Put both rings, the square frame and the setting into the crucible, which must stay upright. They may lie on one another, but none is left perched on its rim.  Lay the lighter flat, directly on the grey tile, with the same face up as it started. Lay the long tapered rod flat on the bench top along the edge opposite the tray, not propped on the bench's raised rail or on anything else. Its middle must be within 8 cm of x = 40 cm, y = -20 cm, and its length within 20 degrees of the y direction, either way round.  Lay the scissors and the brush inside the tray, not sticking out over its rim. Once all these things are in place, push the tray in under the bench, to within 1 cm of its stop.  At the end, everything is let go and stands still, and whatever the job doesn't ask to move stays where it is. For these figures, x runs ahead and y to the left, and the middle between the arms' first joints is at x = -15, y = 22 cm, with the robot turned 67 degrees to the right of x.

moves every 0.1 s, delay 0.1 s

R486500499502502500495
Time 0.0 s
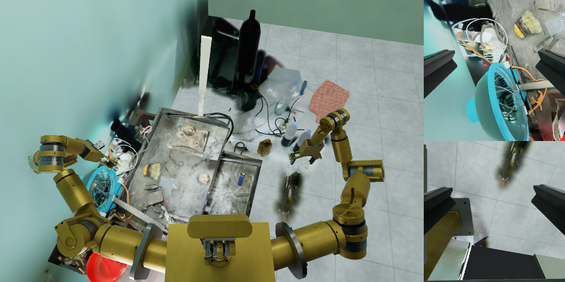C561 R616810390500600497600500503090e650758356 L381749373502595532578519440092e338709348

R471501496503503500495
R454502494505504501488
R443502493506505501491e470504510
R435502492507505501485e464500512
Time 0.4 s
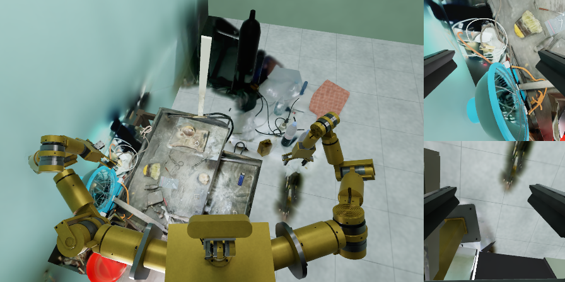C561 R600811388501600505600500493078e640761358 L381749373502595532578519440092e338709348

R438500493508505499490
R433501492507505500485
R431501491507505500491
R434504490507504499486e446495505
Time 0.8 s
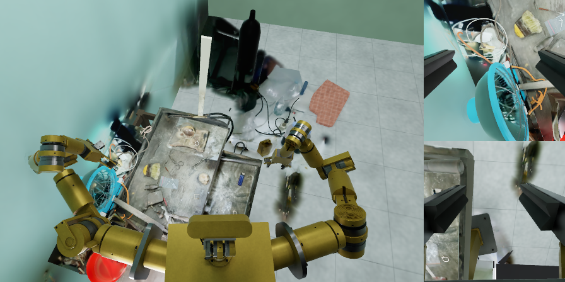C561 R575812386504598517598499482060e620763361 L381749373502595532578519440092e338709348

R435507489507504499491e450492503
R443512491506504498487
R445518490505504499492
R453528490504503499491
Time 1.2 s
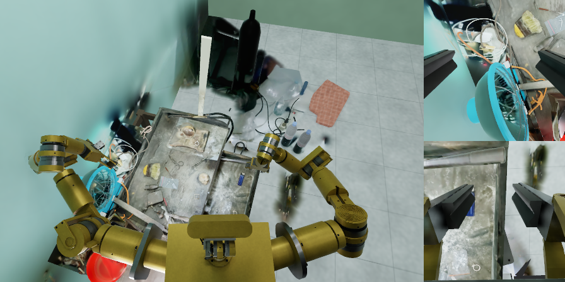C561 R551817384508596528596500473044e601763359 L381749373502595532578519440092e338709348

R460535490503502499495
R475541490501502499495e486513486
R485543492e497515487
R496535495
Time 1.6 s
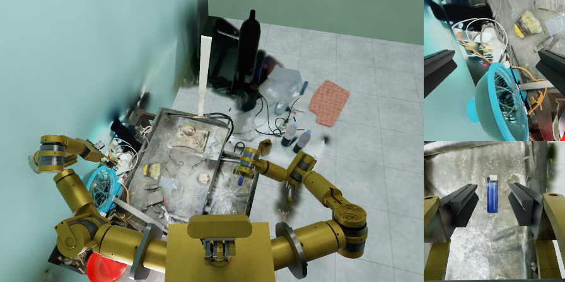C561 R540833383509594532596501470038e592768354 L381749373502595532578519440092e338709348

R499528494
R500515495
R500505496
R499501497
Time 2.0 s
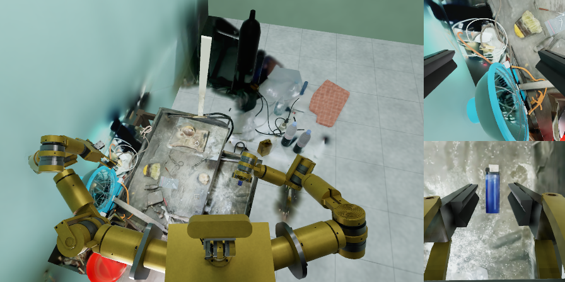C561 R539840382509594531596500471038e593772351 L381749373502595532578519440092e338709348

R499500497
R499501497
R499501497
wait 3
R500508503500502500500
R500516506500504500500
R501519503
R501518499
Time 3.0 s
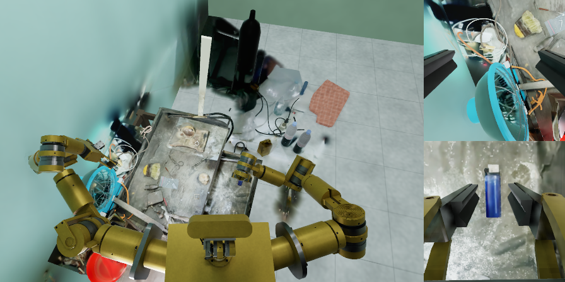C561 R539845383510595531595500467038e593773350 L381749373502595532578519440092e338709348

R501510498
R501503499
hold
hold
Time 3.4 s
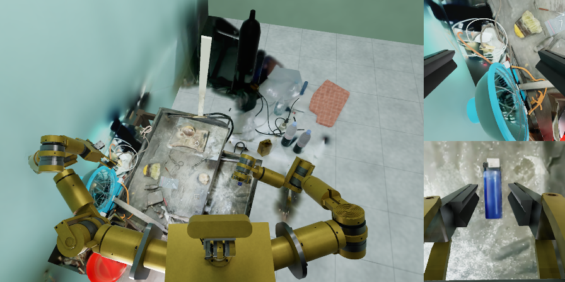C561 R539848383510595531595500468038e594775349 L381749373502595532578519440092e338709348

R500501500
R500502500
hold
R501502500
R500502500
R500502500
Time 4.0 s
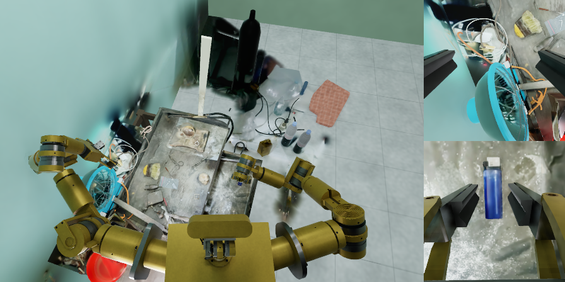C561 R540848383510595530595500467038e594775349 L381749373502595532578519440092e338709348

R500502500
R500502500
R500502500
R500502500
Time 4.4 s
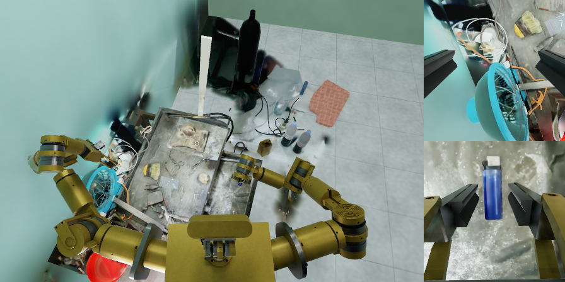C561 R539849383510595530595500467038e594775349 L381749373502595532578519440092e338709348

R501502500
R501502500
R500502500
R500500500
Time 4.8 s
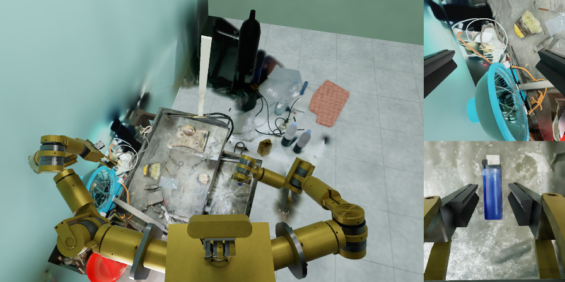C561 R539850383510595531595500468039e594775348 L381749373502595532578519440092e338709348

hold
R500500500
hold
R500498500500500500475
R500497500500500500475
R499497501500500500484
R500498500500500500491
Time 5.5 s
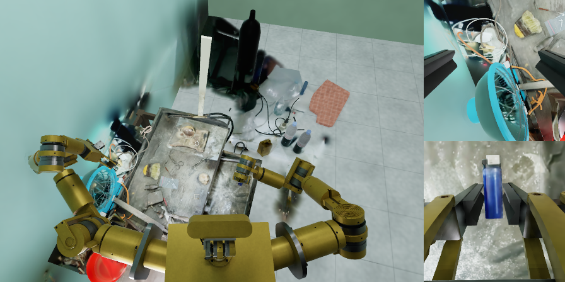C561 R540849383511595530595500468024e594775349 L381749373502595532578519440092e338709348

R500499500500500500491
R500500500500500500491
R499487501
R499474501
R496457505501499501490
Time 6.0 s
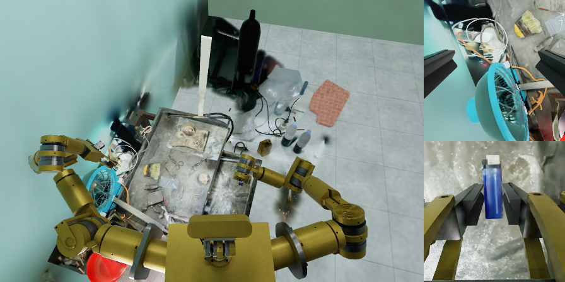C561 R541845382512595530594499467024e593772351 L381749373502595532578519440092e338709348

R493445507501497501490
R485441515501494501490
R479442522501491501490
R470452532502487501490
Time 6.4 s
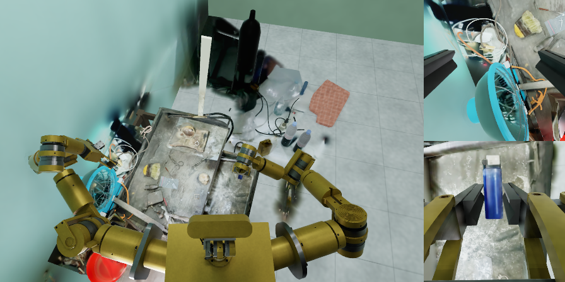C561 R535822387508595531597499476024e587761357 L381749373502595532578519440092e338709348

R463461540502483501490
R460477542501481500490
R457489544501480500490
R459497542501481500490
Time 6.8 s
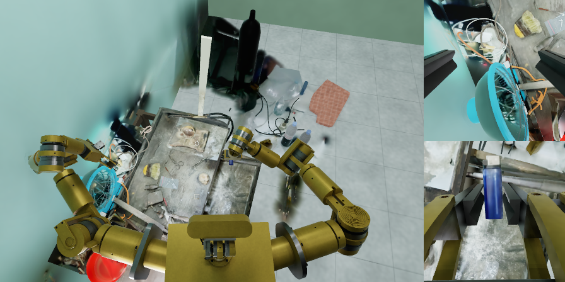C561 R518812404499594533600499506024e580747360 L381749373502595532578519440092e338709348

R462501539501482500490
R466508534500484500490
R471513529500486500490
R481517517500492501490
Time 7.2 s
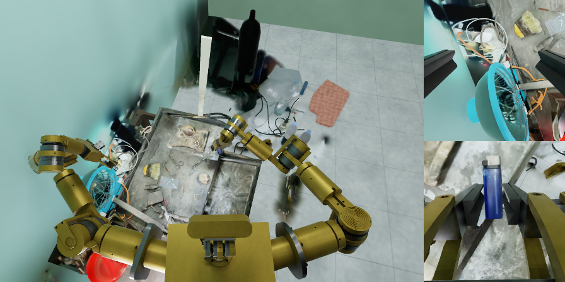C561 R502815420490594533595499532024e573739359 L381749373502595532578519440092e338709348

R491520507500497500490
R497512501500498499514
R499503498499500500513
R499500500500500500511
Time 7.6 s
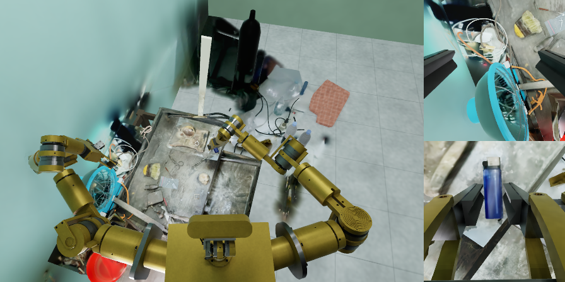C561 R500820422489594532594499535033e569738357 L381749373502595532578519440092e338709348

hold
hold
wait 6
R503487497
R505474495
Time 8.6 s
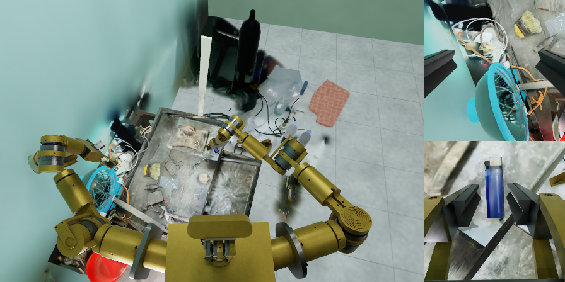C561 R500818421489594532594499535035e571737358 L381749373502595532578519440092e338709348

R517465493499501500500
R531461487497501500500
R546472487497501499500
R557484486497502499500
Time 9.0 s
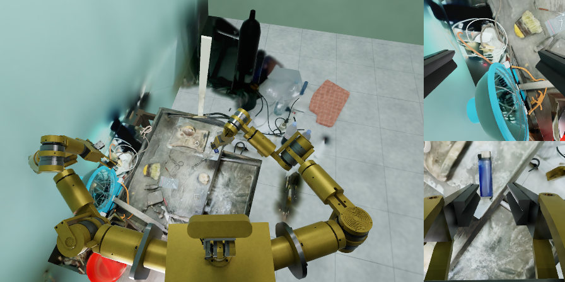C561 R511803415490595528594500535035e580738363 L381749373502595532578519440092e338709348

R560495486497503499500
R563504486496503498500
R564506485495502498500
R564506484495503498500
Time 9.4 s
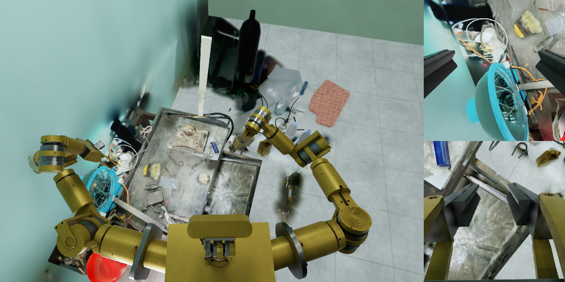C561 R537803407493597521595500532035e600743368 L381749373502595532578519440092e338709348

R564506484495503498500
R564506484495503498500
R564506484495503498500
R564506483495503498500
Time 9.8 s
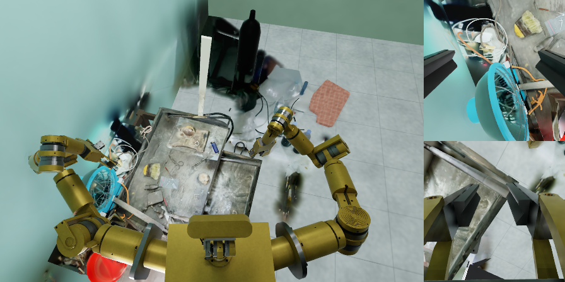C561 R563805399496599514596500529035e621747368 L381749373502595532578519440092e338709348

R564506483495503498500
R565506482495503498500
R563506483495503498500
R563505483494503498500
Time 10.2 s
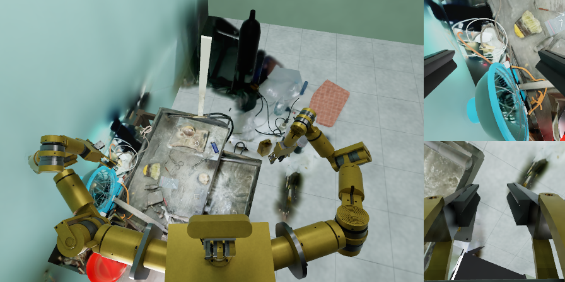C561 R588808392498600506596500527035e641748363 L381749373502595532578519440092e338709348

R552504485495503498500
R543504488497503499500
R529503492e528490487
R520502495498502499500e518490492
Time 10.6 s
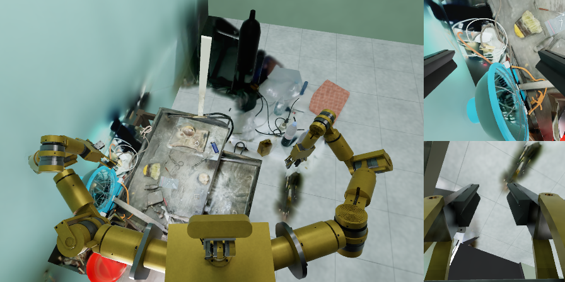C561 R606809386499600500597501524035e655747357 L381749373502595532578519440092e338709348

R511501498
R503500500
hold
hold
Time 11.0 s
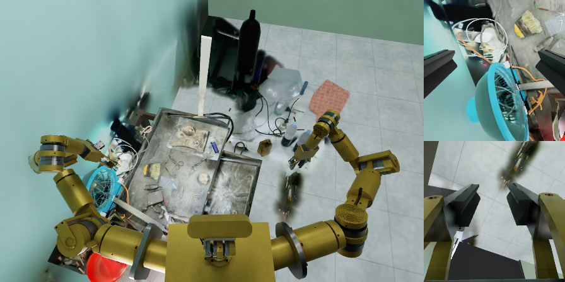C561 R608809386500600499597500523035e659745356 L381749373502595532578519440092e338709348

L502502500499501500500e500500500
L508506501498504501500e501500501
L514512502496507502500e503500502
L520518503494509502500e505500503
L525524505493512503500e506500504
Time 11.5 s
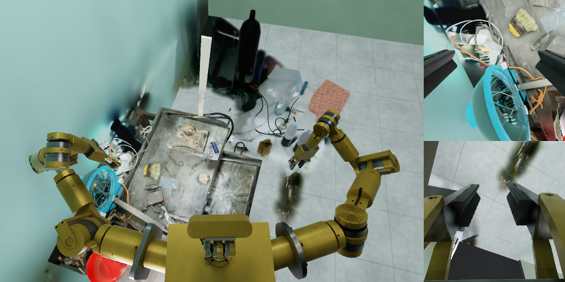C561 R608809386500600499597500523035e659745356 L387754373503596526570516431092e339709348

L527530506492514503500e507500505
L528536507492515503500e508502506
L528541509492517503500e510502507
L526546510493518504500e511503508
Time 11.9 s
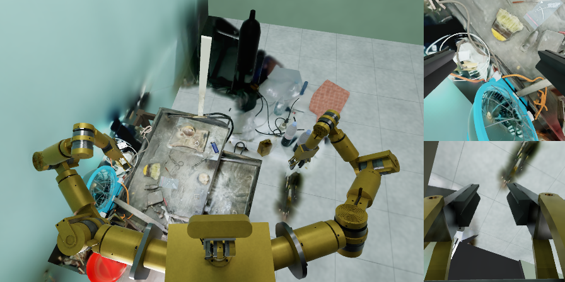C561 R608809386500600499597500523035e659745356 L400769377505599514550510414092e342709351

L522550510494517504500e511504508
L518553509494518503500e510505507
L513554508495518503500e510506507
L509552507496517503500e510506507
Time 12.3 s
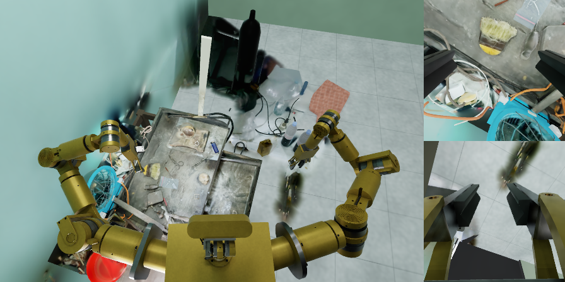C561 R608809385500600499597500523035e659745356 L409790382504600505523504403092e346711354

L505550505496515503500e510506507
L503544503497513503500e509506506
L499537501497512502500e507505505
L499527501498509501500e505504503
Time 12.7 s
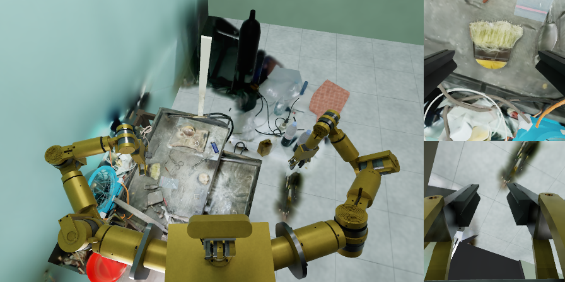C561 R608809385500600499597500523035e659745356 L411809384502600500501500400092e349713356

L498516500499504501500e503503502
L499506499e502501501
hold
hold
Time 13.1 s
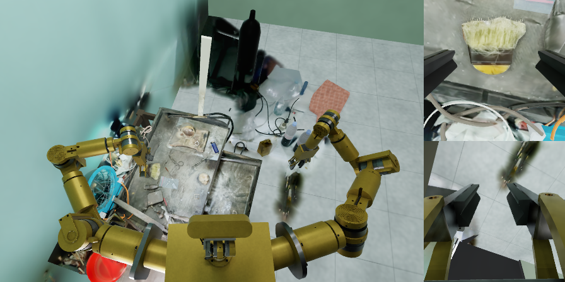C561 R608809385500600499597500523035e659745356 L411813384501600499498499400092e350715357

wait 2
L497509504
L493518507
L494521504
L496521501
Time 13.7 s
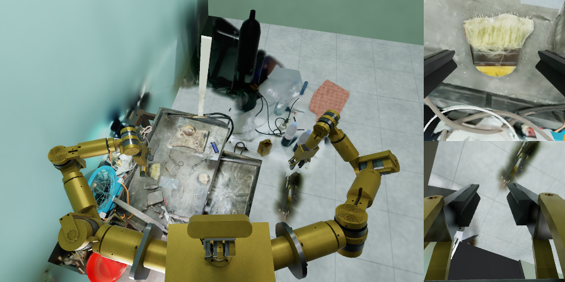C561 R608809385500600499597500523035e659745356 L410819387501600499497500400092e350717357

L498520500
L499519499
L499511498500500501468
L499503498500500501468
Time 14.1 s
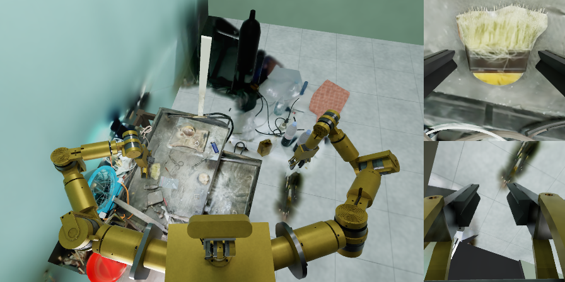C561 R608809385500600499597500523035e659745356 L409825387500600499498499400083e350720357

L500500500500500500478
L500500500500500500488
L500500500500500500488
L500500500500500500488
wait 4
L504487499
L508474499
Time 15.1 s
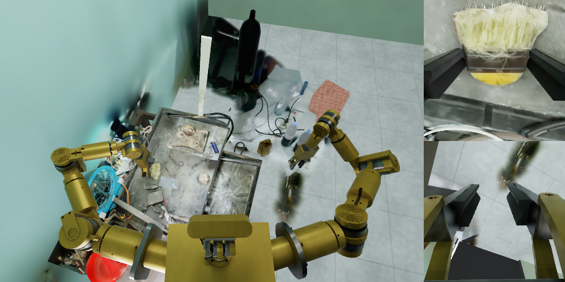C561 R608809385500600499597500523035e659745356 L409824387500600499498499400073e352719358

L529469501502503498490
L547469500502504498490
L558475498502505498490
L564481497503506497490
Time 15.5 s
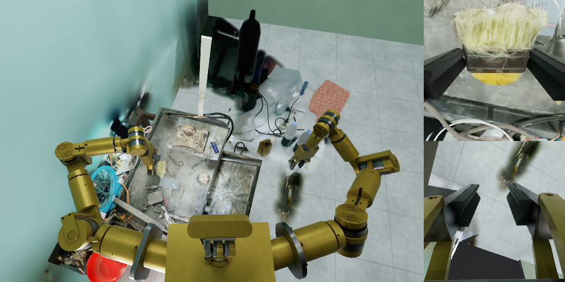C561 R608809385500600499597500523035e659745356 L425812386502600501494501400073e361713362

L565488496503505498490
L566491495503505498490
L567493494503506498490
L567494494503506498490
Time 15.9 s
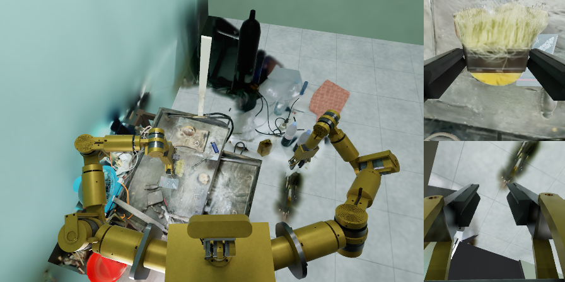C561 R608809385500600499597500523035e659745356 L453808386506600505487506401073e382708366

L567494494503506498490
L567494494502506497490
L566496493502506497490
L564499493502505498490
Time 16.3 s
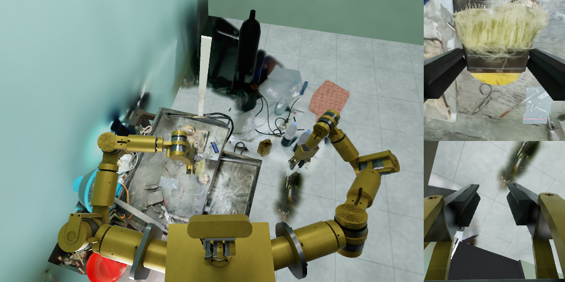C561 R608809385500600499597500523035e659745356 L480805385511599509481511402073e405707365

L561507492502505498490
L559513493502505498490
L551524493502504498490
L545532493501503498490
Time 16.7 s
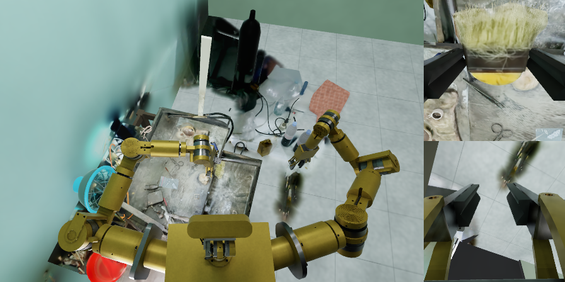C561 R608809385500600499597500523035e659745356 L505810383515598511475514404073e424711360

L531539494
L522544495500502500490
L513546495
L507547495
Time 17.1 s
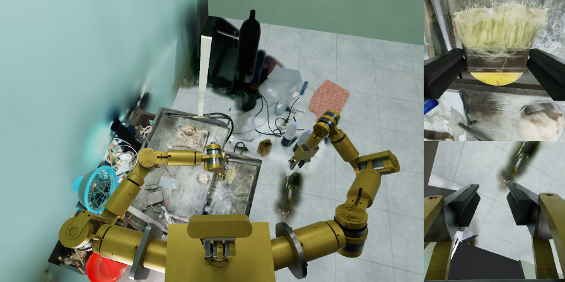C561 R608809385500600499597500523035e659745356 L516827383517598511472515405073e435722355

L503546496
L500544497
L499537496
L499529497
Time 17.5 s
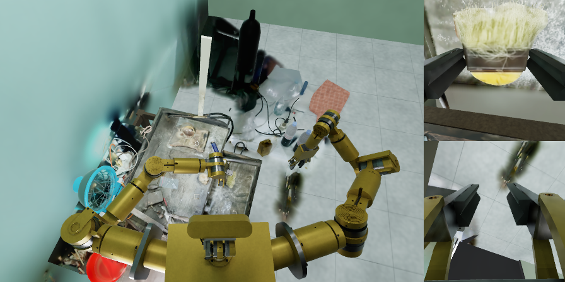C561 R608809385500600499597500523035e659745356 L516844382516598511472515405073e439732352

L499516497500500500514
L499505498500500500513
L499500500500500500510
hold
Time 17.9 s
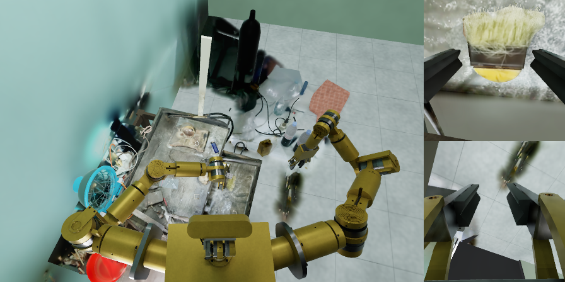C561 R608809385500600499597500523035e659745356 L516849381516598511472515405085e439735351

hold
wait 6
L500487500
L500475500
L499459500
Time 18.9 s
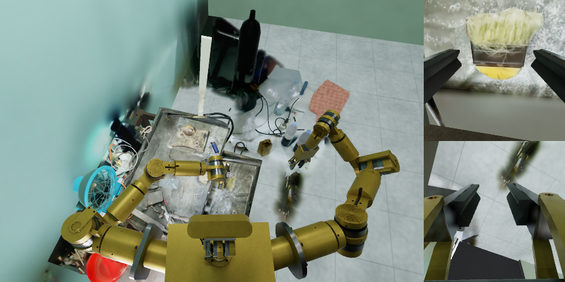C561 R608809385500600499597500523035e659745356 L516844382516598511472515405085e438731353

L498448499
L493441496500499501491
L488441492499499502491
L478449484498498503477
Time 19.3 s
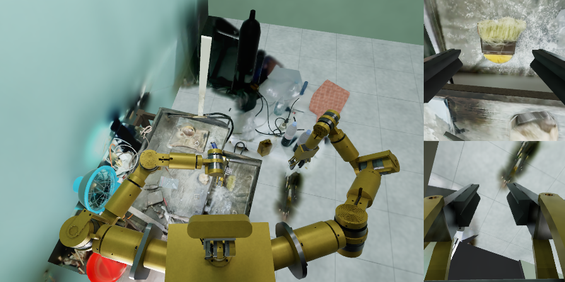C561 R608809385500600499597500523035e659745356 L513821378514599509472513405076e434718356

L469456477497497504483
L463472472497497505469
L459487468496496506480
L461499469496498506472
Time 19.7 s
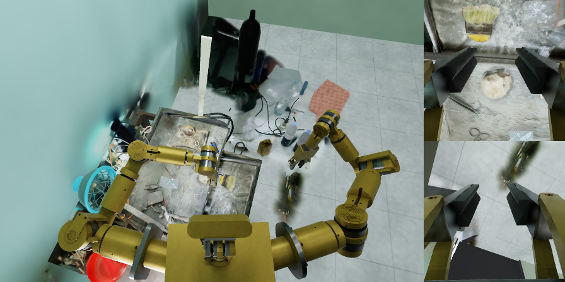C561 R608809385500600499597500523035e659745356 L497810364505600504478505403036e426708359

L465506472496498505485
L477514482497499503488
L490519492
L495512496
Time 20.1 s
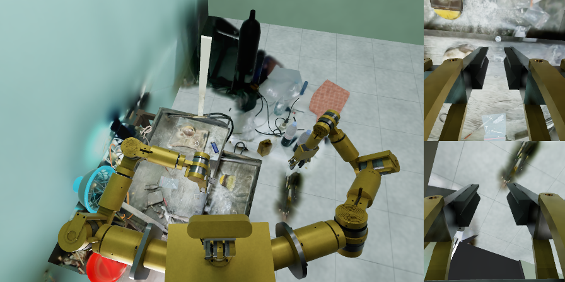C561 R608809385500600499597500523035e659745356 L487814356501600500480500402019e421708362

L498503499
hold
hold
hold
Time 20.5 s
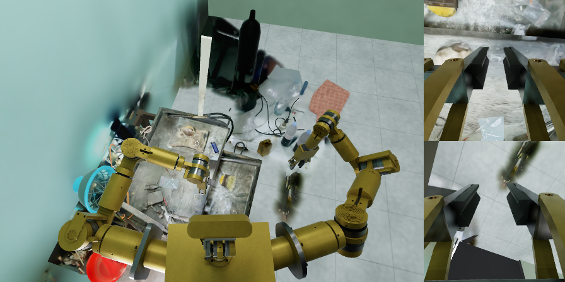C561 R608809385500600499597500523035e659745356 L486815355500600499479499402019e421709362

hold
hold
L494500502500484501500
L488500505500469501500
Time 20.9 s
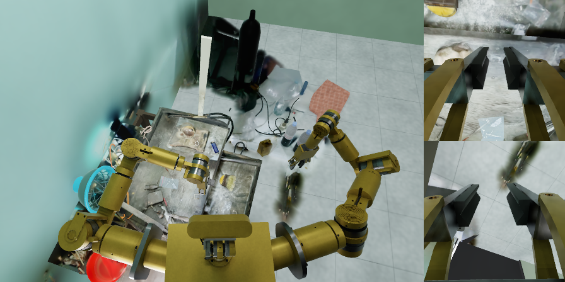C561 R608809385500600499597500523035e659745356 L486815356500600500491500400019e420709362

L486499507500467500500
L486499507500467500500
L485499507500468500500
L485499507500467500500
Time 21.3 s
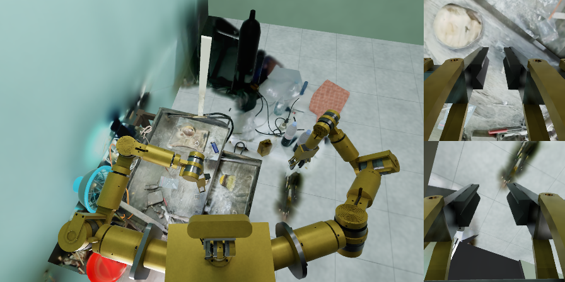C561 R608809385500600499597500523035e659745356 L480815358500600500542500409019e415707363

L486499507500467500500
L486499506500468500500
L492499504500483500500
L498499502
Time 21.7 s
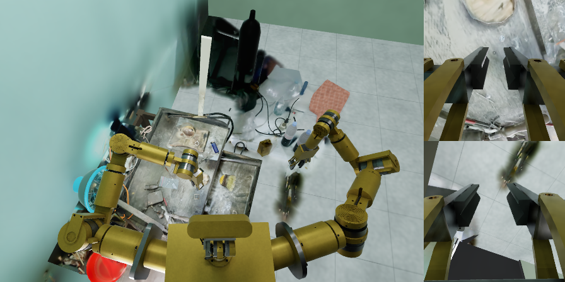C561 R608809385500600499597500523035e659745356 L474815360500600500575500434019e411705364

hold
hold
L509506501
L518513502
L513518500
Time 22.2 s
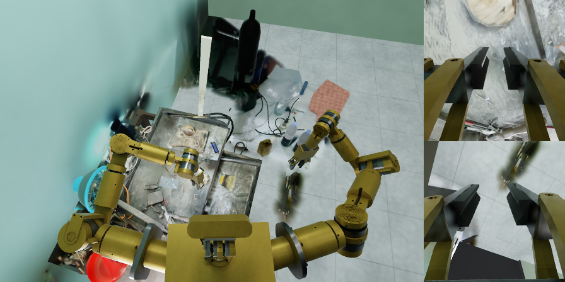C561 R608809385500600499597500523035e659745356 L478817361500600500575500434019e412706364

L505520499
L501512499
L499504499
hold
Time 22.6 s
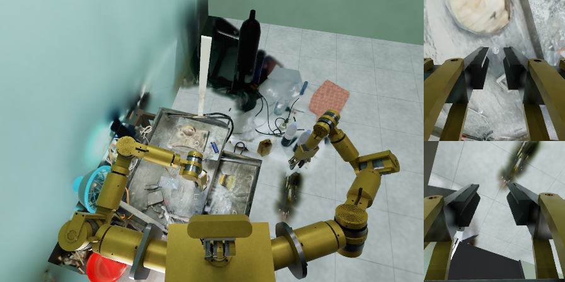C561 R608809385500600499597500523035e659745356 L479822361500600500575500434019e415710364

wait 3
L500501500
L500502500
L500502499
L500502499
L500502500
L500502500
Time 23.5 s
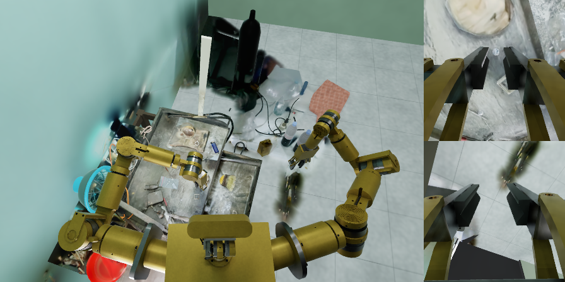C561 R608809385500600499597500523035e659745356 L479823361500600500575500434019e415710364

L500502500
L500502500
L500502500
L500502500
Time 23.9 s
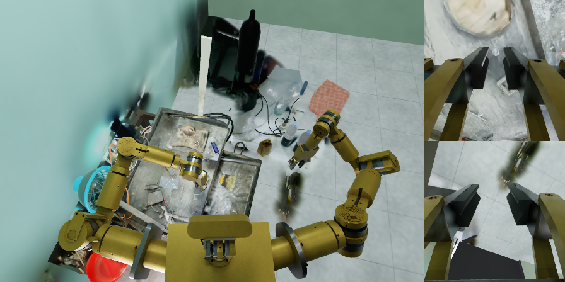C561 R608809385500600499597500523035e659745356 L479824361500600500575500434019e415710364

L500502500
L500502500
L500500500
hold
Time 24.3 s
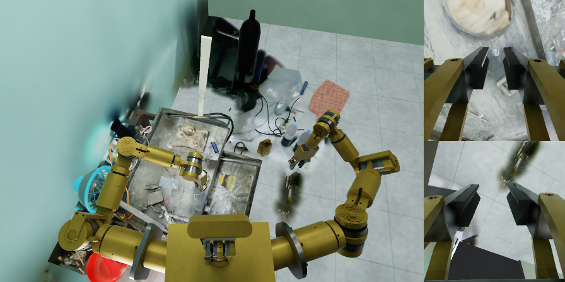C561 R608809385500600499597500523035e659745356 L479824361500600500575500434019e415711364

L500500500
L499499500
L499498500
hold
L500500500500500500482
L500499500500500500482
L500499500500500500493
hold
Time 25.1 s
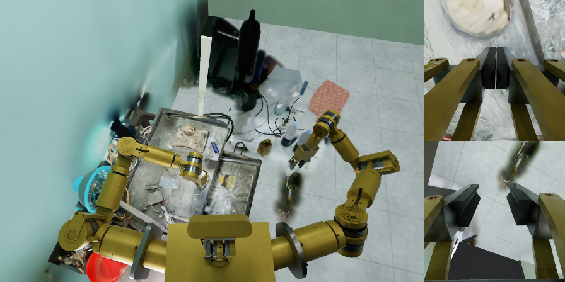C561 R608809385500600499597500523035e659745356 L479824361500600500575500434001e415711364

hold
hold
L500500500500500500518
L500500500500500500518
L500500500500500500514
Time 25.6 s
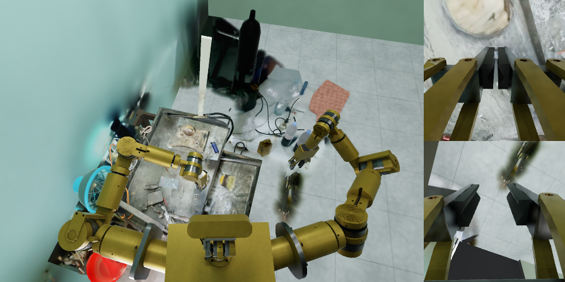C561 R608809385500600499597500523035e659745356 L479824361500600500575500434016e415710364

hold
hold
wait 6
L498491497
L496482494
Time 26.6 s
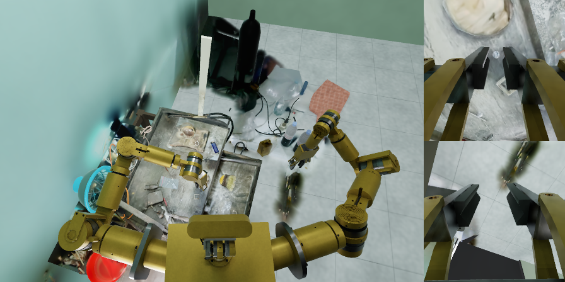C561 R608809385500600499597500523035e659745356 L479822360500600500575500434017e415709364

L496480495
L496481496
L498489499
L500497501
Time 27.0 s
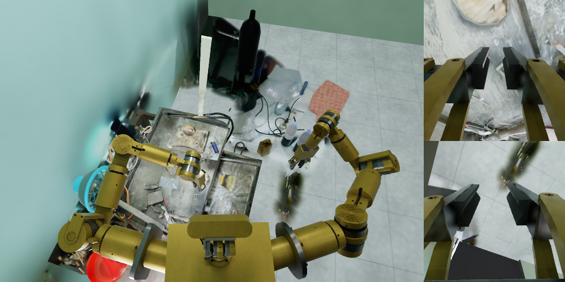C561 R608809385500600499597500523035e659745356 L477815359500600500575500434017e413706364

hold
hold
L503508502
L506516505
L503519503
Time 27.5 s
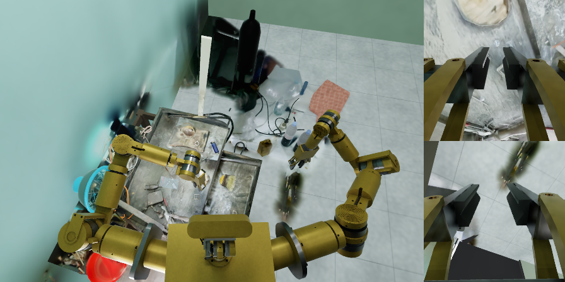C561 R608809385500600499597500523035e659745356 L478818360500600500575500434017e414707364

L501518500
L500510500
L500503499
hold
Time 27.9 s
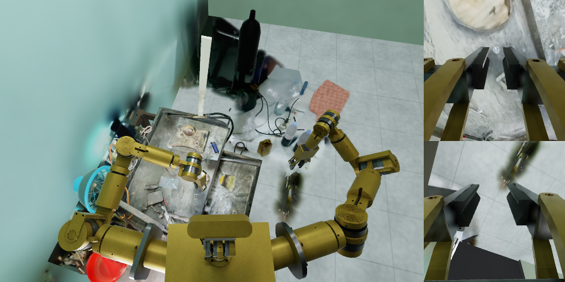C561 R608809385500600499597500523035e659745356 L478823360500600500575500434017e415710364

hold
L500501500
L500501500
L500502500
hold
L499502500
hold
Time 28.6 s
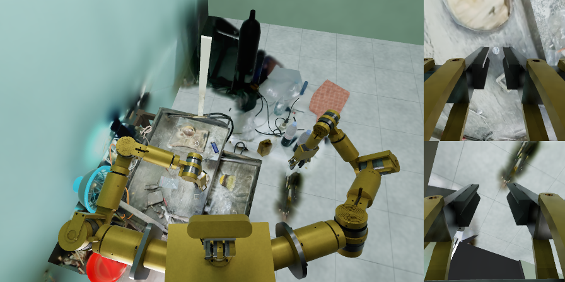C561 R608809385500600499597500523035e659745356 L479823360500600500575500434017e415710364

L500502500
hold
L500502500
hold
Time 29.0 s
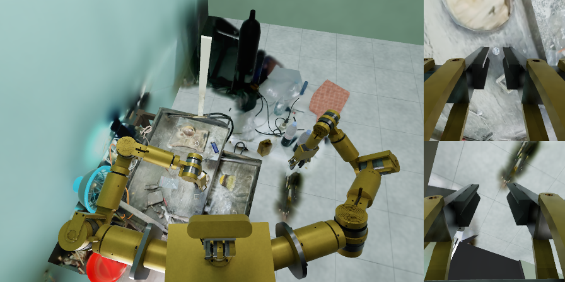C561 R608809385500600499597500523035e659745356 L479824360500600500575500434017e415710364

L500500500
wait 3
L500500500500500500483
L500499500500500500483
L500500501500500500493
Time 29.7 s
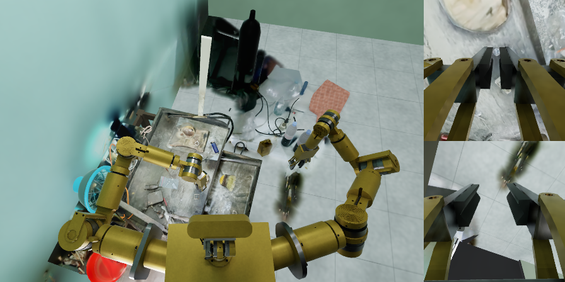C561 R608809385500600499597500523035e659745356 L479824360500600500575500434001e415710364

L501499501
hold
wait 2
L500500500500500500518
L500500500500500500518
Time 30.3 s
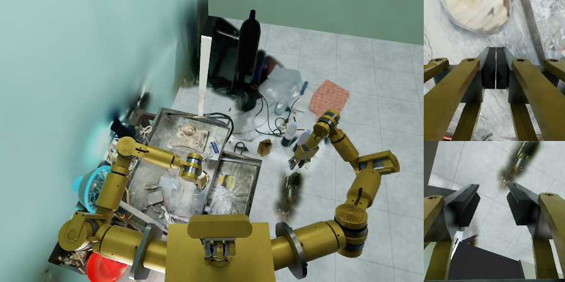C561 R608809385500600499597500523035e659745356 L479824360500600500575500434004e415710364

L500500500500500500514
hold
hold
hold
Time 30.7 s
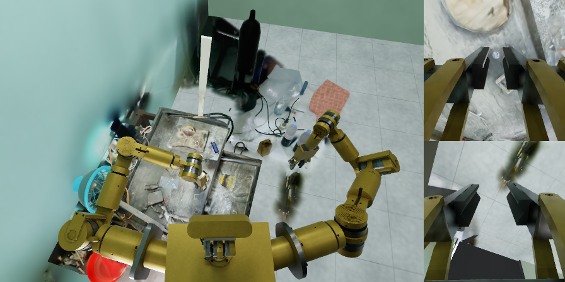C561 R608809385500600499597500523035e659745356 L479824360500600500575500434017e415710364

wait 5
L497491497
L495481494
L495479495
L496481497
L498490498
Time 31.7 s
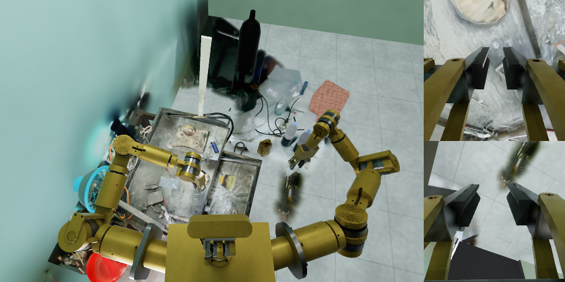C561 R608809385500600499597500523035e659745356 L477816358500600500575500433017e413706364

L500497500
hold
hold
L502508503
L506516505
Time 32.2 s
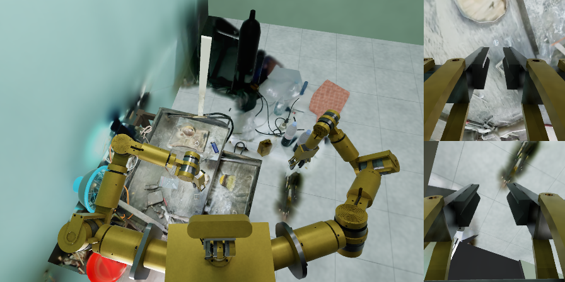C561 R608809385500600499597500523035e659745356 L477816358500600500575500434017e413706364

L504519503
L501518500
L500511499
L500503499
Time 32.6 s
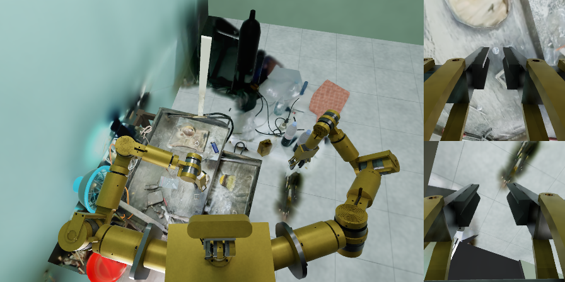C561 R608809385500600499597500523035e659745356 L478822359500600500575500434017e415709364

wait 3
L500501500
L500501500
L499502500
hold
L500502500
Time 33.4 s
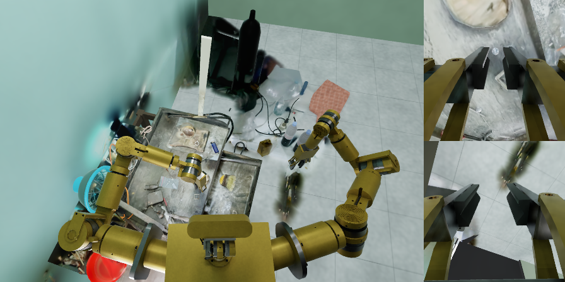C561 R608809385500600499597500523035e659745356 L478823359500600500575500434017e415710364

hold
L500502500
L500502500
L500502499
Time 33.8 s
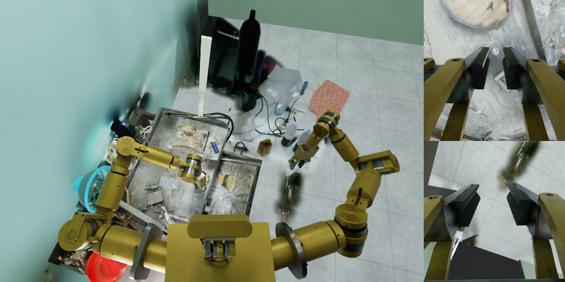C561 R608809385500600499597500523035e659745356 L478824359500600500575500434017e415710364

L500502500
hold
L500502500
L500500500
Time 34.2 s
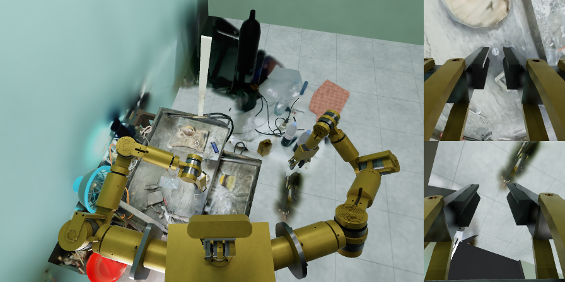C561 R608809385500600499597500523035e659745356 L478824359500600500575500433017e415710364

L500500500
L500500500
L499499500
hold
L500499500500500500483
L500499500500500500483
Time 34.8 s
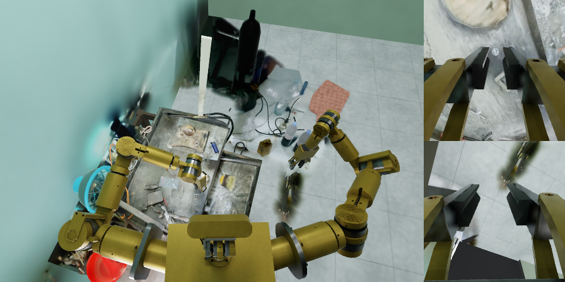C561 R608809385500600499597500523035e659745356 L479824359500600499575499433008e415710364

L500500500500500500493
L500499501
hold
hold
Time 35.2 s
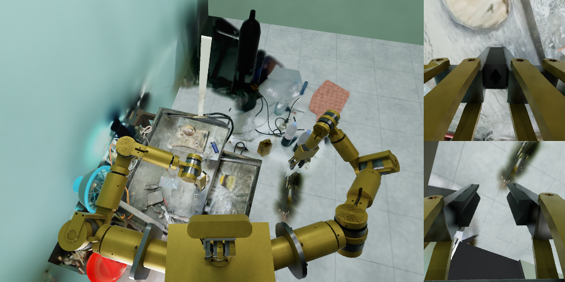C561 R608809385500600499597500523035e659745356 L478823359500600500575500433000e415710364

hold
hold
L500500500500500500519
L500500500500500500519
L500500500500500500515
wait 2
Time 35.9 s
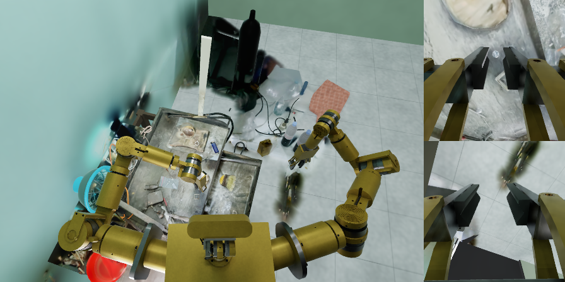C561 R608809385500600499597500523035e659745356 L478823359500600500575500433018e415710364

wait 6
L501501501
L501501502
L501501502
L501501502
L502501501
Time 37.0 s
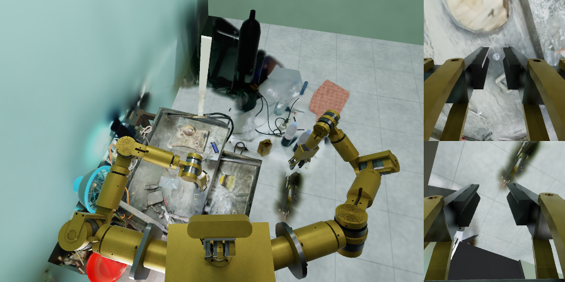C561 R608809385500600499597500523035e659745356 L479823360500600500575500434018e415710364

hold
L501501501
L501501501
L501501501
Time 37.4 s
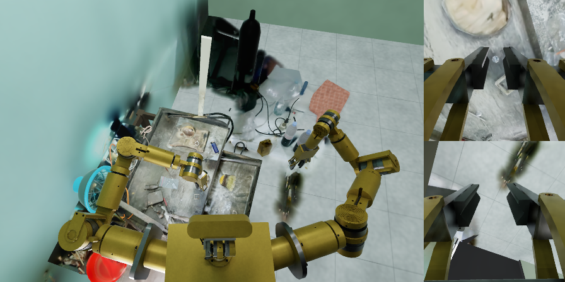C561 R608809385500600499597500523035e659745356 L480823361500600500575500434018e416710364

L501500501500500500482
L500500500500500500482
L500500500500500500493
hold
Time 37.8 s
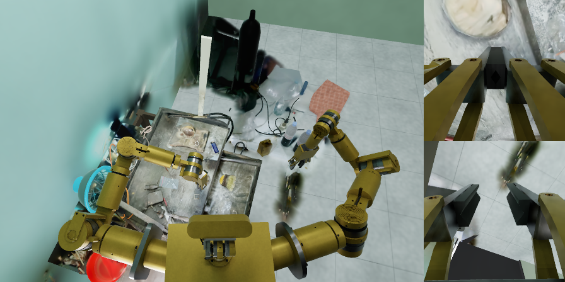C561 R608809385500600499597500523035e659745356 L480823361500600500575500434000e416710364

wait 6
L500500500500500500519
L500500500500500500519
L500500500500500500516
hold
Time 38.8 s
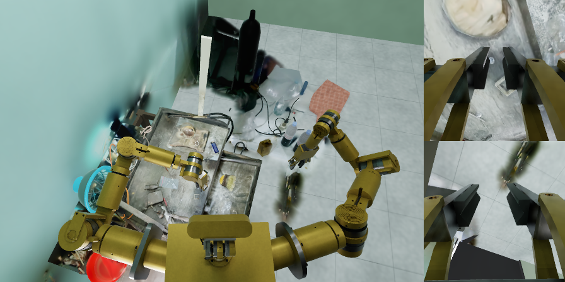C561 R608809385500600499597500523035e659745356 L480823361500600500575500434018e416710364

hold
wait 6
L500498500
L500496500
L495497500
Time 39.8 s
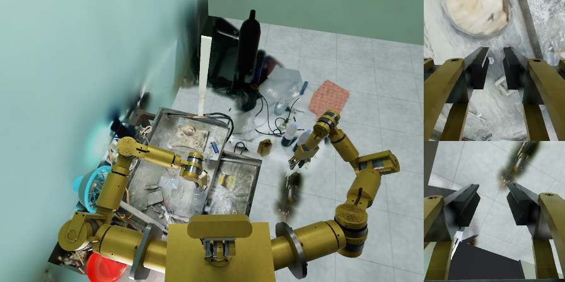C561 R608809385500600499597500523035e659745356 L480823361500600500575500434018e415710364

L490498501
L494499501
L499499501
hold
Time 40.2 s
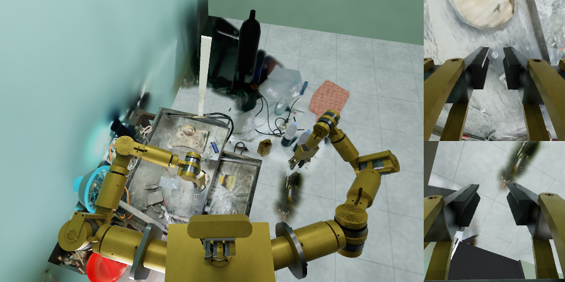C561 R608809385500600499597500523035e659745356 L477823360500600499575500434018e414710364

hold
L499501500
L499502501
L499502500
L499502500
hold
L500502500
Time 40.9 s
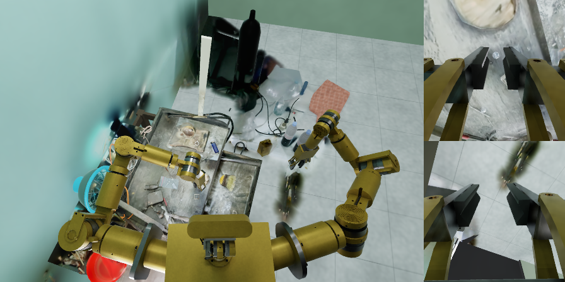C561 R608809385500600499597500523035e659745356 L477823361500600500575500434018e413710365

L500502500
L499502500500500500482
L499501500500500500482
L499500500500500500492
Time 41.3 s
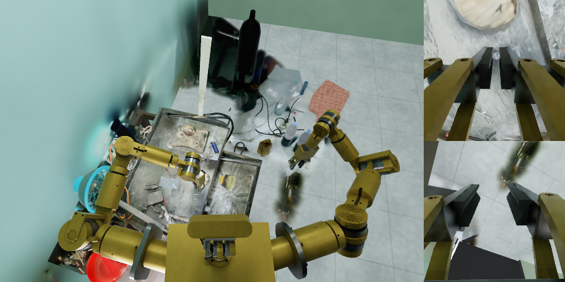C561 R608809385500600499597500523035e659745356 L477823361500600500575500434000e413710365

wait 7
L500496500
L500492500
L495492495
L491493490
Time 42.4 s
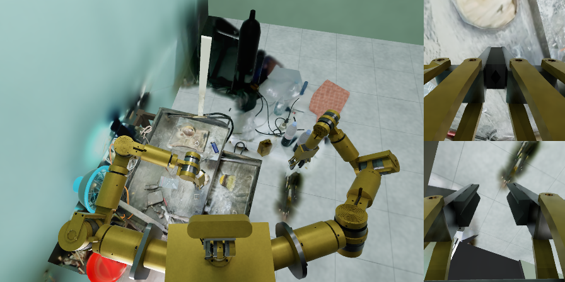C561 R608809385500600499597500523035e659745356 L476822360500600500575500434000e412709365

L494496494
L498499499
hold
hold
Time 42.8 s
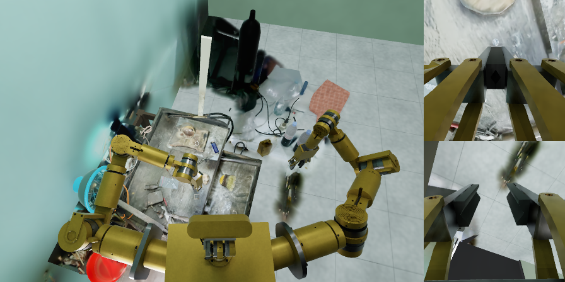C561 R608809385500600499597500523035e659745356 L474821358500600499575500434000e411709365

hold
L505505505500500500518
L510511511500500500518
L506508507500500500515
L501503500
hold
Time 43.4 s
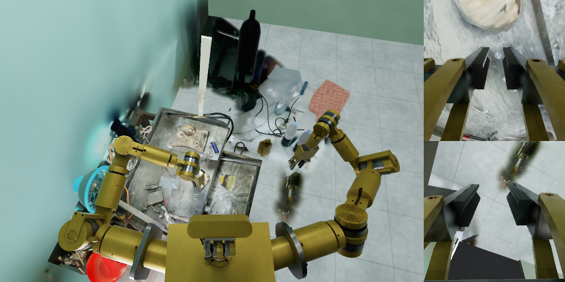C561 R608809385500600499597500523035e659745356 L476823361500600500575500434017e412710365

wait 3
L500501500
hold
L500501500
L500502500
L500502500
L500502500
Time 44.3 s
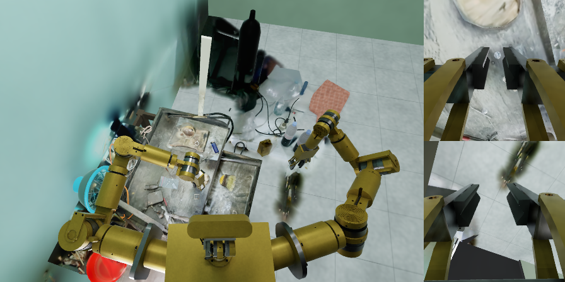C561 R608809385500600499597500523035e659745356 L476824361500600500575500434017e413710365

hold
L500502500
L500500500
L500500500
L500500500
L500499500
L499498500
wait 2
L501500500500500500483
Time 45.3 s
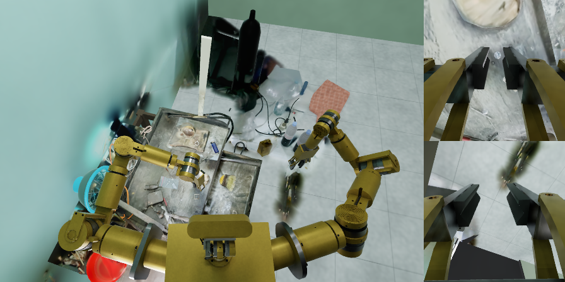C561 R608809385500600499597500523035e659745356 L476824361500600500575500433017e413710365

L501499500500500500483
L500499500500500500493
hold
hold
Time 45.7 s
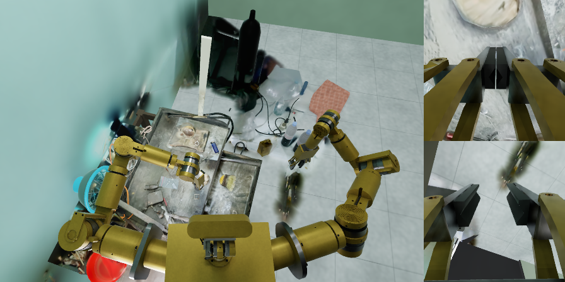C561 R608809385500600499597500523035e659745356 L476824361500600500575500433001e412709365

hold
L499487503
L499475506
L497468523502500498500
L493465538504500496500
L490470550505500495500
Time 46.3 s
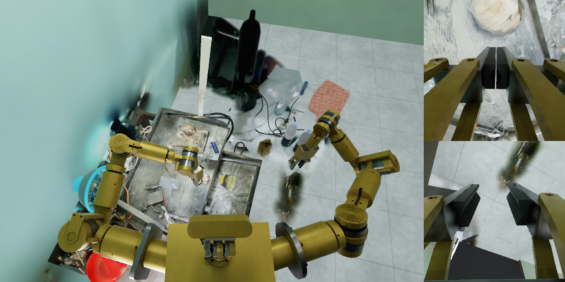C561 R608809385500600499597500523035e659745356 L474812369502600502574500433001e407705365

L488477557505500495500
L486484559505499495500
L486489560505499495500
L485492560504499496500
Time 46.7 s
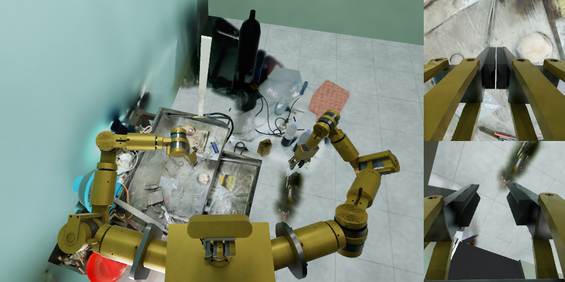C561 R608809385500600499597500523035e659745356 L469804393510599510573500431001e397703366

L485494559504499495500
L486496557505499495500
L486498555504499496500
L488500551504499496500
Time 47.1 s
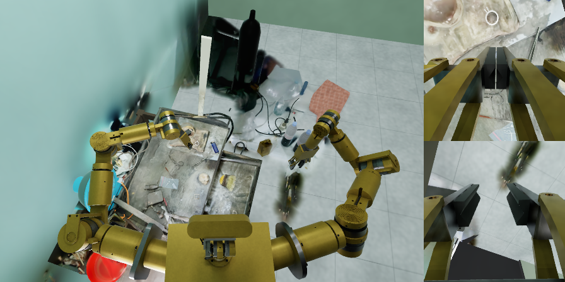C561 R608809385500600499597500523035e659745356 L463801419516597517572500431001e392706367

L489502547504499496500
L491506533502500497500
L494510521
L497507509
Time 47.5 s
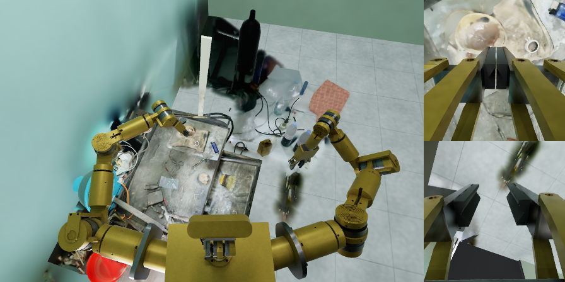C561 R608809385500600499597500523035e659745356 L459803434520596521572500431001e392710367

L500502502
hold
hold
hold
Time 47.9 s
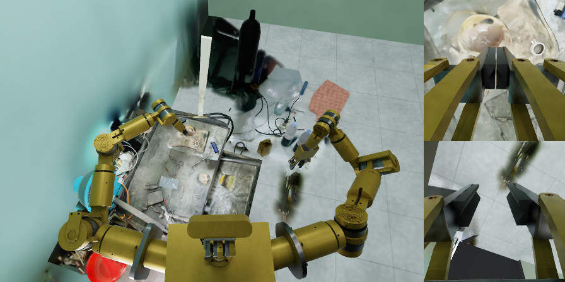C561 R608809385500600499597500523035e659745356 L459804435520596521572500431001e395712368

hold
L506504509
L512507518
L511514513
L507519507e512513499
L503513501500500500514
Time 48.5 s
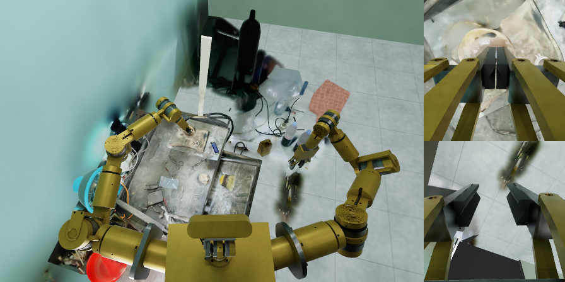C561 R608809385500600499597500523035e659745356 L463808440521596521572499431001e402715367

L501504499500500500513e497501501
L500500500500500500510
hold
hold
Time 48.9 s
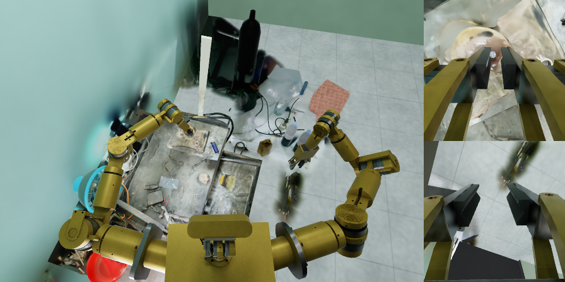C561 R608809385500600499597500523035e659745356 L464810440521596520572499431012e403715367

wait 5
L503488493500497501505
L507476487499495501505
L517477472497491503517
L526484459494484505515
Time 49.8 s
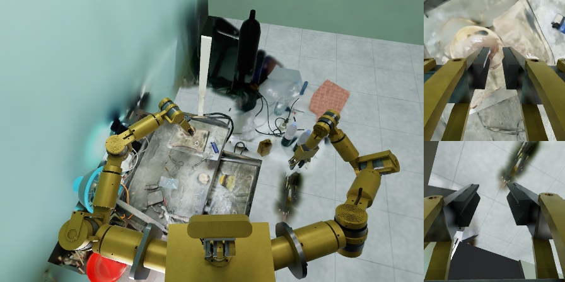C561 R608809385500600499597500523035e659745356 L466803434516597520580499440022e405712366

L523498466496490504515
L517510478498495502507
L506509489499497501500
L502503497
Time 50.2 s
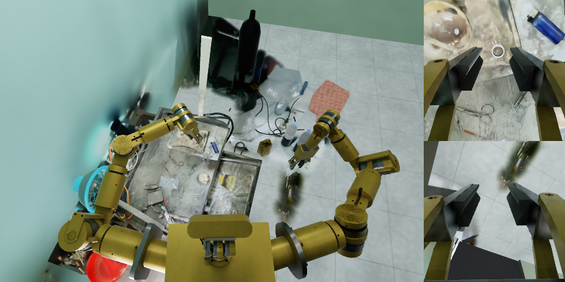C561 R608809385500600499597500523035e659745356 L473804423510598517586499450035e412709365

hold
hold
hold
L502509505
L504518509
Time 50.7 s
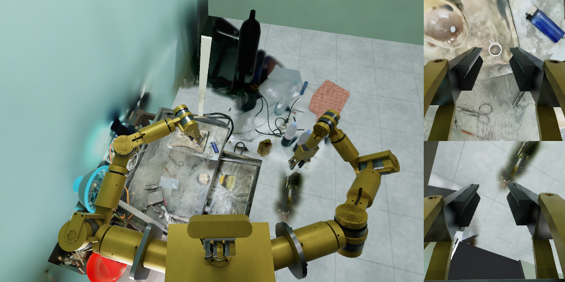C561 R608809385500600499597500523035e659745356 L473805424510598517587500450035e413710365

L503523504
L501522499
L500513498
L499504499
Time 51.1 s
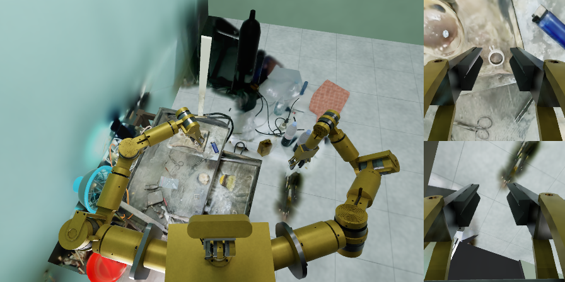C561 R608809385500600499597500523035e659745356 L474814425510598517586500449035e416714364

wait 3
L500501500
L500502500
L500502500
L500502500
L500502500
L500502500
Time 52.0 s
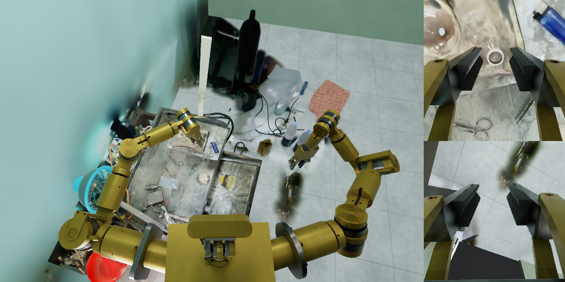C561 R608809385500600499597500523035e659745356 L474814425510598517586500449035e416715364

L500502500
L500502499
L500502500
L500502500
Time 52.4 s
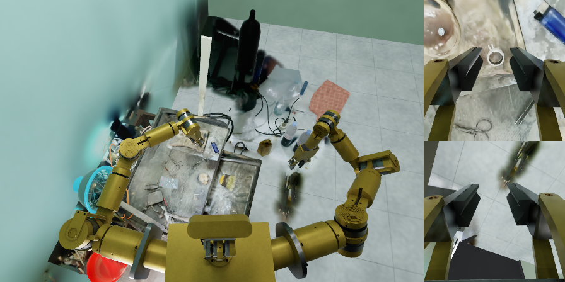C561 R608809385500600499597500523035e659745356 L474815425510598517586500450035e416715364

L500503499
L500502500
L500500500
L500500500
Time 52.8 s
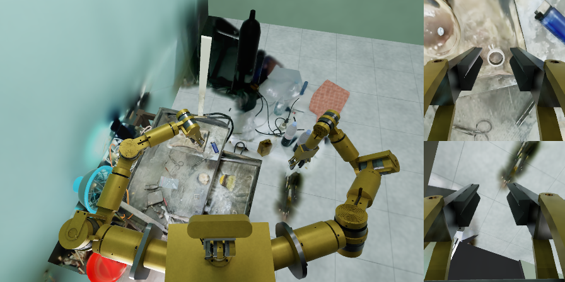C561 R608809385500600499597500523035e659745356 L474815425510598517586500450036e416716364

L500499500
hold
hold
hold
L500498500500500500472
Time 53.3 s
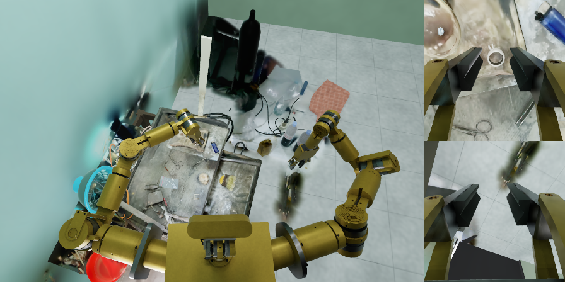C561 R608809385500600499597500523035e659745356 L474815425511598517587499450036e416716364

L500497499500500500472
L500498500500500500483
L500500500500500500493
L501500500500500500493
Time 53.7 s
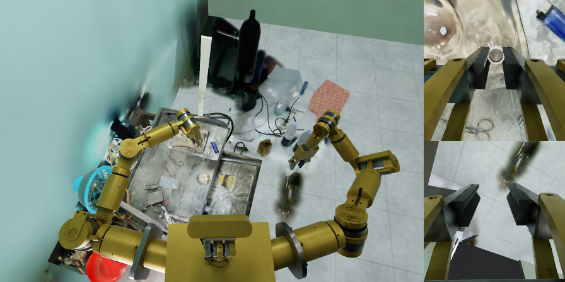C561 R608809385500600499597500523035e659745356 L474815426510598517587500450016e416715364

L500500500500500500493
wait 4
L496488505501502499490
L493477510501504499490
L482475527503508498490
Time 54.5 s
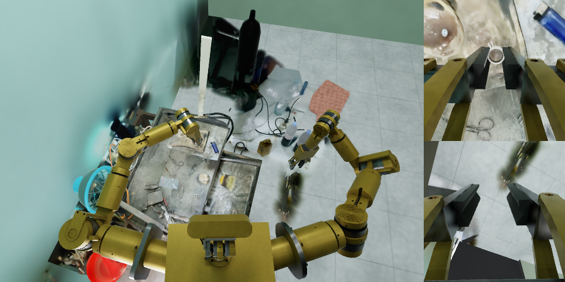C561 R608809385500600499597500523035e659745356 L473810427511598517585500447015e413714365

L474477540505513496490
L472490538505511496490
L474503534504508496490
L485513518501505498490
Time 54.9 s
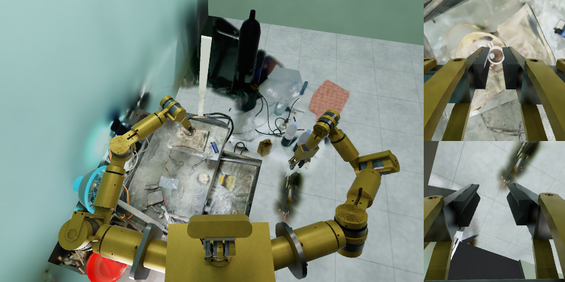C561 R608809385500600499597500523035e659745356 L463805442520596522572501431015e407714366

L494519505
L501513499500500500514
L500504499500500500509
L499501499500500500507
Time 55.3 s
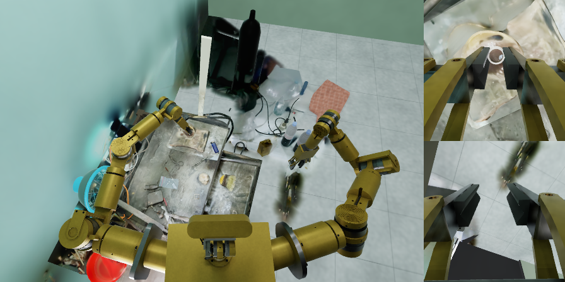C561 R608809385500600499597500523035e659745356 L462810443521596521572499431024e406717367

L499500500
hold
hold
hold
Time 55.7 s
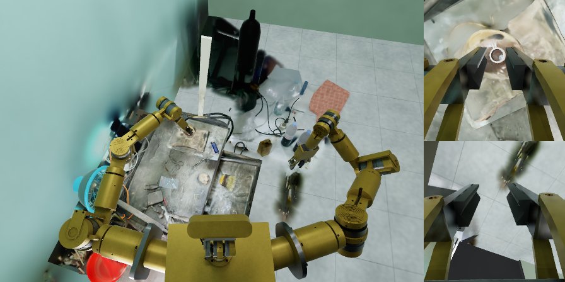C561 R608809385500600499597500523036e659745356 L461810443521596521572499431024e404716367

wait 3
L502493490499498500500
L503486480499495501500
L504487464498492502500
L507493449497489503500
L506497443497488504506
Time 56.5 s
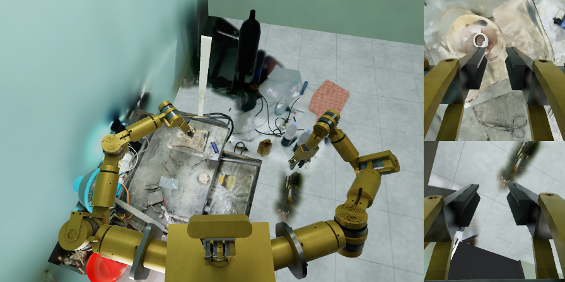C561 R608809385500600499597500523036e659745356 L464806428516597520582499443024e399710367

L508499440496488503506
L509501439496488503507
L509503438496488503500
L510504438495488502505
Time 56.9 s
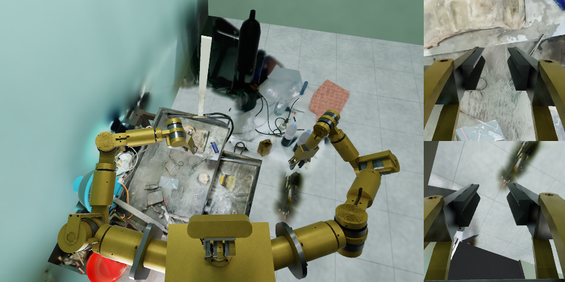C561 R608809385500600499597500523036e659745356 L467807402507598516593499462031e398704366

L510504438495488502500
L510504438495488502505
L510504440495488502500
L509505441495489501505
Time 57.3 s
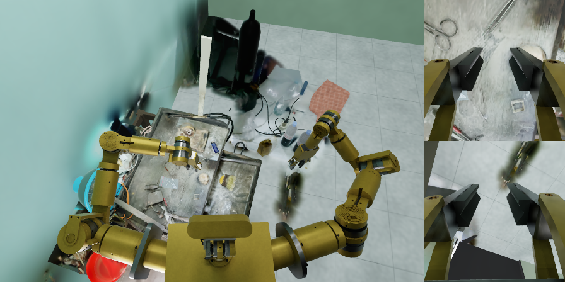C561 R608809385500600499597500523036e659745356 L471809376502600509599500484036e405701365

L509506442496489501500
L508508447496490501505
L507509451496491500500
L505511465497493500500
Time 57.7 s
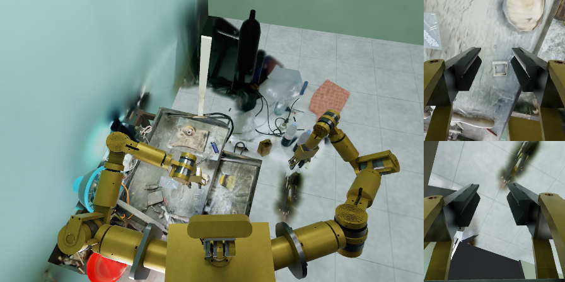C561 R608809385500600499597500523036e659745356 L475812353500600503600500502040e411700363

L503513477498497501500
L501508488
L500502496
hold
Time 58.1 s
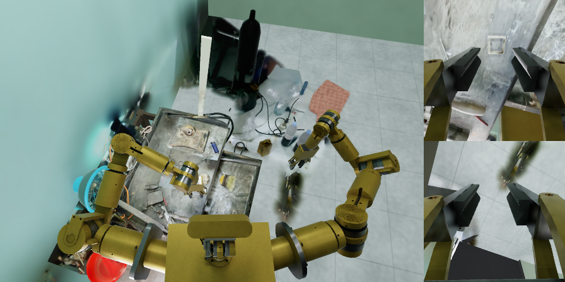C561 R608809385500600499597500523036e659745356 L476815347499600501600501505041e415701362

hold
L500510503500502500500
L500519507500503500500
L499520504
L499519501
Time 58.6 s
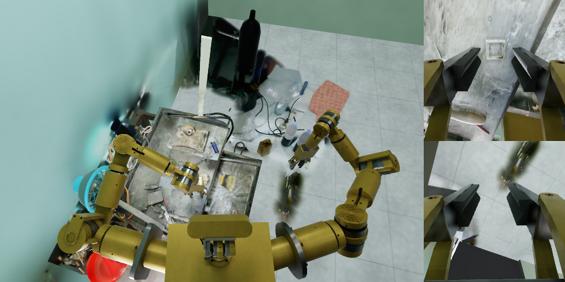C561 R608809385500600499597500523036e659745356 L476821348499600501600501502041e415704363

L499511500500501500479
L499503499500501500479
L500500500500500500487
L500500500500500500494
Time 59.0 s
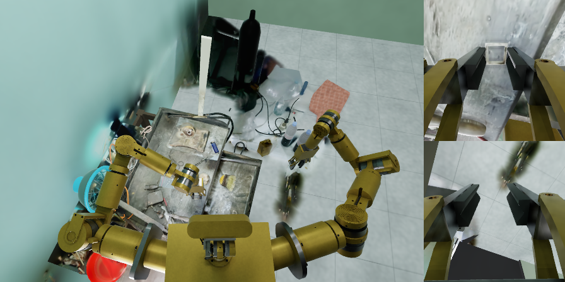C561 R608809385500600499597500523036e659745356 L476824348499600501600501501026e415705363

L500500500500500500494
L500500500500500500494
L500500500500500500504
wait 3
L500488504
L500477507500501500500
L498472524502505499500
L496470539504509499500
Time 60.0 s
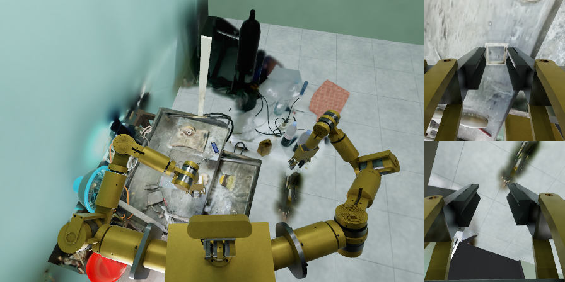C561 R608809385500600499597500523036e659745356 L475817352499600501600501496026e413703363

L494477550505510499500
L494484557505511499500
L492490559505512499500
L492493559505512498500
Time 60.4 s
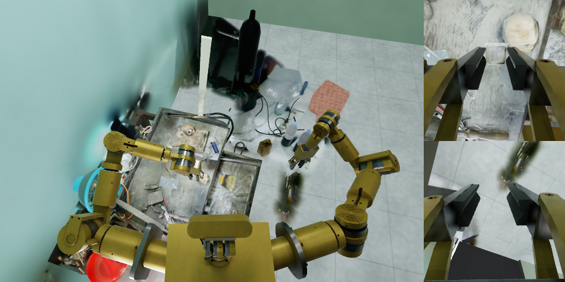C561 R608809385500600499597500523036e659745356 L473808376502600509597500477026e406700364

L491494559505511498500
L491494559505511498500
L491494559505512498500
L491494559504512497500
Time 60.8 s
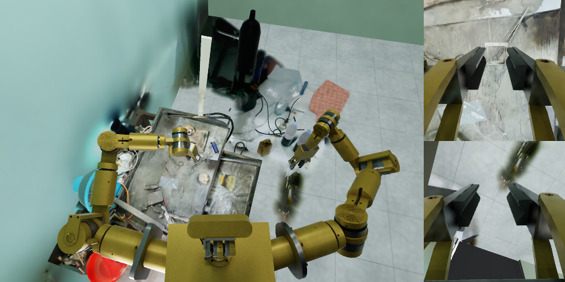C561 R608809385500600499597500523036e659745356 L469806401507598516590500457026e400703366

L490494559504512497500
L490495558504511497500
L491497556504511497500
L493499553504511497500
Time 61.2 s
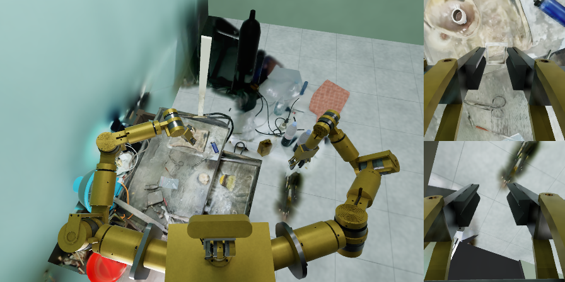C561 R608809385500600499597500523036e659745356 L464803427515597521579501439026e399708367

L494505543502508497500
L495511534502506498500
L499516517
L501519503
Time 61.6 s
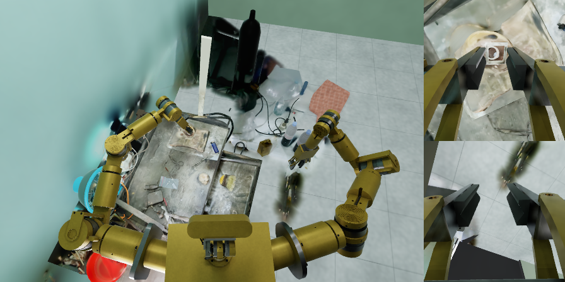C561 R608809385500600499597500523036e659745356 L462806442520595522572501431026e403714367

L500512499499500500514
L499504498499500500509
L500501499500500500506
hold
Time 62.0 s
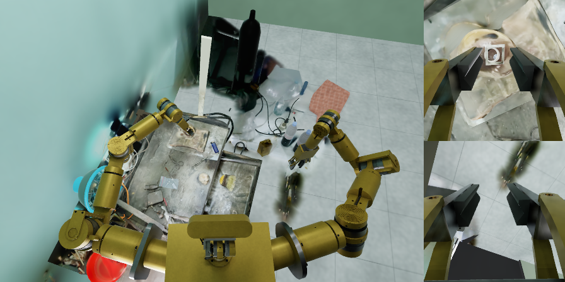C561 R608809385500600499597500523036e659745356 L463810441521596521572500431035e404716367

hold
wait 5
L496493494499507501500
L492486487498515502500
L488489482498521503500
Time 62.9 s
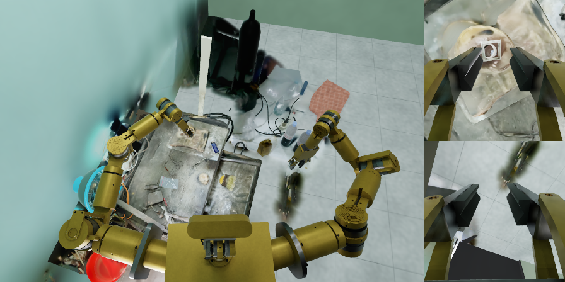C561 R608809385500600499597500523036e659745356 L461807438521596517563500423035e403715367

L486495478497526504500
L484499476497527505500
L485501478498527504500
L484503477499528505495
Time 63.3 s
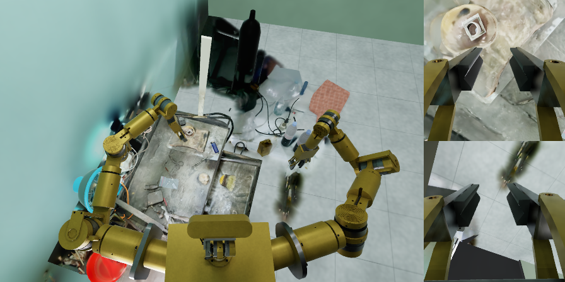C561 R608809385500600499597500523036e659745356 L455806428519598505525500403035e400714367

L484504476499527505495
L484505475500528505500
L483506476501528505500
L483506476501528505500
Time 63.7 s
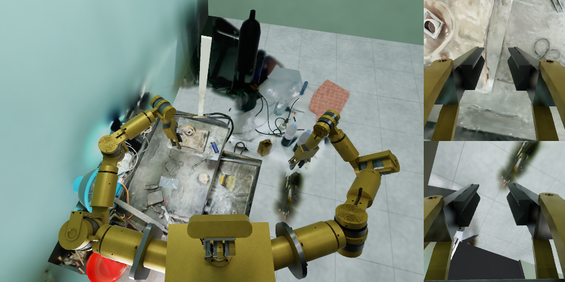C561 R608809385500600499597500523036e659745356 L449808417512599498482500402031e394714368

L483507476501528506500
L483508476502528505500
L483510475503528504500
L486513481502521504500
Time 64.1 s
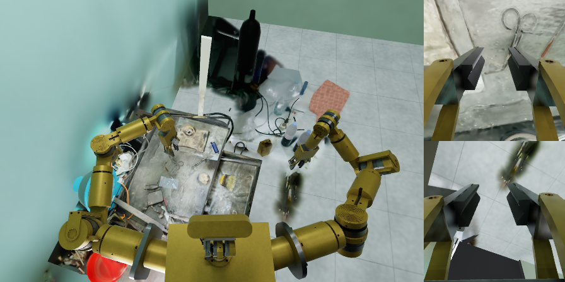C561 R608809385500600499597500523036e659745356 L442812406502600498442500419031e387715368

L490515487502515503500
L495509493501508501500
L498503497
hold
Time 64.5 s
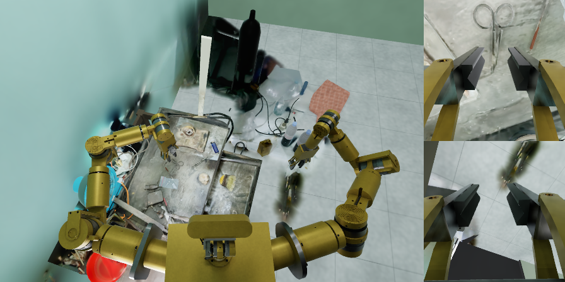C561 R608809385500600499597500523036e659745356 L439815402500600499431499427031e383716368

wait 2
L502508497
L504516495500501500500
L502519496
L501518497
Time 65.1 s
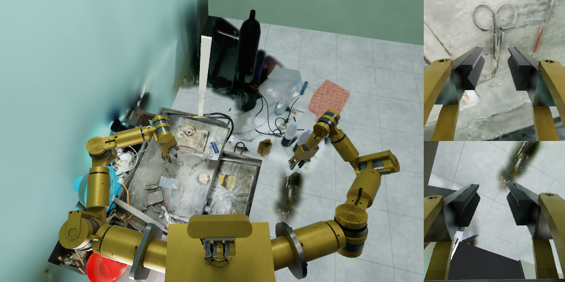C561 R608809385500600499597500523036e659745356 L441820402500600499431500428031e383718368

L500510498
L500503499
hold
hold
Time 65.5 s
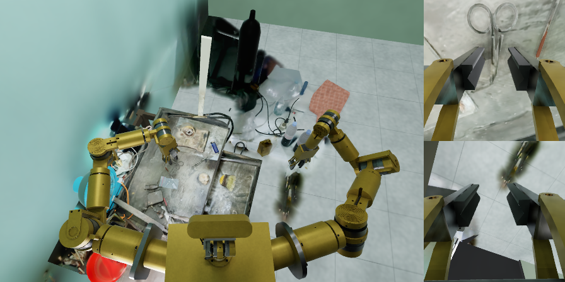C561 R608809385500600499597500523036e659745356 L441823401500600499431499428031e383720368

L500501499
hold
L500501500
L500502500
L500502500
hold
L500502500
L500502500
L500502499
L500502500
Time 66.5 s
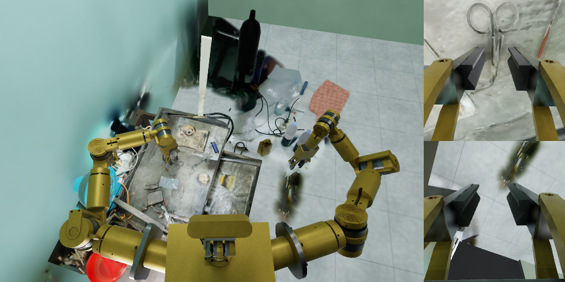C561 R608809385500600499597500523036e659745356 L441824401500600499431499428031e383721368

L499502500
L500502499
L500502500
L500500500
hold
hold
L500499499
L499498499
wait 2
L500499500500500500470
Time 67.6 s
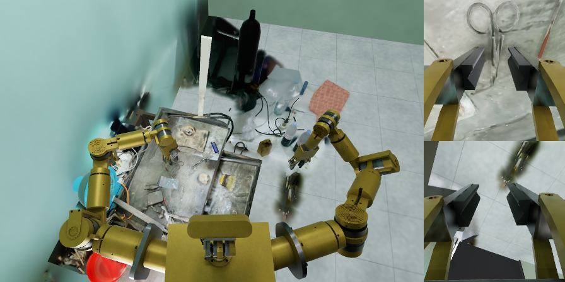C561 R608809385500600499597500523036e659745356 L441824401500600499431499428031e383721368

L500499500500500500470
L500499500500500500483
L500500500500500500487
L500500500500500500487
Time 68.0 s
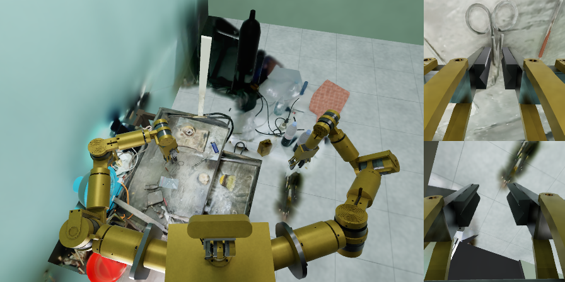C561 R608809385500600499597500523036e659745356 L441824401500600500430500428014e383720368

L500500500500500500487
L502487499
L504475497
L521470490501496499490
L535470481501493499490
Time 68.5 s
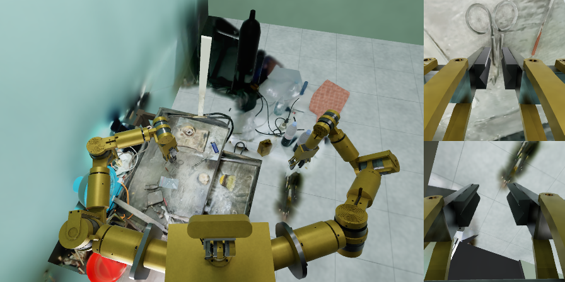C561 R608809385500600499597500523036e659745356 L443816399500600499434499425014e386717368

L546480473500493499490
L553490469500492499490
L554495467501492499490
L554496467501492499490
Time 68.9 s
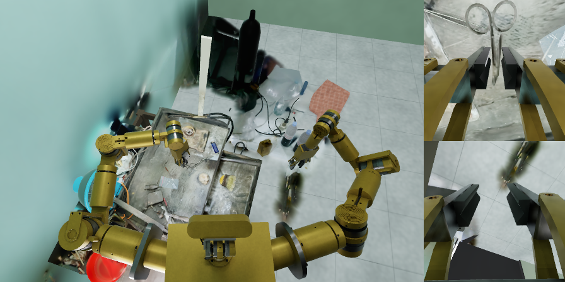C561 R608809385500600499597500523036e659745356 L464810387501600500446501416014e399711367

L554496466500493499490
L555496465500492499490
L554497466500492500490
L554497466501492500490
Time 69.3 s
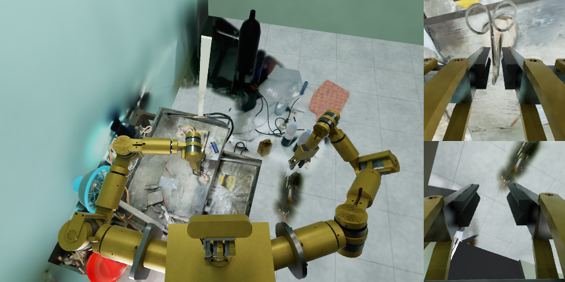C561 R608809385500600499597500523036e659745356 L487809374503600500458501409014e418709362

L554501466501492499490
L552505466501493499490
L540520474501494500490
L529534479500497500490
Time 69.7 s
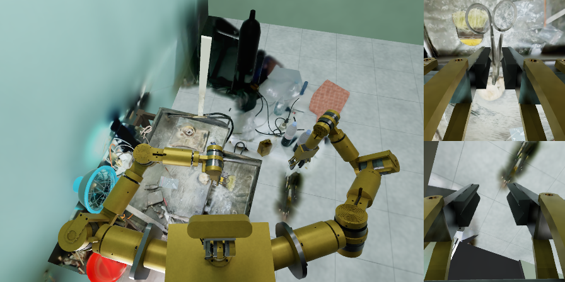C561 R608809385500600499597500523036e659745356 L508812361504600502470503405014e436711354

L514541486
L504542494
L500543496
L499542497
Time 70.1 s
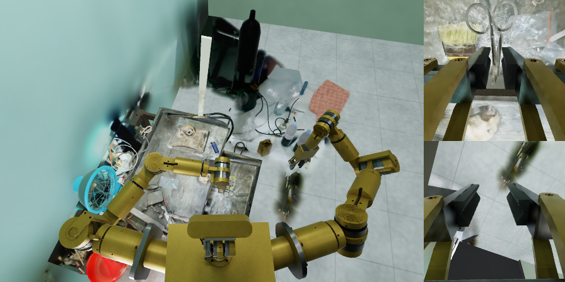C561 R608809385500600499597500523036e659745356 L512829359504600502471503404014e442720350

L499542498
L499542498
L498534497
L499525496
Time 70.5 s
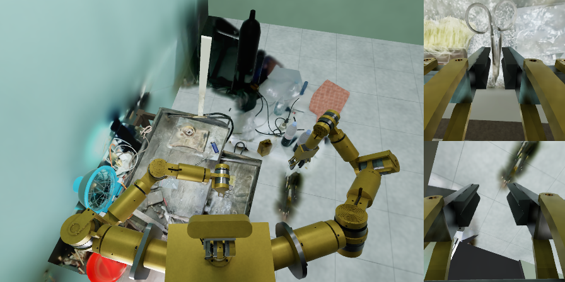C561 R608809385500600499597500523036e659745356 L511845359504600501472503404014e444729349

L499513498500499500514
L499504499500499500513
L500501500500500500511
hold
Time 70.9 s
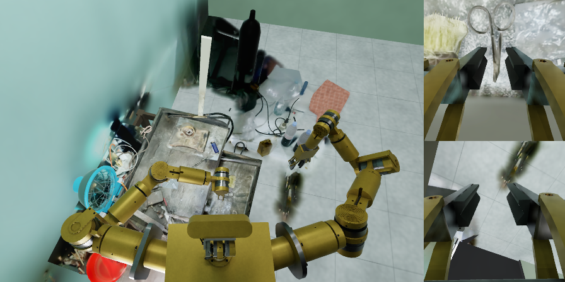C561 R608809385500600499597500523036e659745356 L512848358504600502472503404025e444732348

hold
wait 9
L500487500
L500474500
L502459499
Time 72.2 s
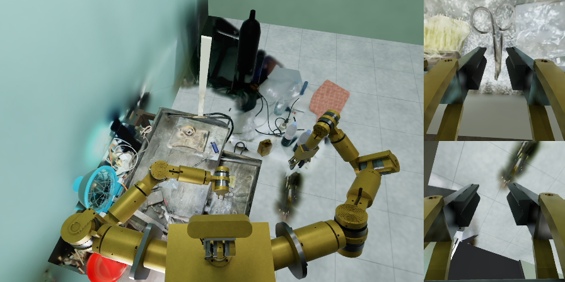C561 R608809385500600499597500523036e659745356 L512843358504600502472503404025e444729349

L503448499500501499500
L507442494499501497500
L509441490499501496500
L517452476498503494506
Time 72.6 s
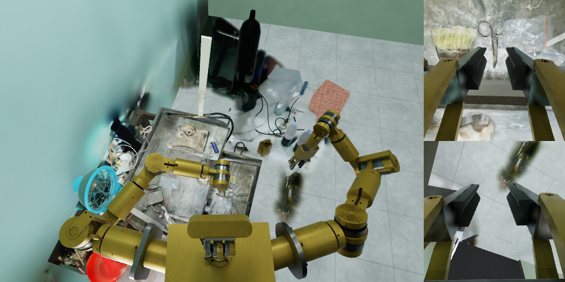C561 R608809385500600499597500523036e659745356 L514821355507600500471502404025e441718351

L524464463496505491506
L524494460495505491508
L523519461495504492505
L514537471496503495505
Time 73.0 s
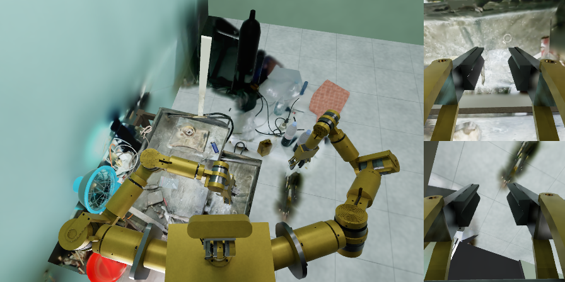C561 R608809385500600499597500523036e659745356 L524816339520598493465500406033e440715352

L507545481498502497500
L502547490
L499545494
L499536496
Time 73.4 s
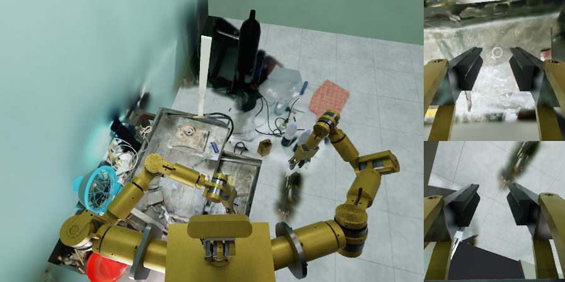C561 R608809385500600499597500523036e659745356 L527835334523597491464500407035e440726352

L498527497e499524497
L499514498e498516499
L499505496
hold
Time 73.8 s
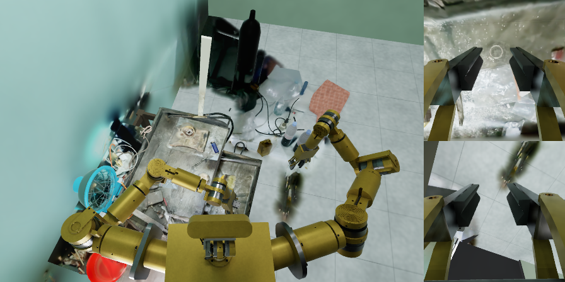C561 R608809385500600499597500523036e659745356 L527842334522597491464500407035e441733350

hold
L503508499
L506516497
L504518497
L501518497
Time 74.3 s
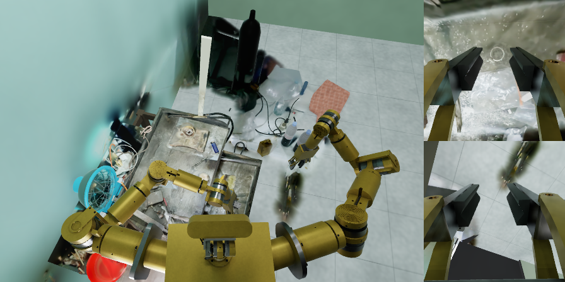C561 R608809385500600499597500523036e659745356 L528846334522597491464500407035e442735349

L500510498
L499503498
hold
hold
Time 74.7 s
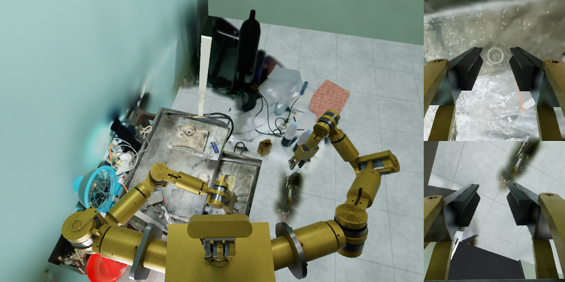C561 R608809385500600499597500523036e659745356 L528849333522597491464499407035e443738348

L500500501
L501501500
L500502500
hold
L500502500
hold
L500502500e497507500
Le497508500
L500502498
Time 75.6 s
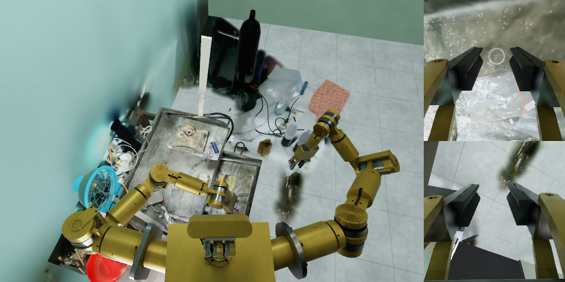C561 R608809385500600499597500523036e659745356 L528850333522597491464500407035e443739348

hold
L500500500
hold
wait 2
L500499500500500500472
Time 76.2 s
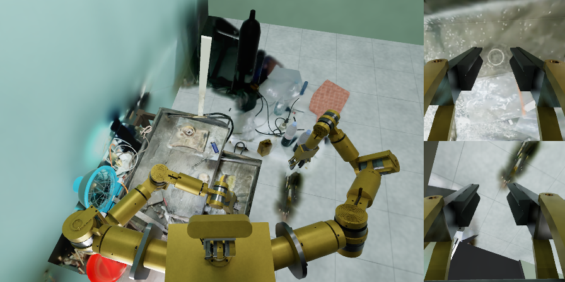C561 R608809385500600499597500523036e659745356 L528850333522597491464500407036e442740348

L500499500500500500472
L500500500500500500481
L500500500500500500488
L499500500500500500488
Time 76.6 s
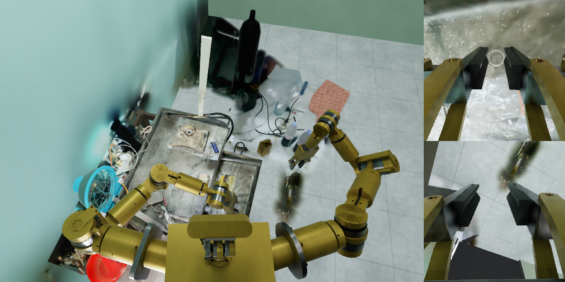C561 R608809385500600499597500523036e659745356 L528850333523597491464500407021e442740348

L499500500500500500488
L499487501
L500473501
L499457505500499500490
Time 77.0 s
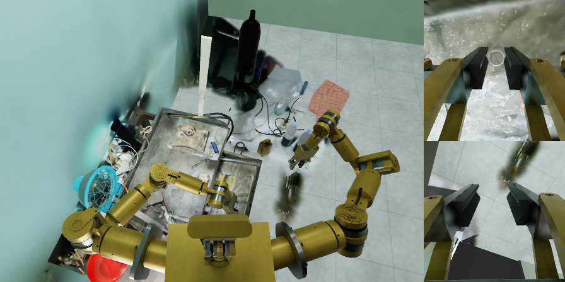C561 R608809385500600499597500523036e659745356 L528845333522597491463500407021e441736349

L498446509500498499490
L493443520501495499490
L488444528501493499490
L482452539501490498490
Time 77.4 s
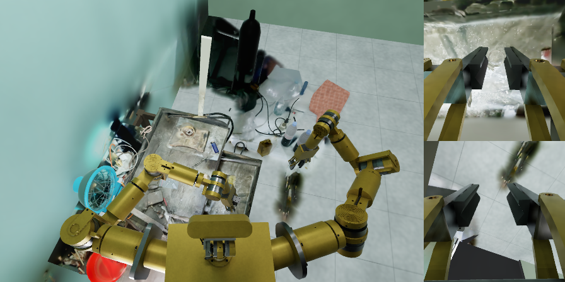C561 R608809385500600499597500523036e659745356 L524823339523597492470499405021e435725355

L477460546500487498490
L472471552500486498490
L471479555500485498490
L469487556500484499490
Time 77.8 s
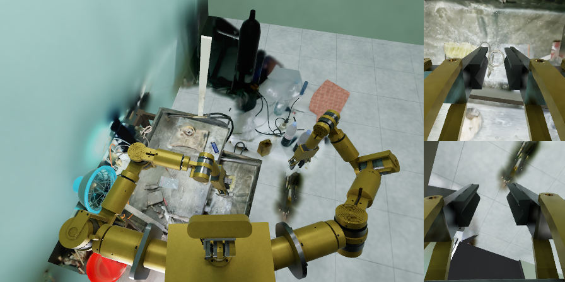C561 R608809385500600499597500523036e659745356 L513810359526596497489500401021e421717362

L468491557500483498490
L467493556500484498490
L467494557500484499490
L468494556500484499490
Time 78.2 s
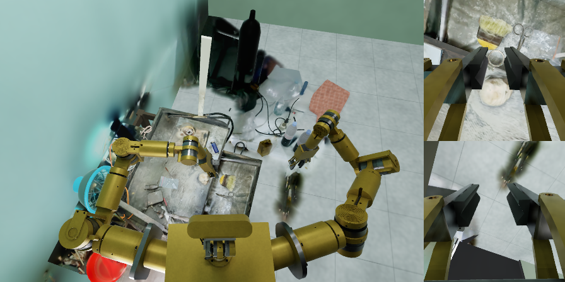C561 R608809385500600499597500523036e659745356 L499807381528596503513499401021e407716366

L467494556501483498490
L467494555501483498490
L467494555500484499490
L468494555500484499490
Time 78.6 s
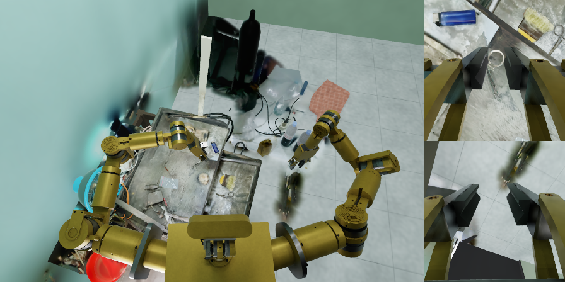C561 R608809385500600499597500523036e659745356 L485805405529595511537500407021e397716368

L468494555501484498490
L468495554501484498490
L469496552500485499490
L471497550501486499490
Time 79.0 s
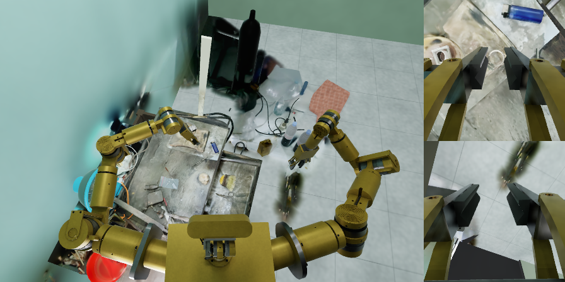C561 R608809385500600499597500523036e659745356 L471803428527594518558499418021e394716368

L472498549501485499490
L476504540500488499490
L481508534501489499490
L491514517500494500490
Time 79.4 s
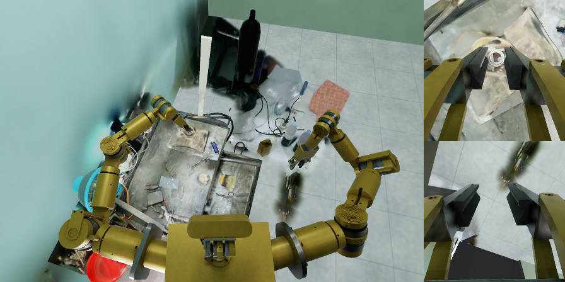C561 R608809385500600499597500523036e659745356 L460804446524594525572500430021e398717368

L499518503
L501511499500500500514
L500504499500500500509
L500500500500500500506
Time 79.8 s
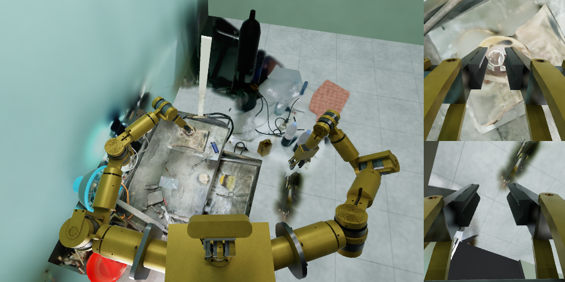C561 R608809385500600499597500523036e659745356 L460809446524594524572499431029e400720368

hold
hold
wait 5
L507494493501503501500
L513487486503506502500
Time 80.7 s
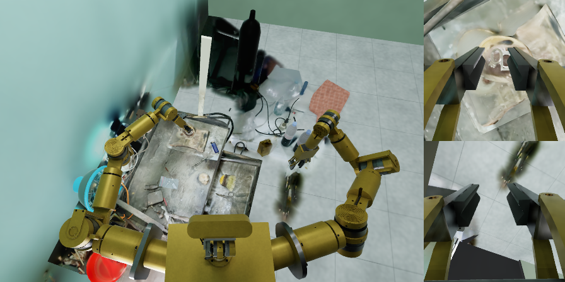C561 R608809385500600499597500523036e659745356 L461808446524594525571500430029e399719368

L525488475506512503500
L533493466509516505500
L538498458510518505504
L541501456510520504500
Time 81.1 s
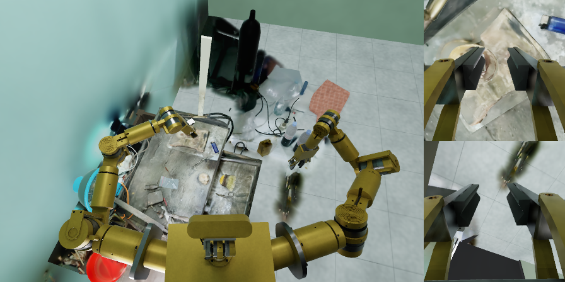C561 R608809385500600499597500523036e659745356 L474805432524592531555513418030e396716368

L542504456510520504506
L542505456511519504500
L543506454511520502505
L543507455511520501500
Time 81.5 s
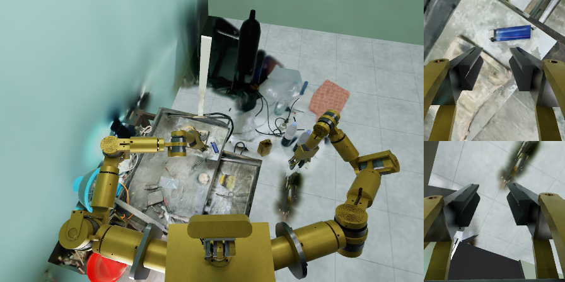C561 R608809385500600499597500523036e659745356 L492805416530587539529531409035e399717368

L543510458510519501500
L544513460510518501500
L543517467509517500500
L544521471508516499500
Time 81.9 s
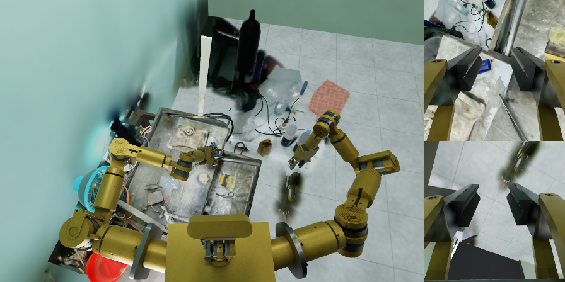C561 R608809385500600499597500523036e659745356 L512810400540581543504545411036e407723366

L540527481507512499505
L538533488505510500505
L532534500503506500500
L526535507501503500500
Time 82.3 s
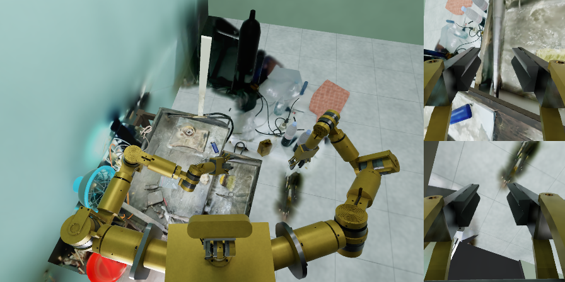C561 R608809385500600499597500523036e659745356 L528821397547577543492553415040e417732363

L518529508
L513521508
L507511504
L502503500
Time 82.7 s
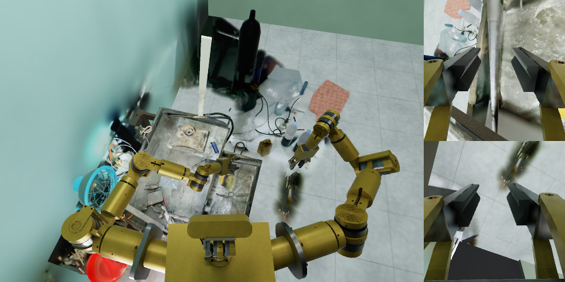C561 R608809385500600499597500523036e659745356 L534830402548576543491553416040e423737360

hold
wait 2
L504507505
L509514510
L510517510
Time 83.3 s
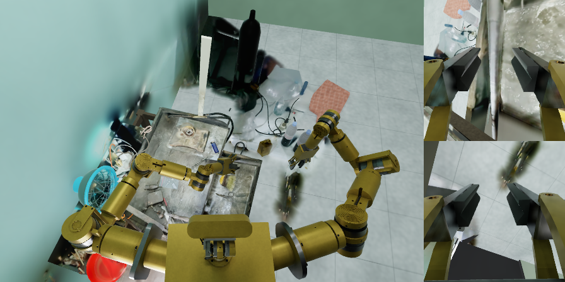C561 R608809385500600499597500523036e659745356 L536833403548576543491553416040e425739359

L510516508
L509515507
L509514507
L505508502500500500460
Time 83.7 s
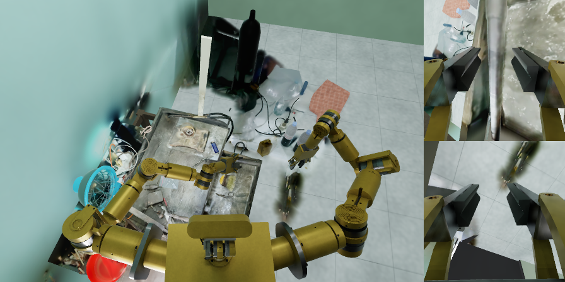C561 R608809385500600499597500523036e659745356 L540839407548576543491553416040e430742355

L501502500500500500460
L500500500500500500473
L500500500500499500478
L500500500500500500478
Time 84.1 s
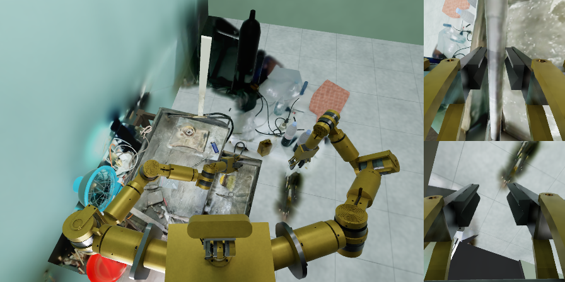C561 R608809385500600499597500523036e659745356 L540840407548576543491553416023e432743354

L500500500500500500478
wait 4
L500489497496500501490
L500479494492499501490
L501478494488492501490
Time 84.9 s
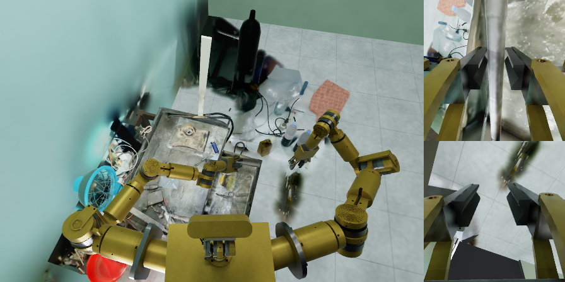C561 R608809385500600499597500523036e659745356 L539838404546580538491547412023e433740354

L500484492485485501490
L503489488485483499490
L502493488485483499490
L500495490485482498490
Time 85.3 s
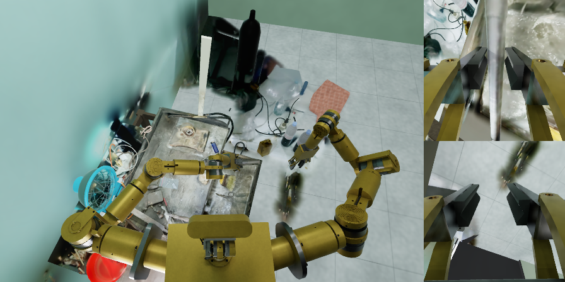C561 R608809385500600499597500523036e659745356 L537834401537588528514525404023e440734351

L501496489485481497490
L500497488486482496490
L500497488488481495490
L498497490489481494490
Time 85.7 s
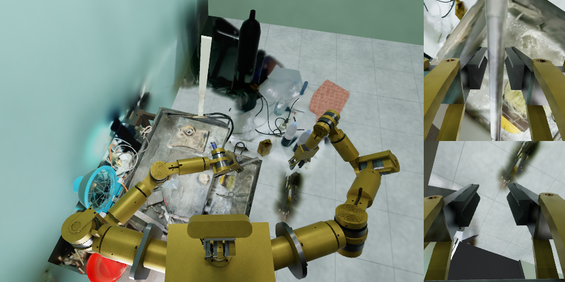C561 R608809385500600499597500523036e659745356 L538832395536591520543503410023e442733349

L498497491489481494490
L495493492490480494490
L495488490491480493490
L491474487493483495490
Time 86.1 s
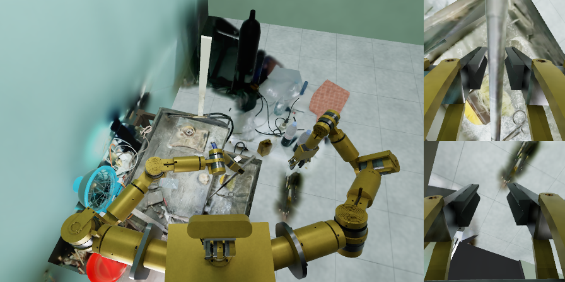C561 R608809385500600499597500523036e659745356 L537830389540590517568484429023e436730354

L487461488494484497490
L483451491496488499490
L477447496498491502490e483457509
L466452504499492503490e477459509
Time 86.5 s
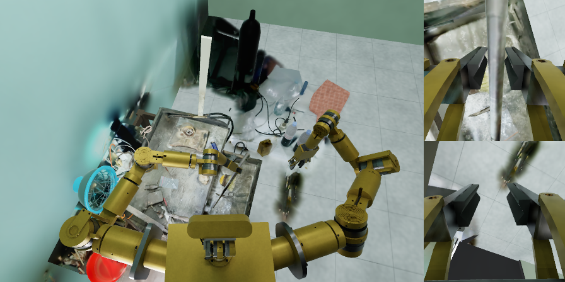C561 R608809385500600499597500523036e659745356 L529812384536591518581478446023e427719360

L456458513500492503490
L447472522500493504490
L443482529501494504490
L440489531500494504490
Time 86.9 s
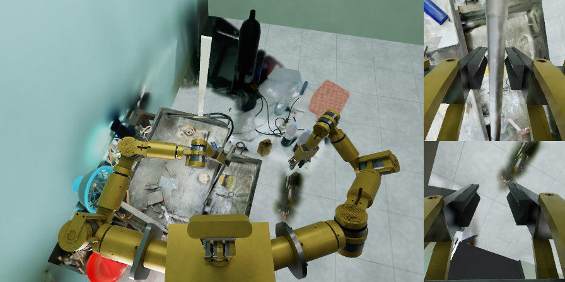C561 R608809385500600499597500523036e659745356 L507800390528594521587484454023e414707364

L439492532500495504490
L440493532500494504490
L440494531500494504490
L440496532500495504490
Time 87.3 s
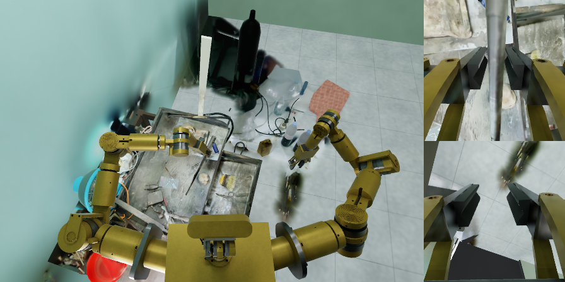C561 R608809385500600499597500523036e659745356 L481798402520595522591490461023e398705366

L440497532500495504490
L440499533500495504490
L441501533500496504490
L441504532500496503490
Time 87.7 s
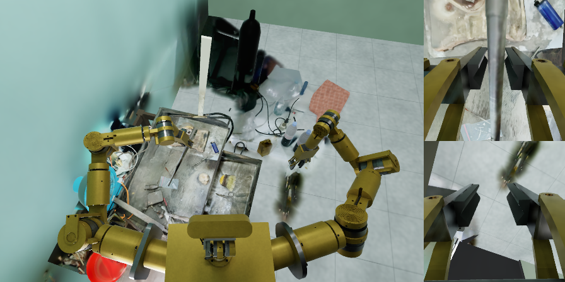C561 R608809385500600499597500523036e659745356 L457797415513596523594496465023e383706366

L441505532500497502490
L441509532501497502490
L442511532501497503490
L450520527500498502490
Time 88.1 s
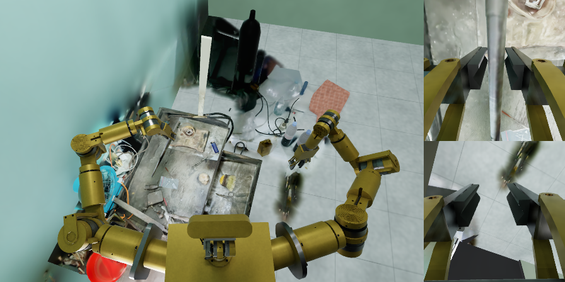C561 R608809385500600499597500523036e659745356 L432801428509597524594500467023e372709365

L460528523500498501490
L473536513
L484539506
L493534501
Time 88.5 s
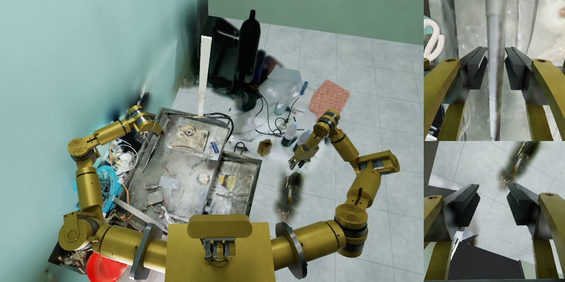C561 R608809385500600499597500523036e659745356 L421814435508597525595500469023e367716364

L497528499
L499515499
L499504499
hold
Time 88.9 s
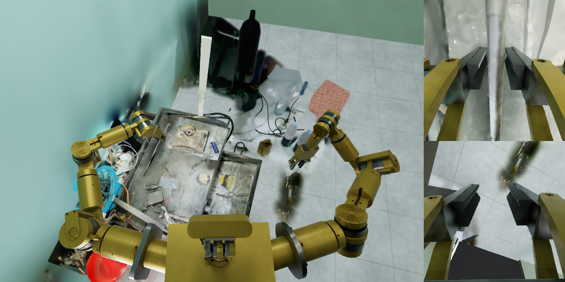C561 R608809385500600499597500523036e659745356 L420821435507597524595501468023e367720364

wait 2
L500500500
L500501500
L500502500
L500502500
L500502500
L500502500
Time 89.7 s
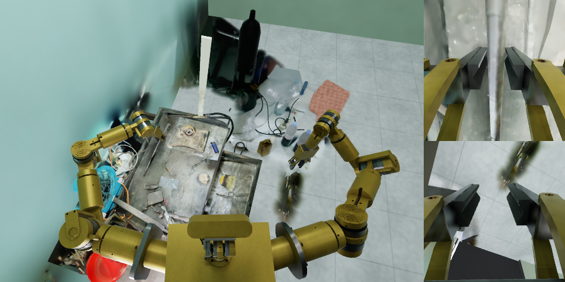C561 R608809385500600499597500523036e659745356 L420822435508597524595501468023e367720364

L500503500
L500502500
L500502500
L500502500
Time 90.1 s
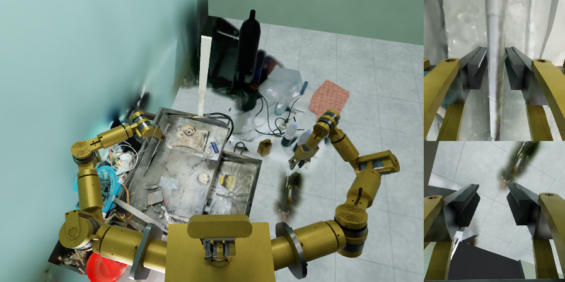C561 R608809385500600499597500523036e659745356 L420822435508597524595501469023e367720364

L500502499
L500503499
L500503500
L500500500
L500500500
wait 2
L500501500500500500516
L500500500500500500516
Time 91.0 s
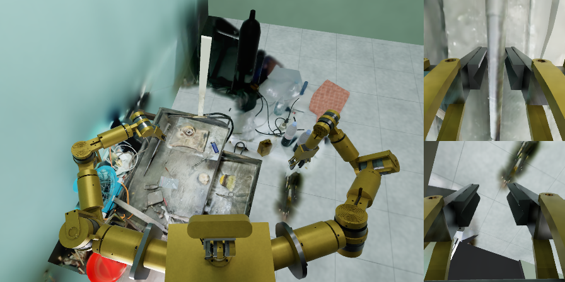C561 R608809385500600499597500523036e659745356 L420822435508597525595500469023e367721364

L500500499500500500514
hold
hold
hold
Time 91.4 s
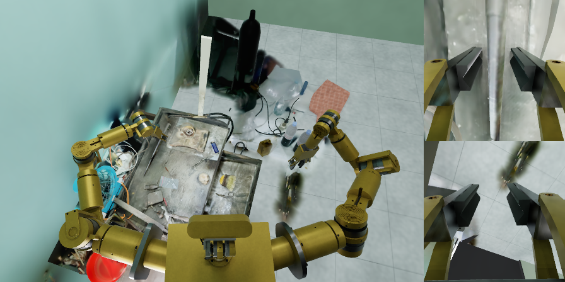C561 R608809385500600499597500523036e659745356 L420822435508597525595500469037e367719364

hold
L500485499500500500508
L500470499500500500508
L500455493501500500516
L499448486501500500512
L499458485501501499512
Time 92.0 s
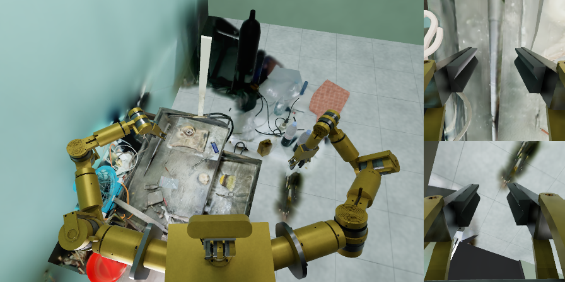C561 R608809385500600499597500523036e659745356 L419807431507597524595501469054e365714363

L500470487501500499506
L499485493
L500496499
hold
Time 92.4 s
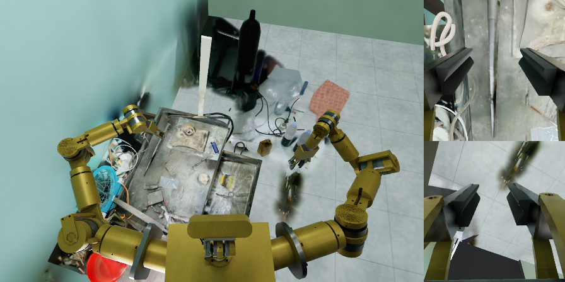C561 R608809385500600499597500523036e659745356 L419799428507596525595501468059e361709362

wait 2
R492507493501493500500
R483514486501485500500
R474521477501478500491
R467526472502473501491
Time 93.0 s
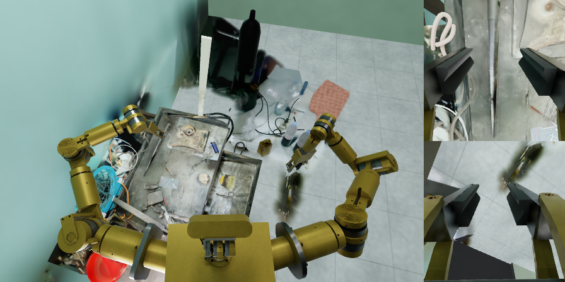C561 R602814381500600501591500542033e657748355 L419799428507596525595501469059e361709362

R464529468501471501485
R464530467501470501491
R462530467501469501486
R461530466501470501491
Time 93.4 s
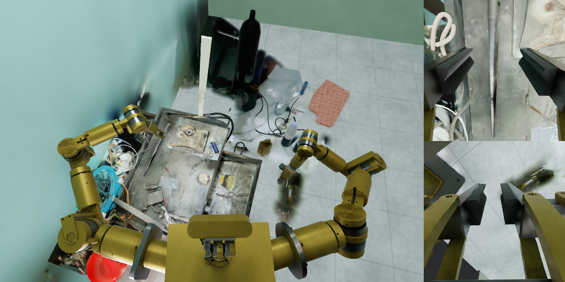C561 R587826368498600503563499578015e650756355 L419799428507596525595501469059e361709362

R460529471500474502491e478514502
R460528476500477502500e476512503
R464524487500483501493
R464522492499488501500
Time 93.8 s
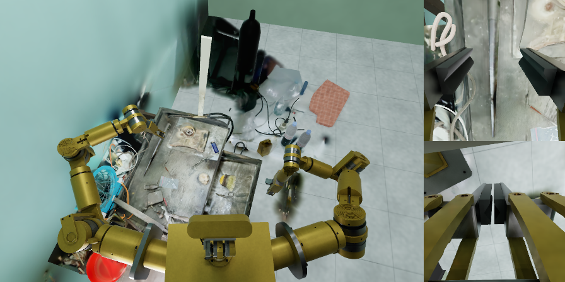C561 R570838359494600503533499594000e641763355 L419799428507596525595501469059e361709362

R470517498500494500500
R477512501
R487505500e490499503
R496501499e499496503
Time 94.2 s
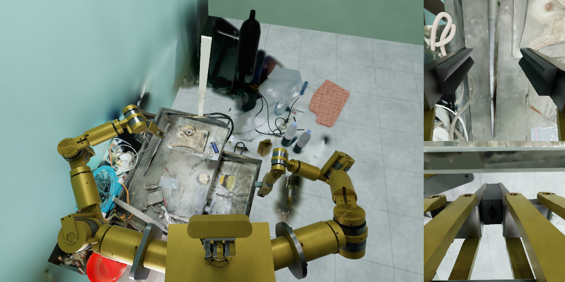C561 R561844357494600502528500596000e632767356 L419799428507596525595501469059e361709362

hold
hold
hold
R495500501
R490500503
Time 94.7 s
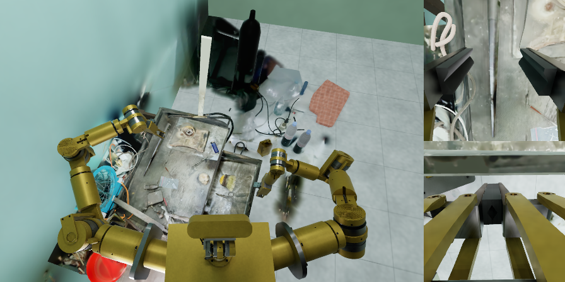C561 R560844358494600502528499596000e631766357 L419799428507596525595501469059e361709362

R486500504
R485500504
R477499506
R468499508
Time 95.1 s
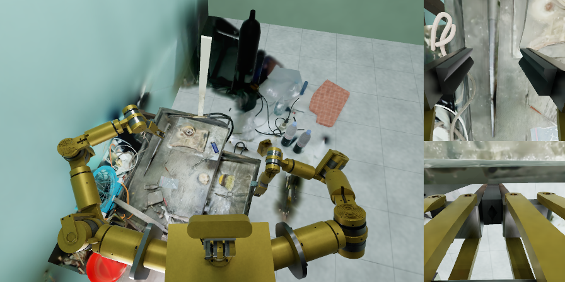C561 R555844360495600502528499596000e624767357 L419799428507596525595501469059e361709362

R461499510
R459499511
R458498511
R458498510
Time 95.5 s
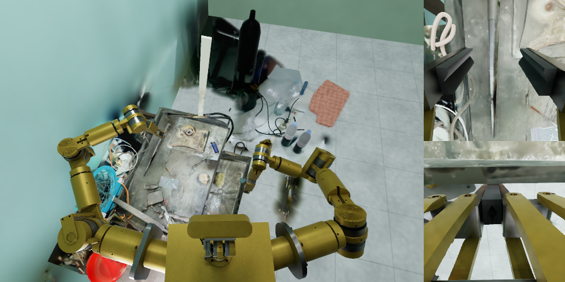C561 R539845365495600502528499596000e609766358 L419799428507596525595501469059e361709362

R458498510
R458498510
R459498510
R460498510
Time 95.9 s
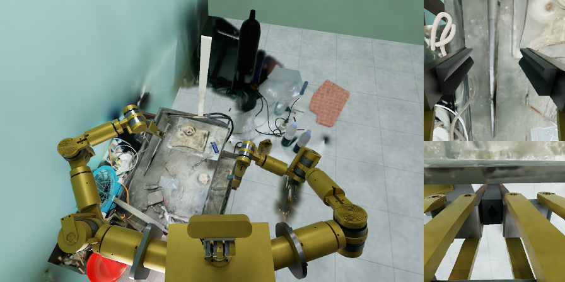C561 R522845370495600502528499596000e594763358 L419799428507596525595501469059e361709362

R469497506
R477498503
R488499502
R496499500
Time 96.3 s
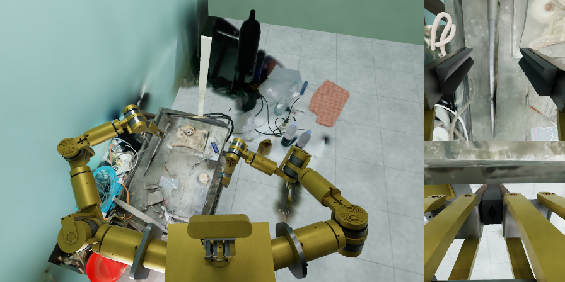C561 R513845373495600502528499596000e584760356 L419799428507596525595501469059e361709362

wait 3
R498499500
R497499500
R497499500
R497499501
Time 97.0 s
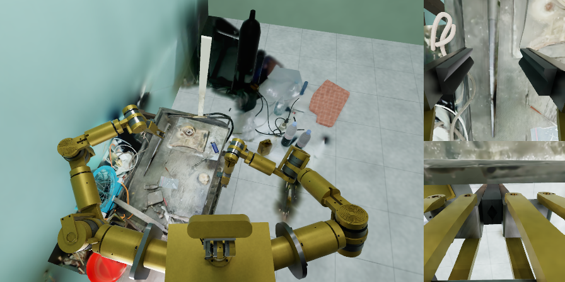C561 R513845373496600502528499596000e583759356 L419799428507596525595501469059e361709362

R497500501
R497500500
R497499500
R497499500
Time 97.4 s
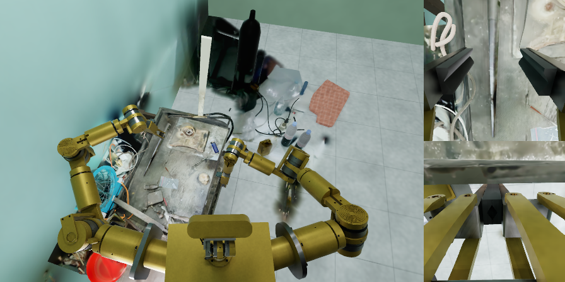C561 R512845373495600502528499596000e582759356 L419799428507596525595501469059e361709362

R497500501
R497500501
R497499500
R497499500
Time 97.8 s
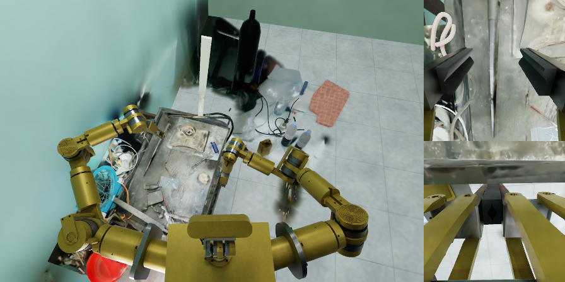C561 R511845373495600502528499596000e582759356 L419799428507596525595501469059e361709362

R497499500
R497499501
R497500501
R497499500
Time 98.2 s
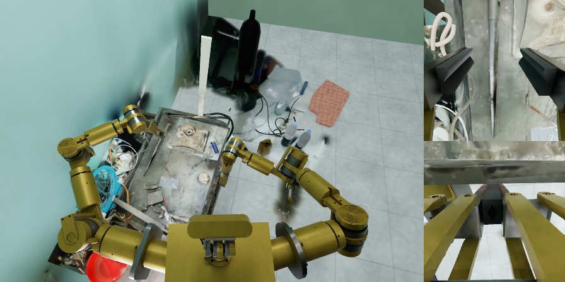C561 R511845373496600502528499596000e581758355 L419799428507596525595501469059e361709362

R500500500
hold
R500500500
hold
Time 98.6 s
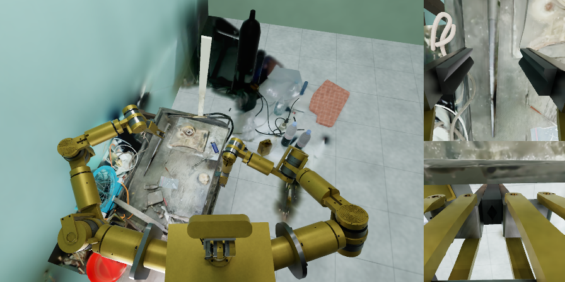C561 R511845373495600502528499596000e581758356 L419799428507596525595501469059e361709362

hold
hold
R511498496500500500514
R524497492500500500510
R535486491500500500527
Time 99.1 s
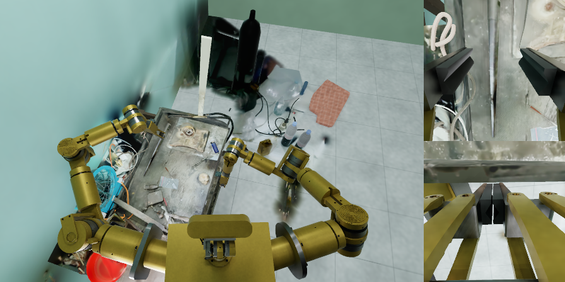C561 R514843372494600503528499596009e586759357 L419799428507596525595501469059e361709362

R543475489500500500519
R533465494501500500527
R525459497501501499518
R514465499501500501517
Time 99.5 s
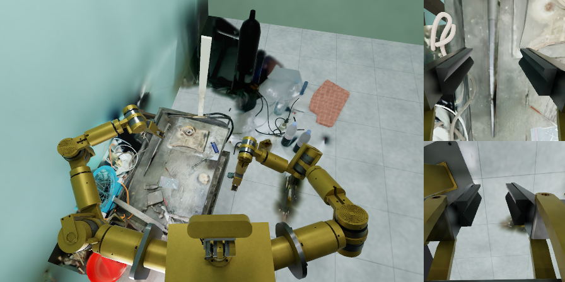C561 R529829366495600501528500596040e596759361 L419799428507596525595501469059e361709362

R509475500501500501509
R505488501501500500506
R500496502
hold
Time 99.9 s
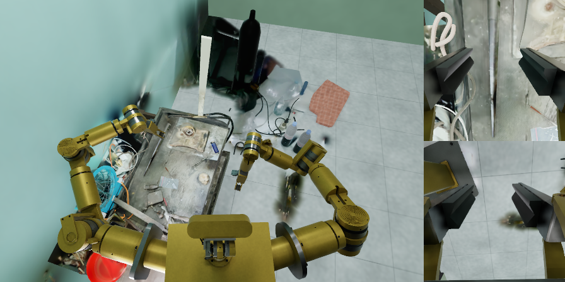C561 R531823367495600502528499596049e598755363 L419799428507596525595501469059e361709362

hold
hold
hold
hold
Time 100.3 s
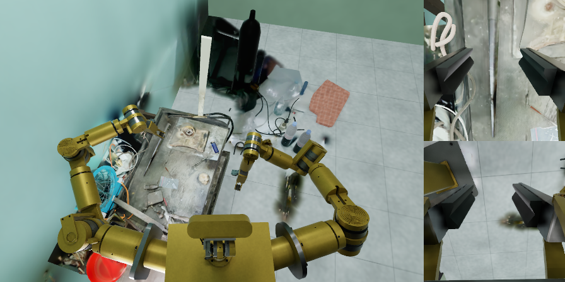C561 R531823367495600503528499596049e598755363 L419799428507596525595501469059e361709362

hold
hold
hold
hold
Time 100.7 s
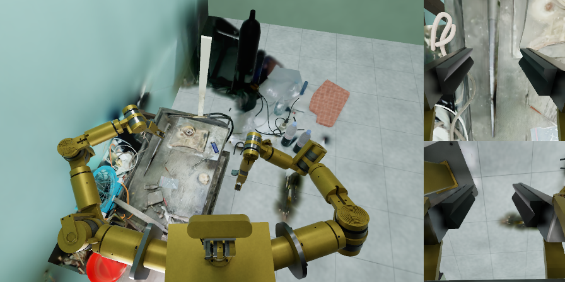C561 R531823367495600503528499596049e598755363 L419799428507596525595501469059e361709362

hold
hold
hold
hold
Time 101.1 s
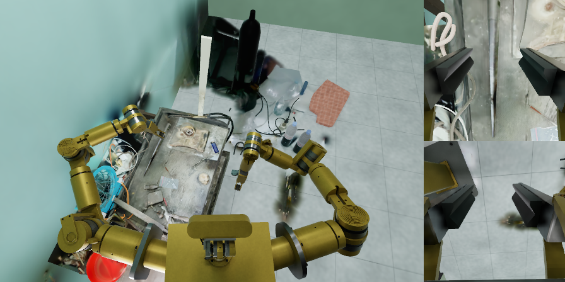C561 R531823367495600503528499596049e598755363 L419799428507596525595501469059e361709362

done
